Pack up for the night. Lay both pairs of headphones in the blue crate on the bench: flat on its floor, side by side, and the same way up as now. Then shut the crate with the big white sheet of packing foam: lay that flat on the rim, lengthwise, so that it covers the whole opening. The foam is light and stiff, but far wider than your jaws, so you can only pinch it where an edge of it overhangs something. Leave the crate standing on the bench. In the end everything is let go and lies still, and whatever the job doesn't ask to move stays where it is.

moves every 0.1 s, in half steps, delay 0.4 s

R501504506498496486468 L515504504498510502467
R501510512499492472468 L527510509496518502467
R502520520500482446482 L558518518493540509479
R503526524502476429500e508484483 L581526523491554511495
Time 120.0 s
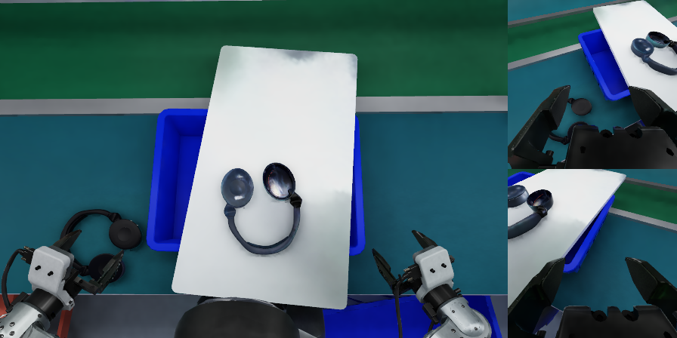C577 R566671255467555576592502539075e553655187 L432652255532560573592498461076e430651194

R502532522509470420500e501482472 L599530521489566513500e469472528
R500534518517466420500 L606532516489568511500e464466536
R497534506526460427500 L612532508489570511500
R493534495531454432500 L611530504491570509500
R485528475538450443500 L608528494491570513500
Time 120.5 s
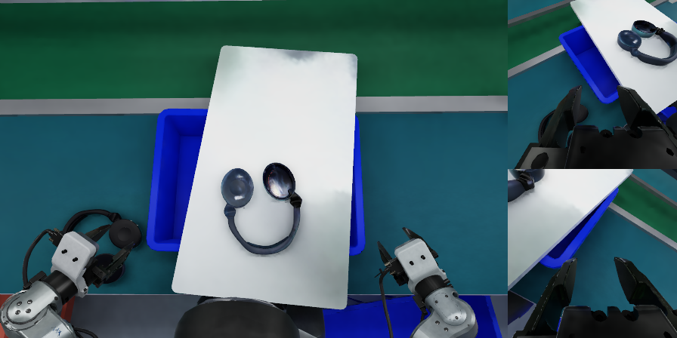C577 R568675259481565574582469549050e553653185 L443656260546566559578502437049e427649199

R476524462543446453500 L605530486490568515500
R468514443544446463500 L596530479490564515500
R464506432545446469500 L591530472490562515500
R464500426540452477500 L583528467490558515500
R464498428534458484500 L579528465492556517500e528478593
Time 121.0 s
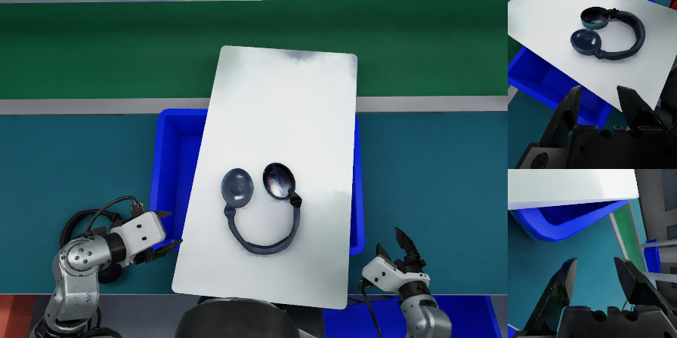C577 R568682256486550585533421552050e551648177 L470661261561576523529506405049e422642216

R462498428531464487500 L572528464492554519500e543484594
R462500430529468487500 L570528462492554519500
R462500434527472487500 L559526467494546519500
R461502438525474489500 L546522479496538519500
R470502451519480492500 L529514489500524514500
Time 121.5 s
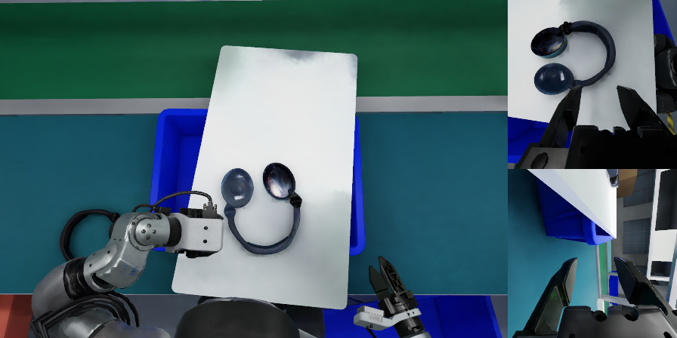C577 R559680242463526589504405529050e551644174 L489665256556583495483506402049e427637237

R476502460515486494500e511476489 L520508496501516510500
R489502477508494495500e513478492 L510502501503508506500
R496502486 L507496505
R502498498 L503494506
R504498496 L503494506
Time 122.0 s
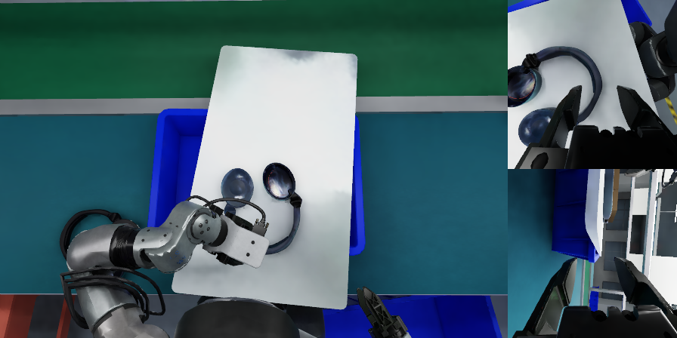C577 R552680233451514586494401513050e550642172 L498668251545587480460500408049e436636249

R504498496 L503492508
R504498496 L503492508
R502500496 L503494506
R502500498 L502496504
L502496504
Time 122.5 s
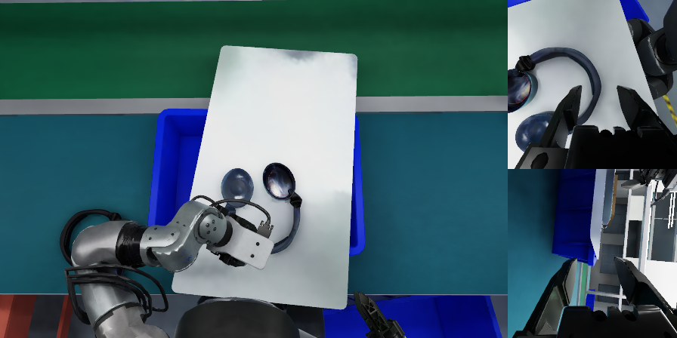C577 R551680231450514585493401512050e552640171 L498669250543588480459499409049e438635251

hold
hold
hold
hold
R490500503502498502500 L500508500
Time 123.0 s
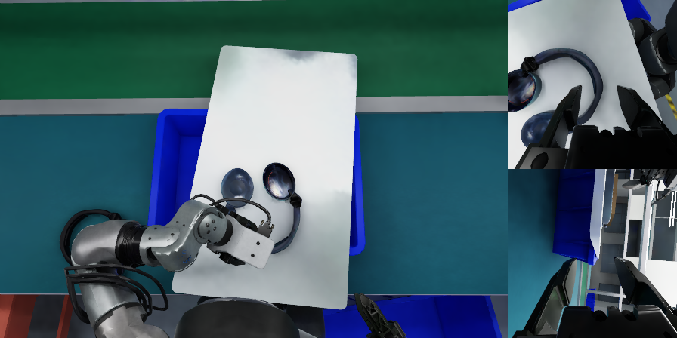C577 R552680231450514586493401512050e551640171 L499668251543588481458501409049e438635251

R481500508502496502500 L500518498
R462502516506492503500 L500534496
R446502522508490503500e502504504 L498546496
R446504522506490503500e508500503 L498546496
R452500521507492505500 L498540496
R464500516505494506500 L498530496
R473498513504496504500 L498522496
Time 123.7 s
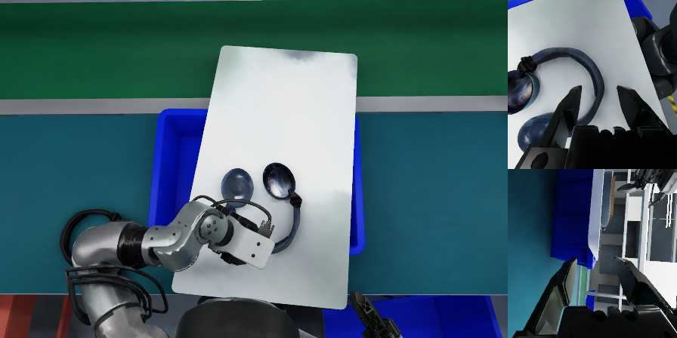C577 R547680233447511584494401510050e551641171 L499672251544588481458501409049e437637250

R483498506502498502460 L498514496498498500460
R489498505502498500460e510496503 L498508496498498500460
R492500503502498500465e512494503 L498506496498498500466
R494498503502500502484 L496504496498500502484
R494502503500500502490 L495506494496500502486
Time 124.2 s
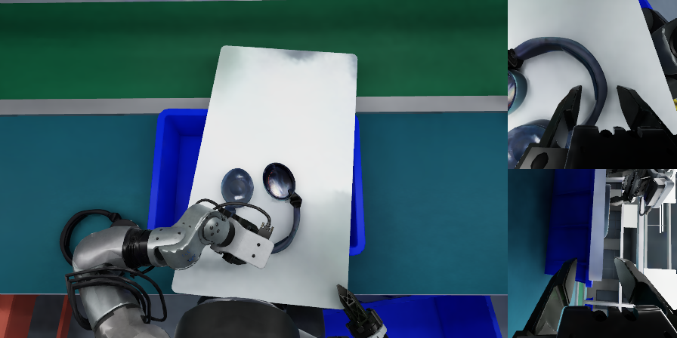C577 R540680236444508583497400507035e552641172 L499678251544588481459502409035e437639248

R496504500498500500490 L497506494496500502487
R496504500498500500490 L497506494498500502487
R496502500 L497504494
R496502500 L497486494
R496502500 L497468494
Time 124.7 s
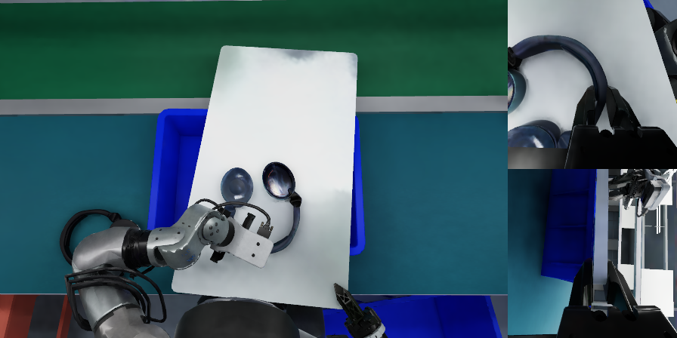C577 R540680236444506583496400505010e553640172 L499678252544588482459502409014e437638249

L499434494
R500506498 L502408498
R500506498e517492504 L502406498
R500506500e521490506 L500418496
R500504498 L499442494
R500504496 L500458496
R502504498 L500478498
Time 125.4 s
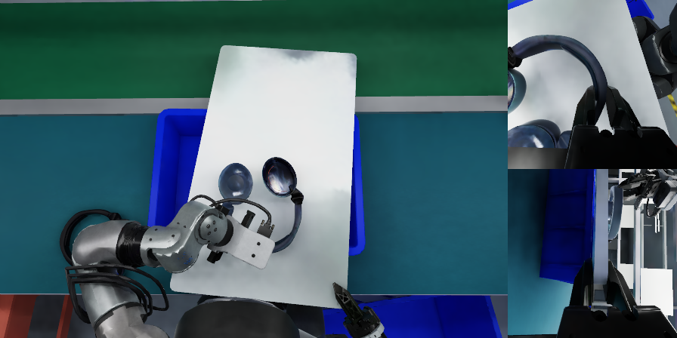C577 R539679237444505583497400504009e553640172 L498663252543588482459502409014e439633252

R504504498 L502488500
R502504498 L502494500
L502494500e496490498
L502494502e496490498
L500496502
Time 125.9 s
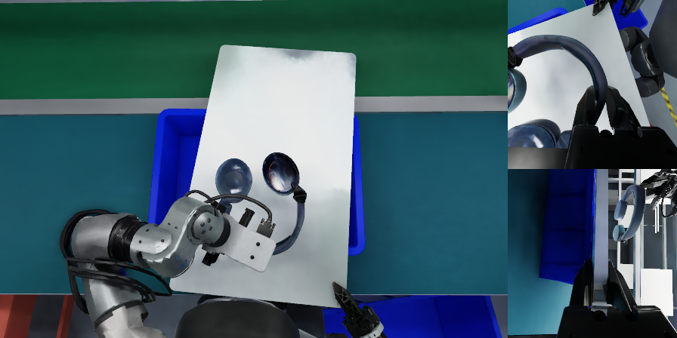C577 R539679237444505583497400504009e555639172 L498657251543588481459501409014e440629254

hold
hold
hold
hold
hold
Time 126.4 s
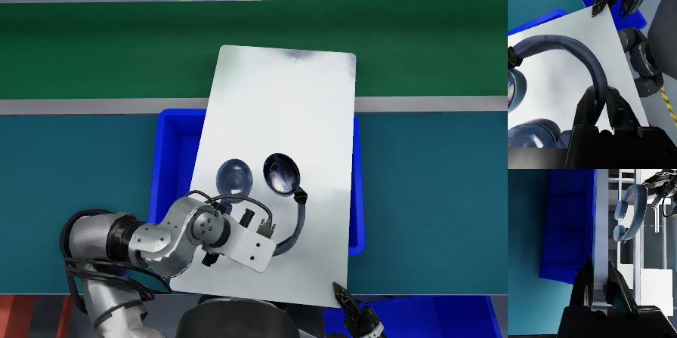C577 R539679237444505583497400504009e555639173 L498656250543588481458501409014e440628255

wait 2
R509480511504500504491
R517460522511500507491
R539444564511506509491
R555434601513512509491
R569432631513516507492
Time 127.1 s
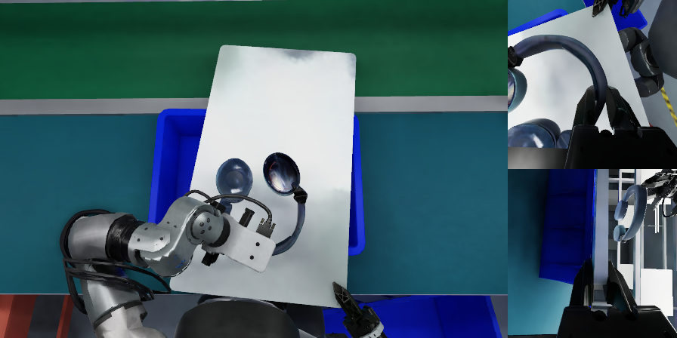C577 R539679237444505583497400504009e556639174 L498656251543588481459501409014e440628254

R571436637513518507492
R566440644513520509492
R560440644515522510492
R547444648517522510492
R539448651515524508492
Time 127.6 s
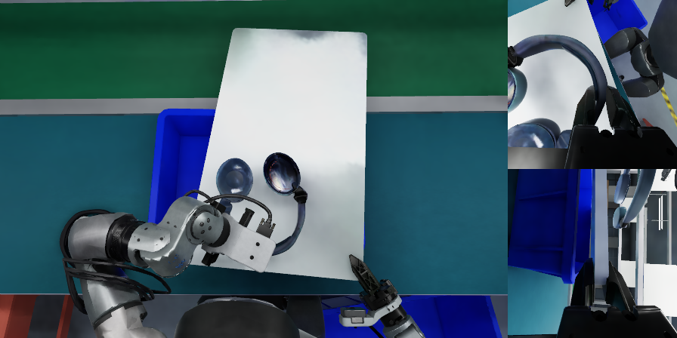C577 R550673256447508585496400507008e563641182 L498656251543588481459501409014e440628254

R529444652515524508492
R525438650515522508492
R518428645515522508492
R516420641515520508492
R509418622517518510492
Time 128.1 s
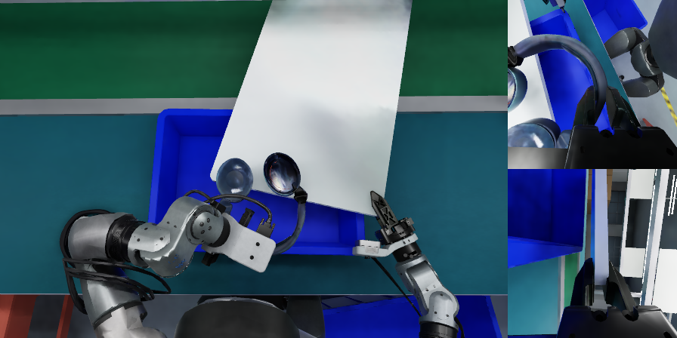C577 R560667291462508592496400508008e567648204 L498656251543588481459501409014e440628254

R506422606517516508492
R500432576517512508492
R498436557517506506492
R494442535519502506492
R490442523521500506492
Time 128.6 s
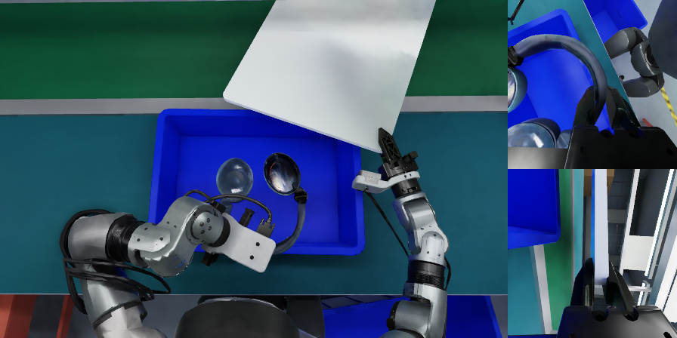C577 R564660316475509596498400509008e565649224 L498656251543588481459501409014e440628254

R488442517523498506492
R486440516523496506492
R484440516523496506492
R484436518525496505492
R489448513519498506492
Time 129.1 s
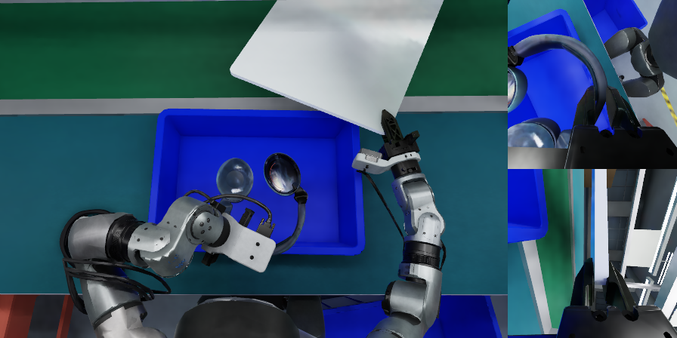C577 R565660320479511597498401511008e564648229 L498656251543588481459501409014e440628254

R495468507511500505492
R496484502506500503492
R498492502
hold
hold
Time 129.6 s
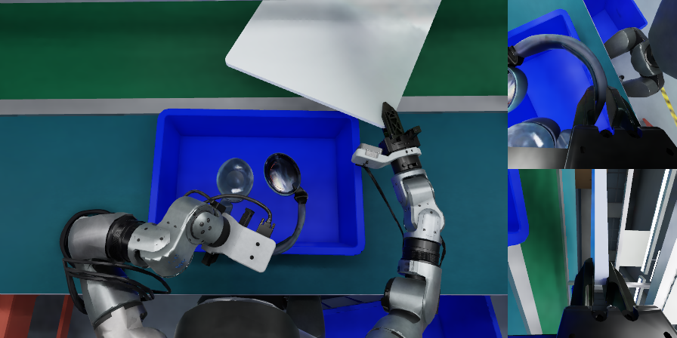C577 R563653322477502597500400502008e564647231 L498656251543588481459501409014e440628254

hold
hold
hold
hold
hold
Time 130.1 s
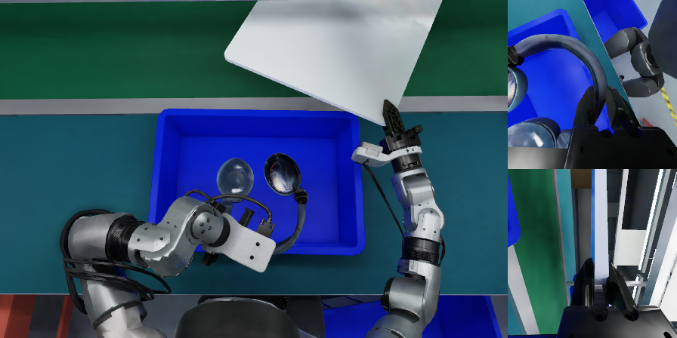C577 R564652322477501597501400501008e564647231 L498656251543588481459501409014e441629255

L515522510498498500490
L528544521
L551582541498496500490
L563610557500494500490
L570628565502492500490
L568632567504492502490
L565634561504492502490
L561636560504492502490
L541626548504492504490
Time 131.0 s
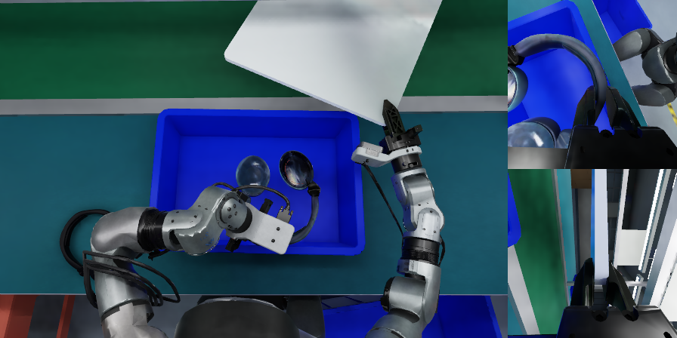C577 R564652322477501597501400501008e563647231 L510674259545587480462498408013e449636255

L528612537506494503490
L510578521
L503554510
L500530502
L504522496
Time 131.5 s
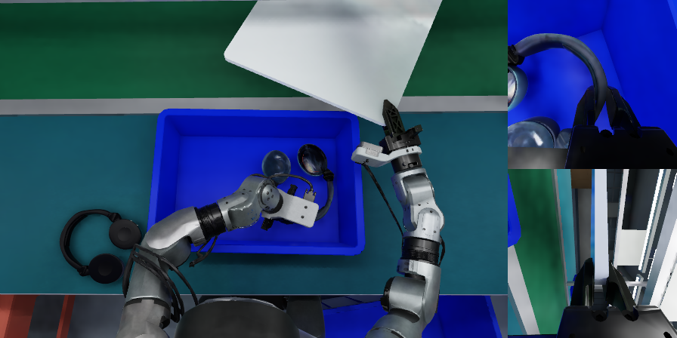C577 R563652322477501597501400501008e563647231 L523703270545588484468500405013e464647253

L503512494
L501508492
L501504492
L501504492
L501504492
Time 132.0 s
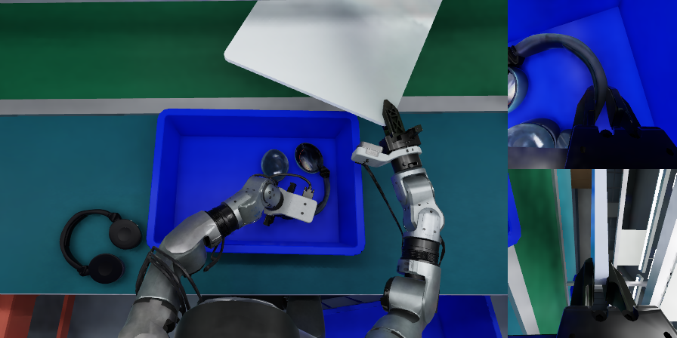C577 R563652322477501597501400501008e563647231 L523709272545588486469501405013e469649251

L501504492
L501504492
L501502492
L501502494
L501500494
L501500494
L502500496
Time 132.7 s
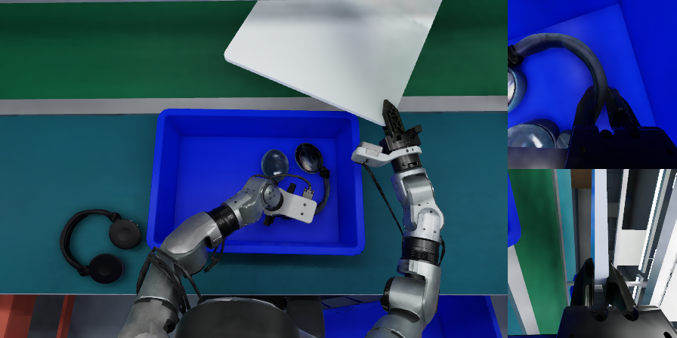C577 R563652322477501597501400501008e563647231 L523709272545588487469502405013e469649251

hold
hold
hold
L500500500500500500521
L500500500500500500521
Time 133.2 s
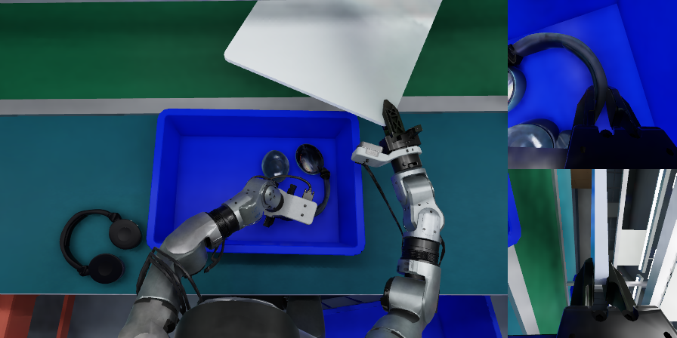C577 R563652322477501597501400501008e563647231 L523709271545588486468501405014e469649251

L500500502500500500516
L500500504
L498500504
L500498504
L500498504
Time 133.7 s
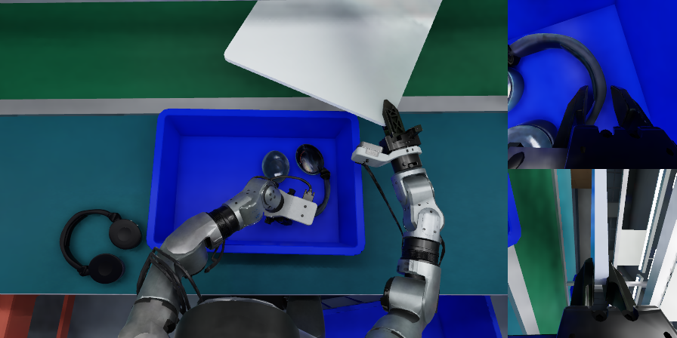C577 R563652322477501597501400501008e563647231 L523710271545588485467500405034e469649251

L496474504
L492452505
L454428507501498506500
L419416511499494512500
L389422512498492518515
L384434507498494518515
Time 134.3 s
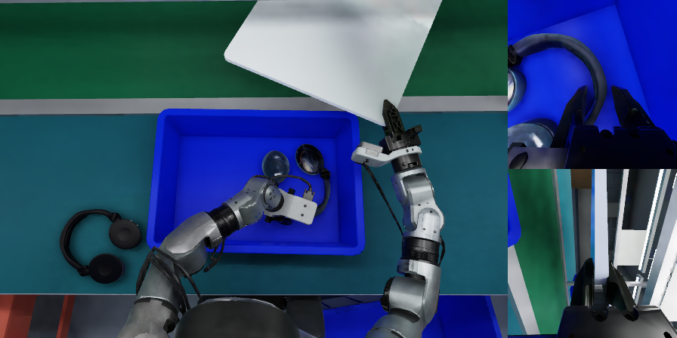C577 R563652322477501597501400501008e563647231 L522706272544589486467501406034e465647252

L374446506500492520508
L372450508502492520500
L372450506502490520500e422462470
L370450508504488522500e428460464
L366452511509488523500
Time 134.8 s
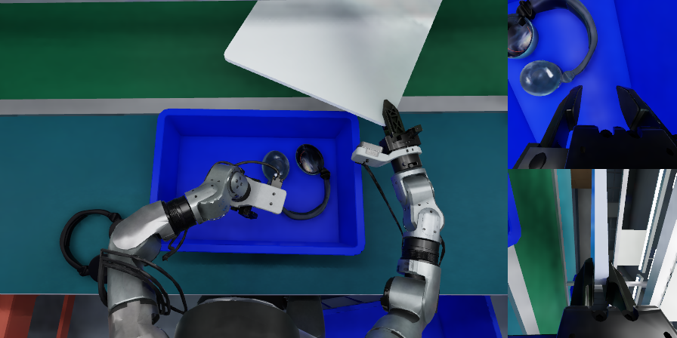C577 R563652322477501597501400501008e563647231 L495692276530595489474497404048e447639253

L362454511509488525500
L364458509509488525500
L360462509511488527500
L358490506509486529500
L355518502507486529500
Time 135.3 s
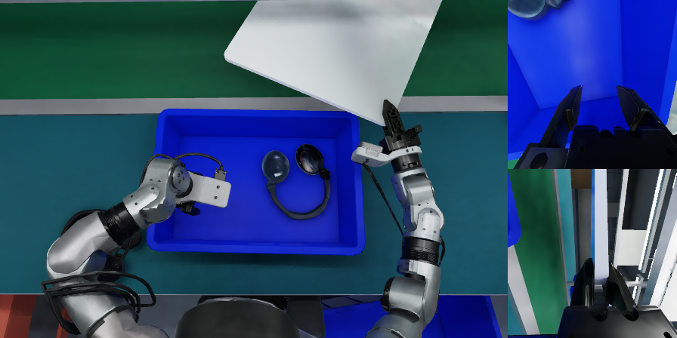C577 R563652322477501597501400501008e563647231 L461682277511599494486496401048e429628245

L359550496504484532500
L359564496504484532500
L360572493504484534500
L360574491504484534500
L374564490504486532500
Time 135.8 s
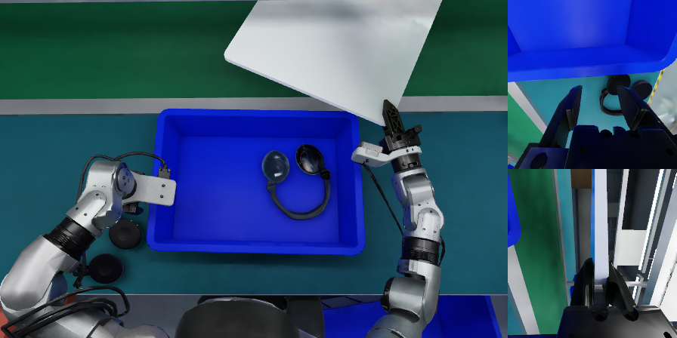C577 R563652322477501597501400501008e563647231 L433683277492600499495498400048e422624237

L386554486505488530500
L412534488505490524500
L434522487502492518500
L459508490501494512500
L471504489499496508500
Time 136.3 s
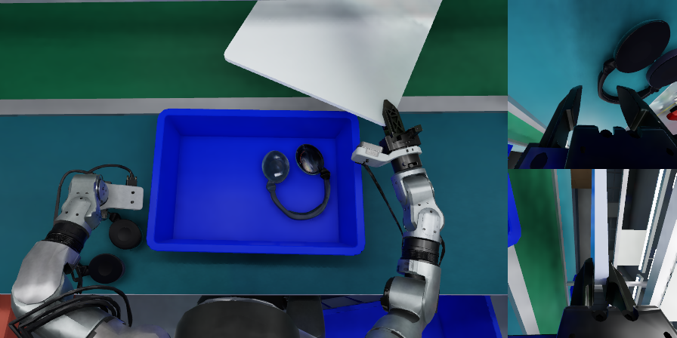C577 R563652322477501597501400501008e563647231 L408699276471596499504501400048e423629236

L481500492
L481498492
L485498492
L485498492
L487498493
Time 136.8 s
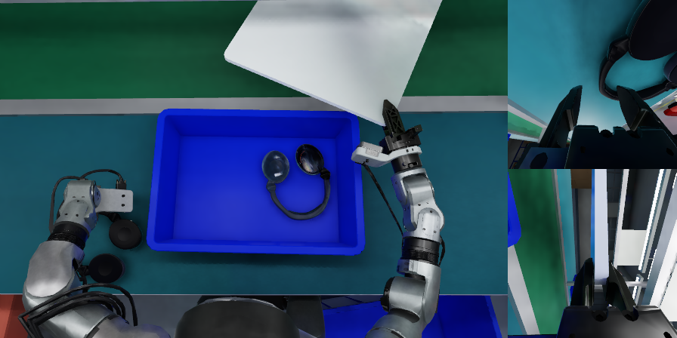C577 R563652322477501597501400501008e563647231 L402702275465594500506502400048e424632237

L489498495
L494498497
hold
hold
hold
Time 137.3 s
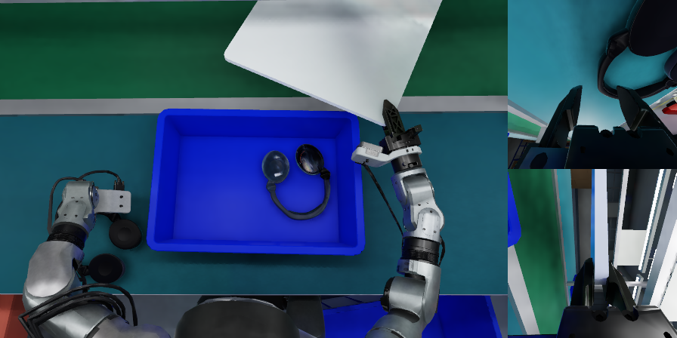C577 R563652322477501597501400501008e563647231 L400702275464593499507502400048e424632237

hold
L500516500
L500532500
L496546498
L496552496500502500500
L494538497
L492524497
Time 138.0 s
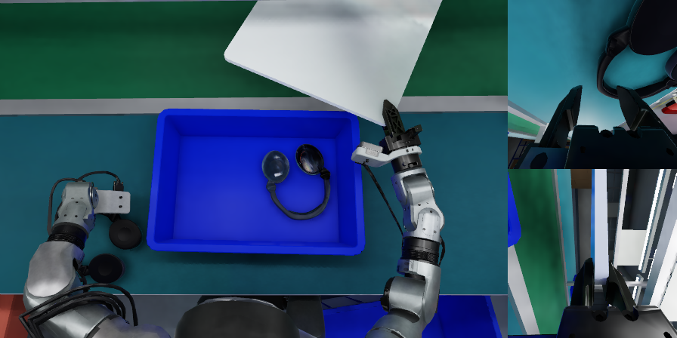C577 R563652322477501597501400501008e563647231 L400706275464593499508502400048e425635238

L494510499500500500460
L498506498500500500460
L500502498500502500466
L502502500500502500485
L504502500498500500491
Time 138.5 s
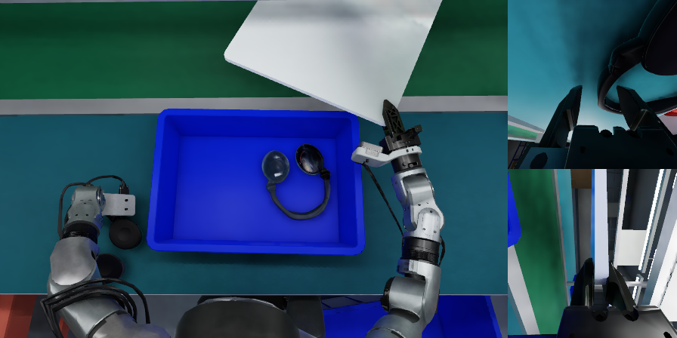C577 R563652322477501597501400501008e563647231 L399712274464593500507503400025e428640240

L502502498498500500491
L502502500498500500491
L502484500
L502468500
L506460501
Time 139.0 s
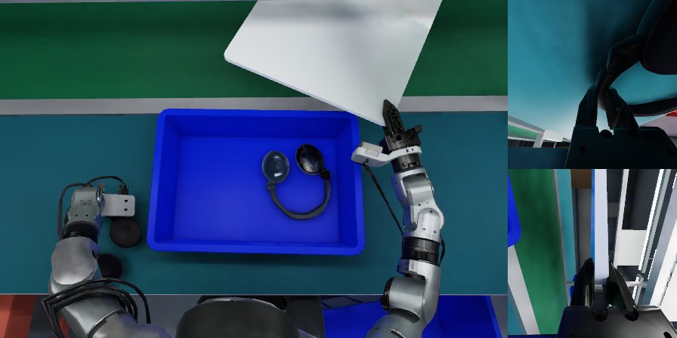C577 R563652322477501597501400501008e563647231 L399712274464593500507503400010e428639239

L505460506
L507474507
L505486508
L503492506
L499492506
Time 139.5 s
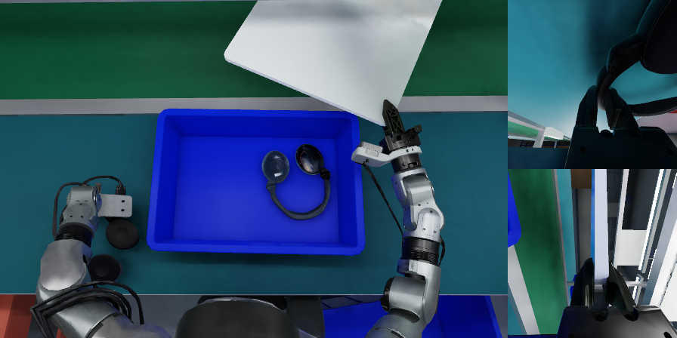C577 R563652322477501597501400501008e563647231 L399707273463593499506501400010e426636238

L499492506
L501494506
L501496506
L500496504
hold
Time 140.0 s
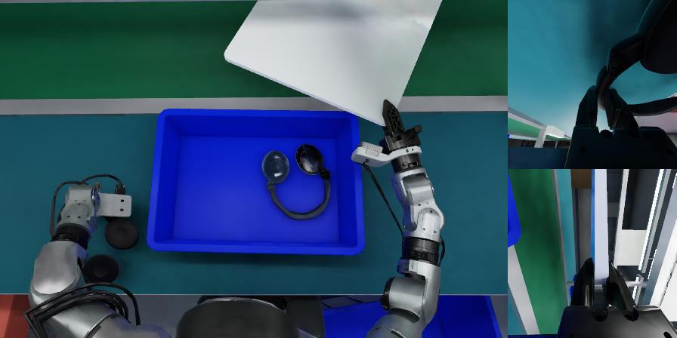C577 R563652322477501597501400501008e563647231 L399705274463593499506501400010e425634237

hold
hold
hold
L511478509500512498491
L520456520498522496491
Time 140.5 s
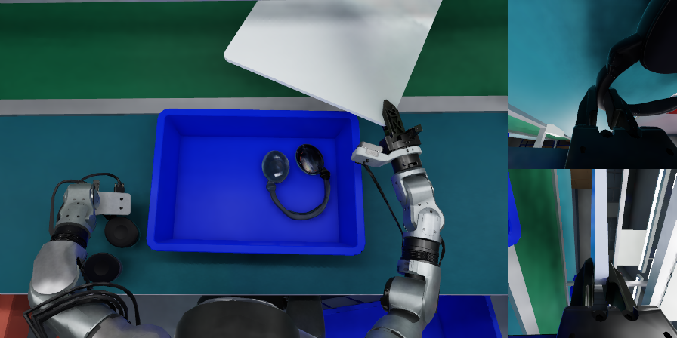C577 R563652322477501597501400501008e563647231 L399705274463593499507502400010e424632237

L544420533493540495491
L561398542489554493491
L583392541489562495491
L599402539489562495491
L623432537494556499491
L637456537496550502491
L649478536501546506491
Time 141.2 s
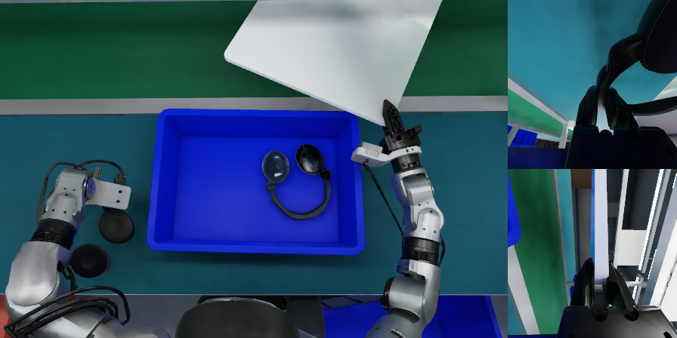C577 R563652322477501597501400501008e563647231 L410684283469595507475499403010e423624238

L649484536503542506491
L646490532503538506491
L646494528503536508491
L643502522503536510491
L643508518503536510491
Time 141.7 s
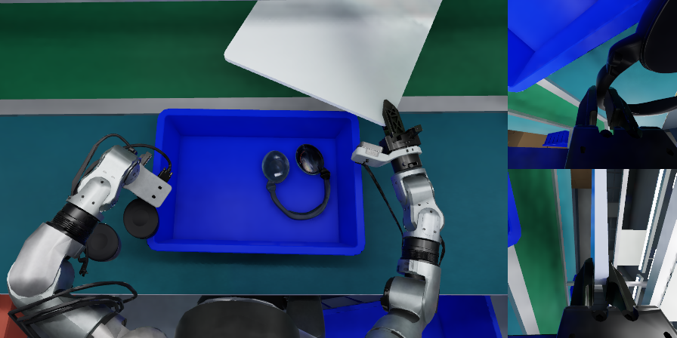C577 R563652322477501597501400501008e563647231 L442676291472595516441496419010e430623246

L637526517505534508491
L633540516505536506491
L606576516508538497491
L581604519511542491491e563540501
L548622515511536489491e541550489
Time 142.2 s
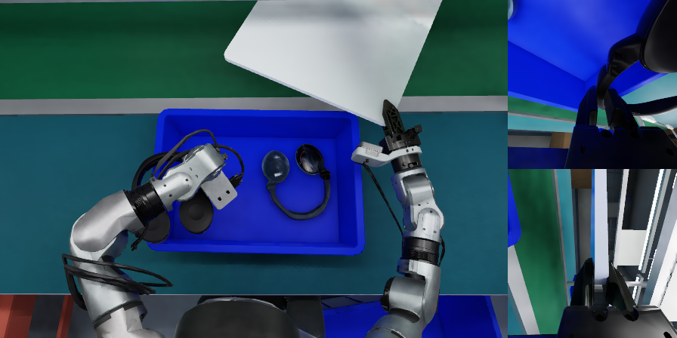C577 R563652322477501597501400501008e563647231 L473678294474594523422493438010e445628256

L533624508509534491491
L515592506506522495491
L507556509506512497491
L505530506504506500491
L506522501
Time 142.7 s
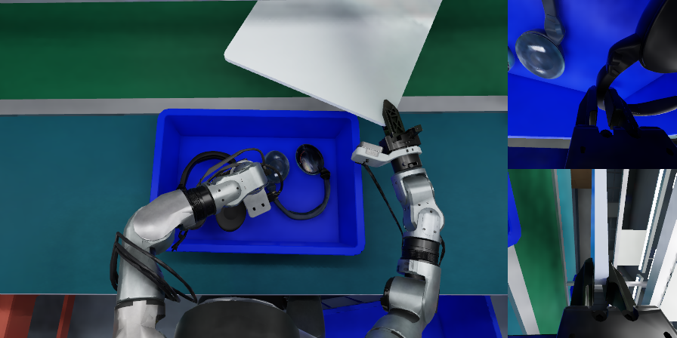C577 R563652322477501597501400501008e563647231 L491704295488594533407501462010e460637258

L508512499
L508506499
L510502497
L510502497
L512502497
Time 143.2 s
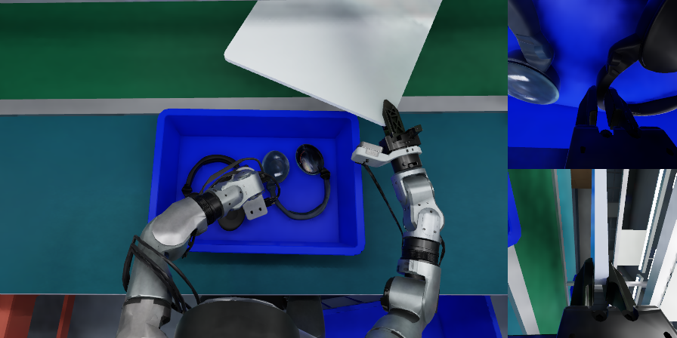C577 R563652322477501597501400501008e563647231 L491710296490593534407503464010e464642256

L512502497
L510500497
hold
hold
hold
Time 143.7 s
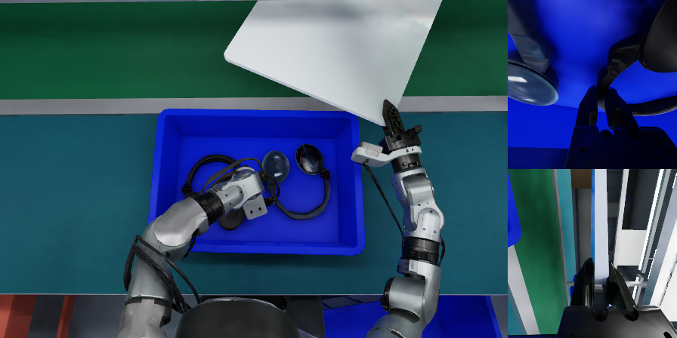C577 R563652322477501597501400501008e563647231 L491710296490593535406503465010e464642256

hold
L500500500500500500525
L500500500500500500525
L500500500500500500518
hold
hold
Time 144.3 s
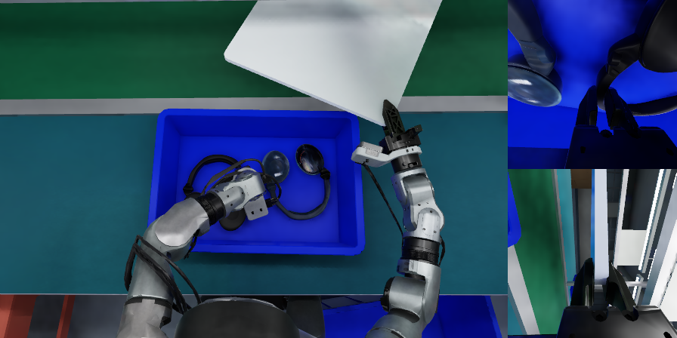C577 R563652322477501597501400501008e563647231 L491710296490593535406503466023e465642256

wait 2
L498476502500500496500
L496450502501502494500
L481416508504506465500
L471396509507510439500
L464392504513514420517
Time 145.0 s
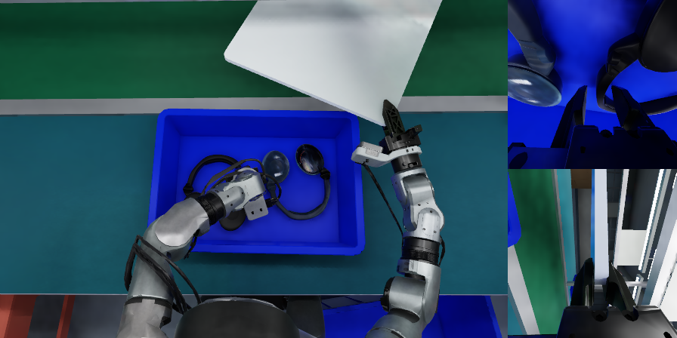C577 R563652322477501597501400501008e563647231 L491710296489593535406502466033e460640255

L483396494516520412517
L473402489520516409509
L468398487522512409500
L462392484524508409500
L456386485526506409500
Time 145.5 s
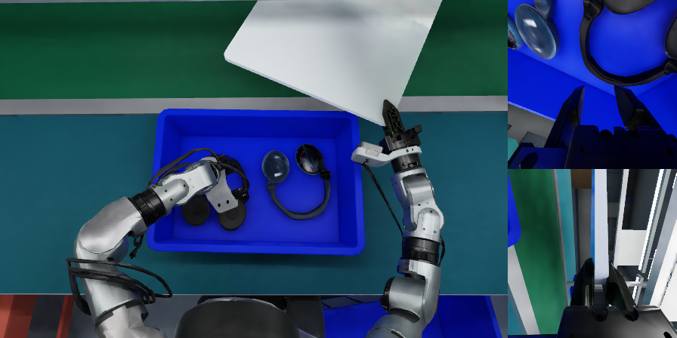C577 R563652322477501597501400501008e563647231 L477690300525587543413540470049e437631251

L446384484526502411500
L439384481527500415500e485508470
L440398483522498425500e492514479
L444404486521496435500
L459424494517496454500
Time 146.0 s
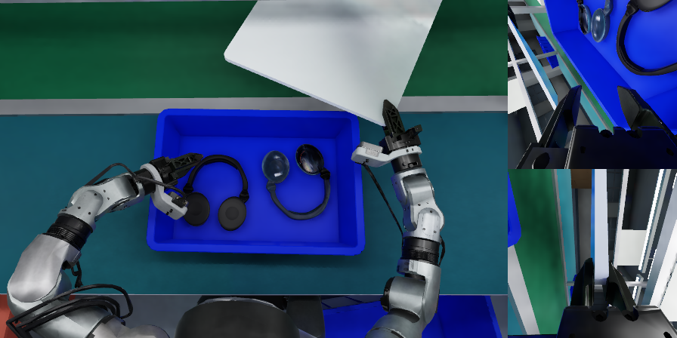C577 R563652322477501597501400501008e563647231 L465667295576538553463592487050e423626237

L469452493511496469500
L481474496506498483500
L488486497503498492500
L494492501
L494494501
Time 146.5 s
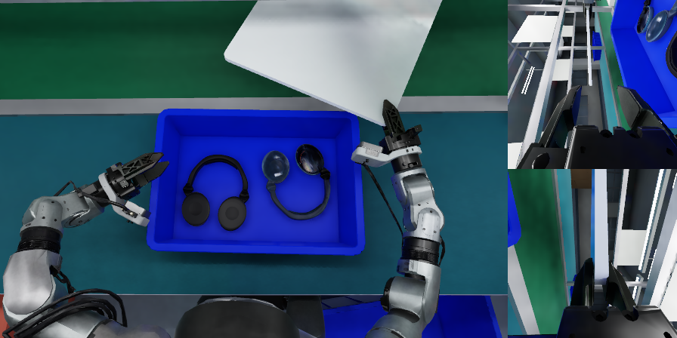C577 R563652322477501597501400501008e563647231 L457652293583502556499600498050e421627234

L494494501
L494494501
L494494503
L496494502
hold
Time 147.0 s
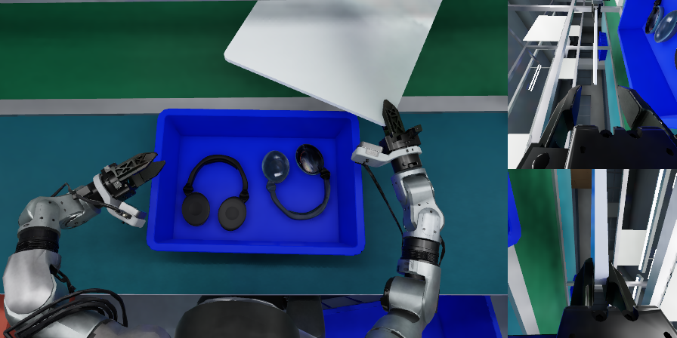C577 R563652322477501597501400501008e563647231 L456651292583499556502600499050e421627234

hold
hold
hold
R497500490500494500492
R494502483500486500492
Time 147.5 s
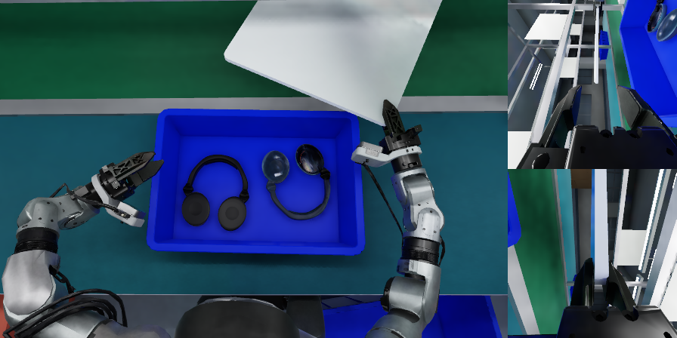C577 R563652322477501597501400501008e564647231 L456650293582498557503600499050e421627234

R488504461500472500492
R486506447498464500492
R479508434498458502492
R474506428498456504492
R473504422498454504492
R475506418496454500492
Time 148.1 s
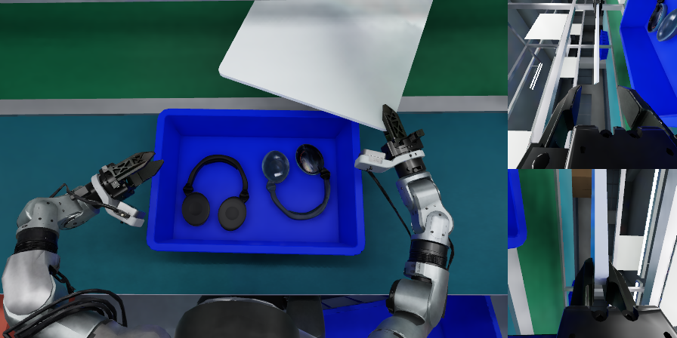C577 R561652316461501592499400501008e567644229 L456650293582498557503600499050e421627234

R475506416496454500492
R473500417496454500492
R475500420496458500492
R479500422496460500492
R483500434496466500492
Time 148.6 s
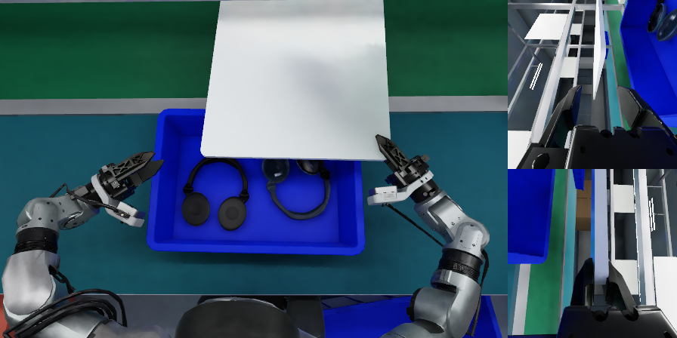C577 R555651299432499573500400499008e572638227 L456650293582498557503600499050e421627234

R486504445494472499492
R492502463496480498492 L515500510
R497502472498486498492 L530502521
R502504486498494498492 L550498533
R503504494 L559494540
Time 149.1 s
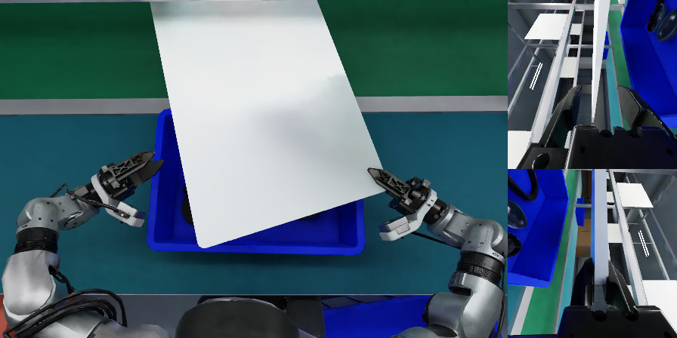C577 R550650286415499553501400500008e574633226 L456650293582498557503600499050e421627234

R506504497 L550494535
R506502497 L535494526
R508502499 L518496514502500500460
R508502499e504488500 L509494507502500500460
R506502501e504490500 L504496504502500500465
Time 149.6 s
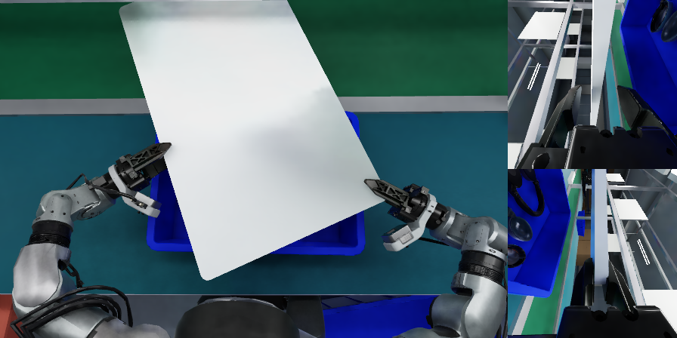C577 R548649283412499547501400500008e575632226 L465651299582499557503600499050e423629236

L504494502502500500483
L504498502500500500493
L504500502500502500493
L504502500500502500493
hold
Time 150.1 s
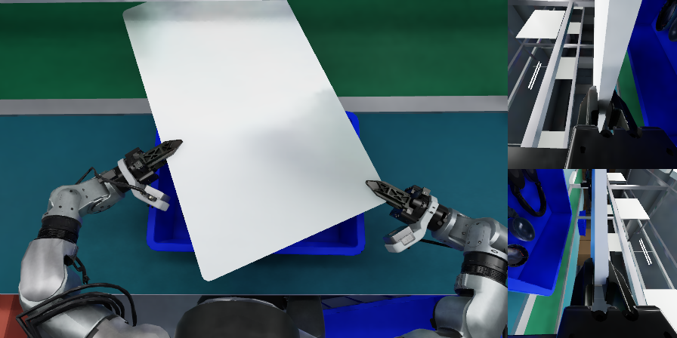C577 R549650283412500547501400502008e575631226 L466650300582498557503600499008e424630238

hold
hold
hold
R500500500500500500540
R500500498500500500540
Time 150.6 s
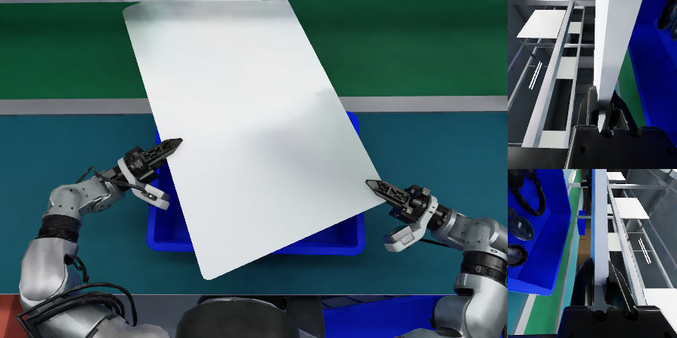C577 R549650283412500548501400501008e575631226 L466650301582498557503600499008e424630238

R500500498498500500532
R500502498498500500511 L498496504
L498494504
L498494504
L498494502
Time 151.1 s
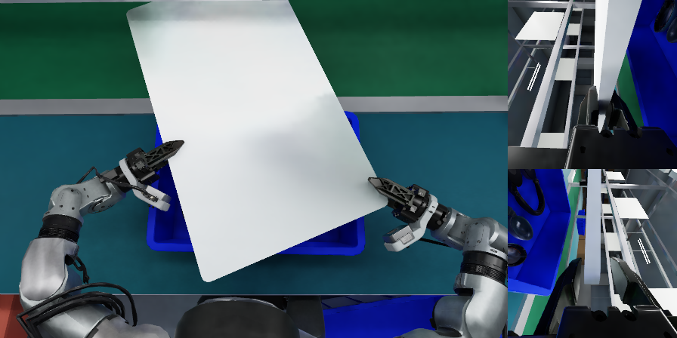C577 R549650283412500548501400501048e575631226 L467651300583499556502600498008e424630238

L498496502
R509502493500504500500 L496496502
R517502486500510500500 L496496502
R527500491502524500500 L512504517500490500493
R534494502506538499500 L525510529500482500493
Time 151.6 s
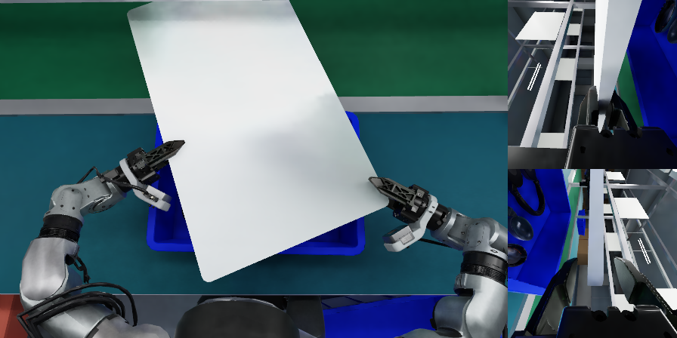C577 R549650283412500548501400501049e576631224 L467650300583498556503600498008e424630238

R534494530510552501500 L546520553500468500493
R528494555514560500500 L562524568500456500493
R520496572514564502500 L569522575500448500493
R518502574510566503500 L564520573500444500493
R518500568506560501500 L560516568502444502493
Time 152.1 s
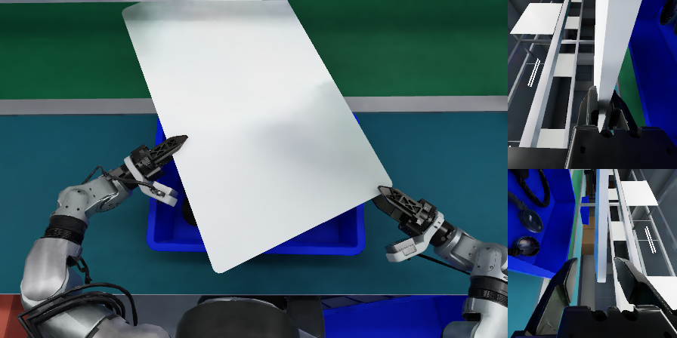C577 R556654280424504565499400505049e577633215 L471652305577499564503600499008e426633239

R517500559502554500500 L553514563502442504493
R515500545500544500500 L550504553505442506493
R510502533500538500500 L547502545503444508493
R507500523500526500500 L534498534503450508493
R500500516500516498500 L525494527505456509493e600518515
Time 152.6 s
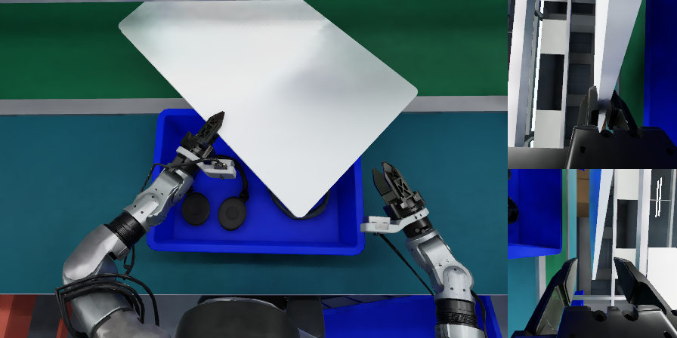C577 R560657295464501593501400501049e573642207 L489658322542499591506600499008e439644245

R499498508500508498500 L516492516505468509493e575510506
R494498503 L511484511507478507493
R494498501 L503480508509488505493
R494498499 L506484501508498503493
R494498499 L510482499508502503493
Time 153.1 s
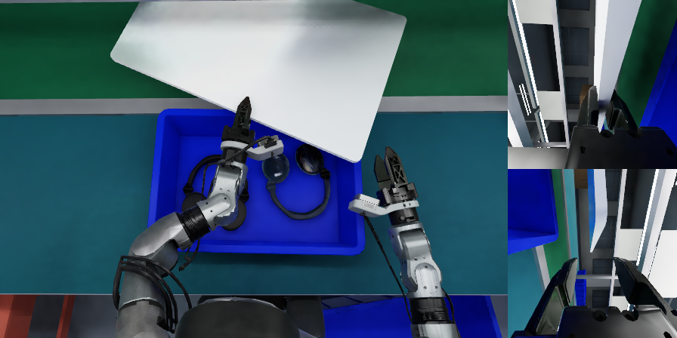C577 R562658299480502598502400502049e570647207 L498660327513502599505600498008e457650250

R494498499 L514480498508504503493
R496498500 L516482496506504503493
L518482496506506503493
L516486496506504501493
L512492499
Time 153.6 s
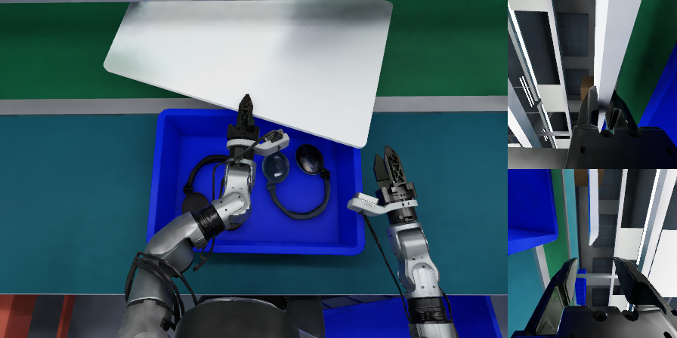C577 R562657299480501598501400502049e570647207 L496660329506502600504600498008e462650251

L502496500
hold
hold
hold
hold
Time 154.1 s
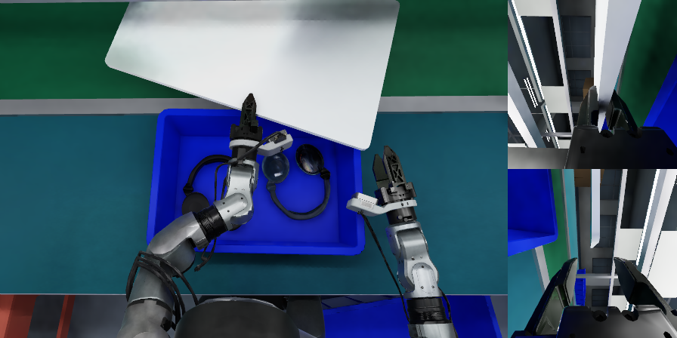C577 R562657299480501598501400501049e569648207 L498658328508498600502600501008e463650251

hold
R491500509500502500500
R484500516500504500500
R469502530500508500500
R460504539500512498500
R460504541500512498500
R466506534498510496500
R476506523498508496500
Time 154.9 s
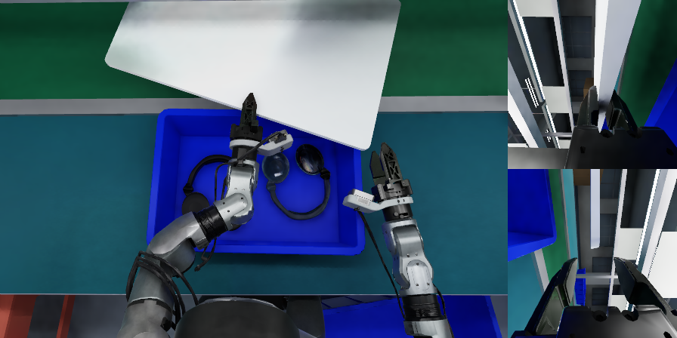C577 R559657302482501598502400501049e567650209 L498657328508498600502600502008e463650251

R484508516498506498500
R491506507498502498460
R494504503500500498460
R496502500500500498466
R496500500500500498485
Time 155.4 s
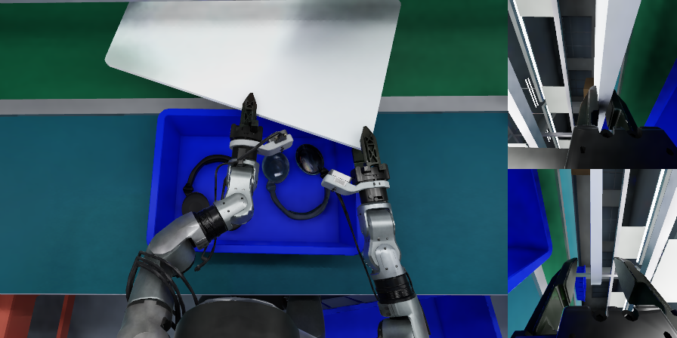C577 R552657309490501599502400501041e562654215 L498657328508498600502600502008e463650251

R496500500500500500492
R496500500500500500492
R496500500500498500492
hold
hold
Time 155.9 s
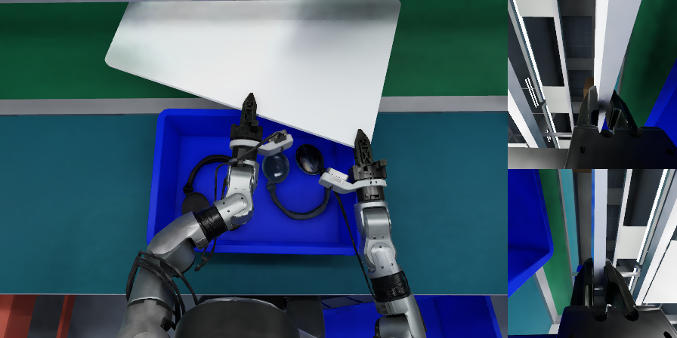C577 R552658309490501600501400501008e561655216 L498657328508498600502600502008e463650251

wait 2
L500500500498500500540
L500500500498500500540
L500500500498500500533
R504498502 L498500502500500500514
R504498502
hold
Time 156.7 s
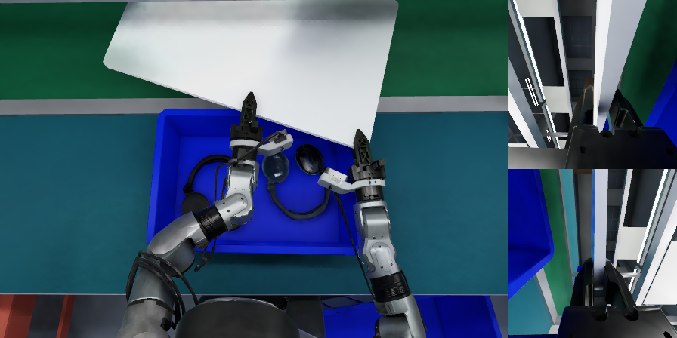C577 R551658309489502599501400502008e561655216 L498657328508498600503600502037e463650251

hold
hold
L490500485500506500500
L478502468500510500500
L462504426498520500500
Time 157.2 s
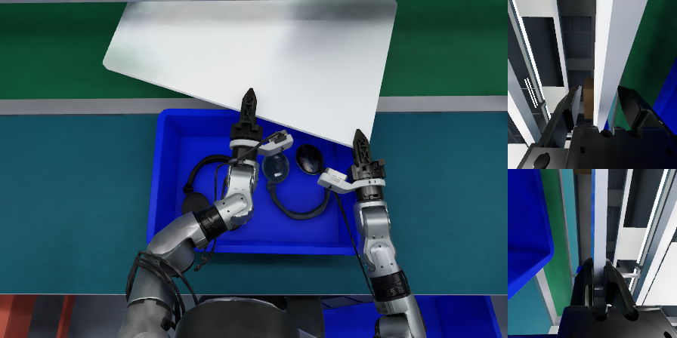C577 R551658309489501599501400502008e561655216 L497657328508498600503600502050e458651249

L452502393496526498500
R506506481500498500492 L442484372496532498500
R512510460500494500492 L447466367495536494500
R520514423500484500492 L447440381496538496500
R523512399502476502492 L448420395494540497500
R527514382502474504492 L448426431492540499500
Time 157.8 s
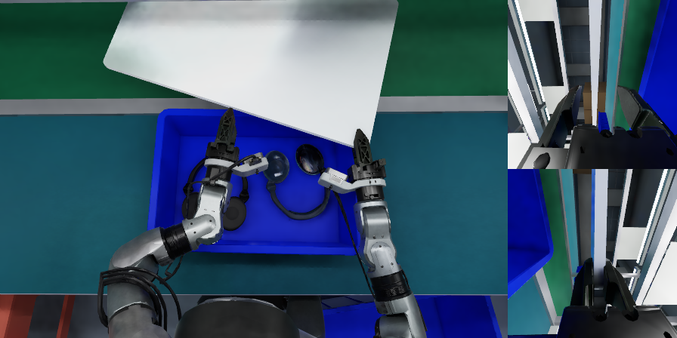C577 R553659307490502599500400502008e563653211 L482659310522502598499600498050e438645239

R523508379505474506492 L453440461488538497500
R525514379507476505492 L451458489487534493500e496374468
R525520379505478506492 L440474503483528494500
R525542383502482504492 L438486505483522496500
R521558383500484504492 L436492505484518500500
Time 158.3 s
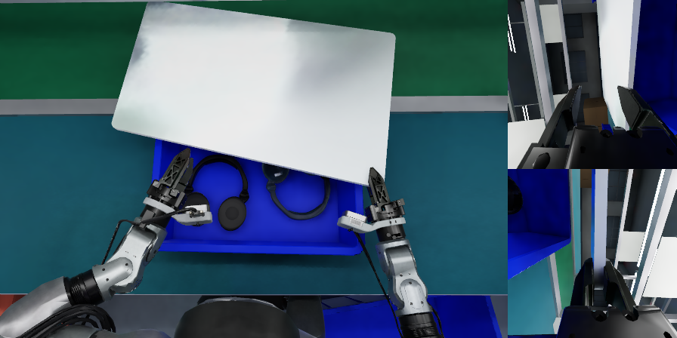C577 R559664286476504597499400503008e568646198 L468647293544509589492599494050e418626224

R516564410498490502492 L450494502488512499500
R508562431494494501492 L460496502492508501500
R505554451494498501492 L478498500494504501500
R504548461494498501492 L486498502
R503540470492500499492 L490498503
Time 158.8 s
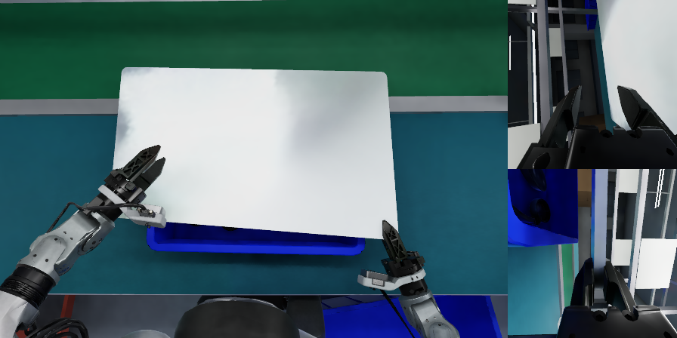C577 R564671262463497593501400497008e570639189 L457643293560517578490599486050e418611220

R501536472492500499492 L490498503
R500524480494500501492 L491498505
R500518484494502501492 L492500503
R500514486494502501492 L492500503
R500512486494502501492 L494500503
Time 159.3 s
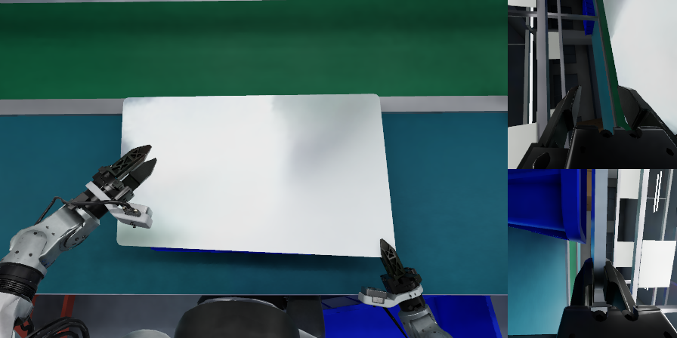C577 R564678257461497592500400497008e569641189 L455643293563519576490598484050e418611220

R501512488494502501492 L496500502
R501512488494502501492
R501510490
R501508494
R502504496
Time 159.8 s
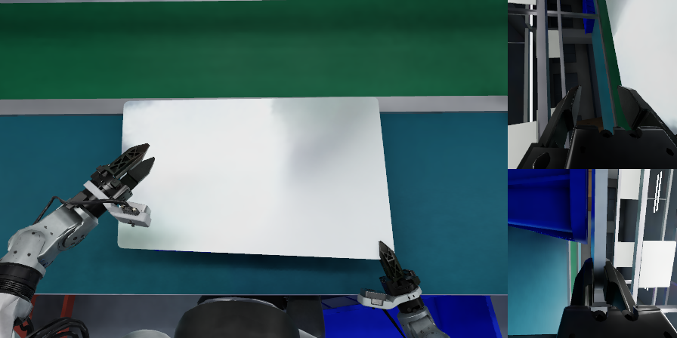C577 R564679256461498592500400498008e568642189 L454643294562519577490598484050e418611220

hold
hold
hold
hold
R500500500500500500532
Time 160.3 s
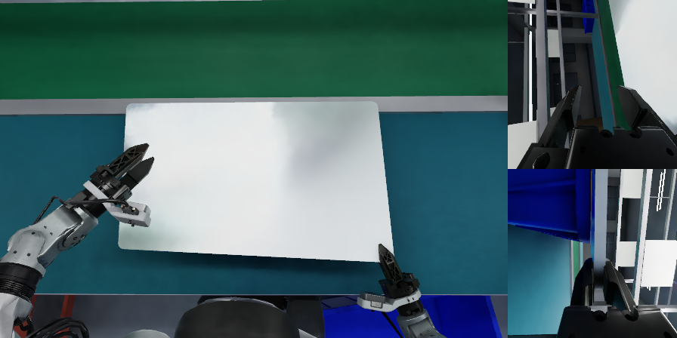C577 R564680255461500592500400500008e568642189 L454643294561519577490598484050e418611220

R500500500500500500532
R500500500500500500523
R500500500500500500505
hold
hold
hold
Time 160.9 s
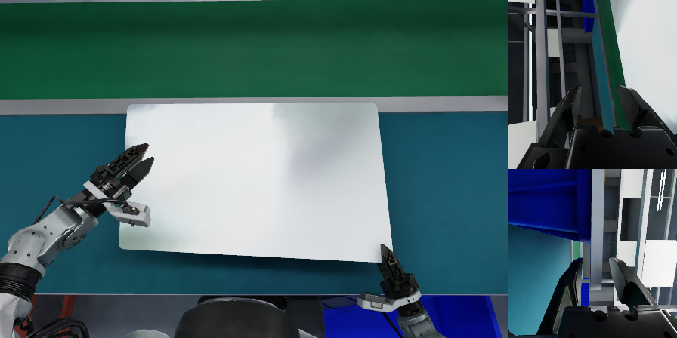C577 R564680255461500592500400500039e568642188 L454643294561519577490598484050e418611220

R516498480498504498500
R534496460494508499500
R554492440492512497500
R563490433494516497500
R552490444496514496500
R540492461496510498500
R522494481
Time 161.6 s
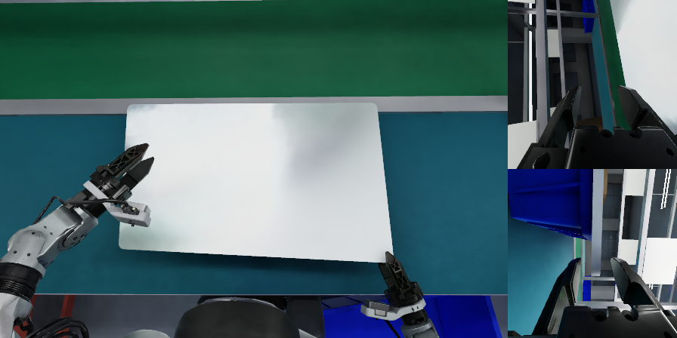C577 R569680248465504594500400504039e568639186 L454643294561519577490598484050e418611220

R513498491
R506500497
R504500498
hold
R504500498
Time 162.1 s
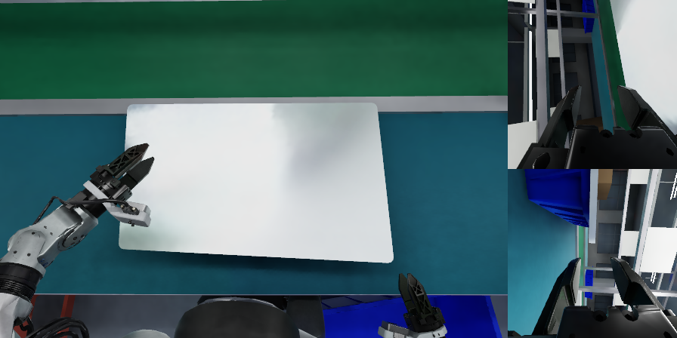C577 R576679240471506595499400506039e569636184 L454643294561519577490598484050e418611220

R504500498
hold
hold
hold
hold
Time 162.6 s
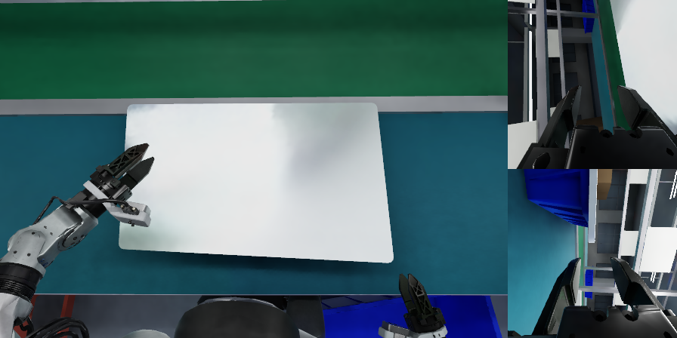C577 R576679240471506596499400506039e569636184 L454643294561519577490598484050e418611220

hold
hold
hold
hold
hold
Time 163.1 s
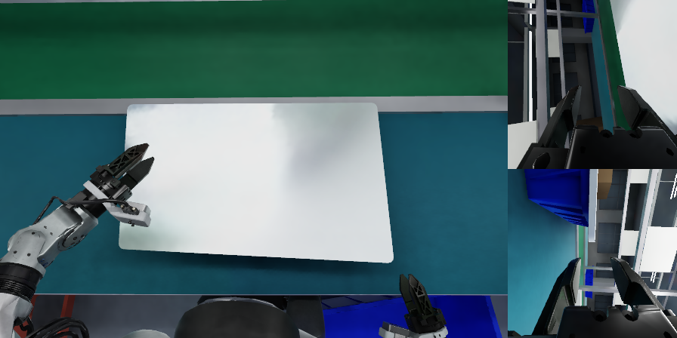C577 R576679240471506596499400506039e569635184 L454643294561519577490598484050e418611220

hold
hold
hold
hold
hold
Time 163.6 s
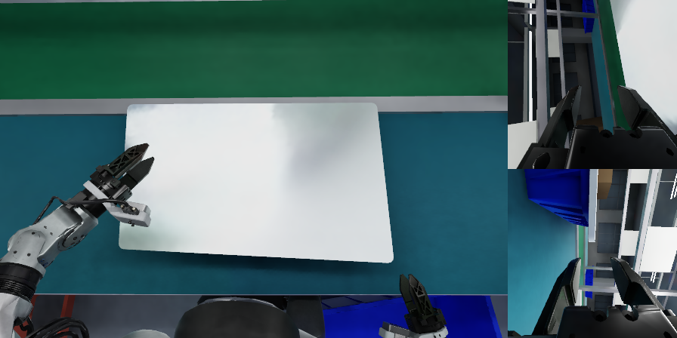C577 R576679240471506596499400507039e569635184 L454643294561519577490598484050e418611220

done
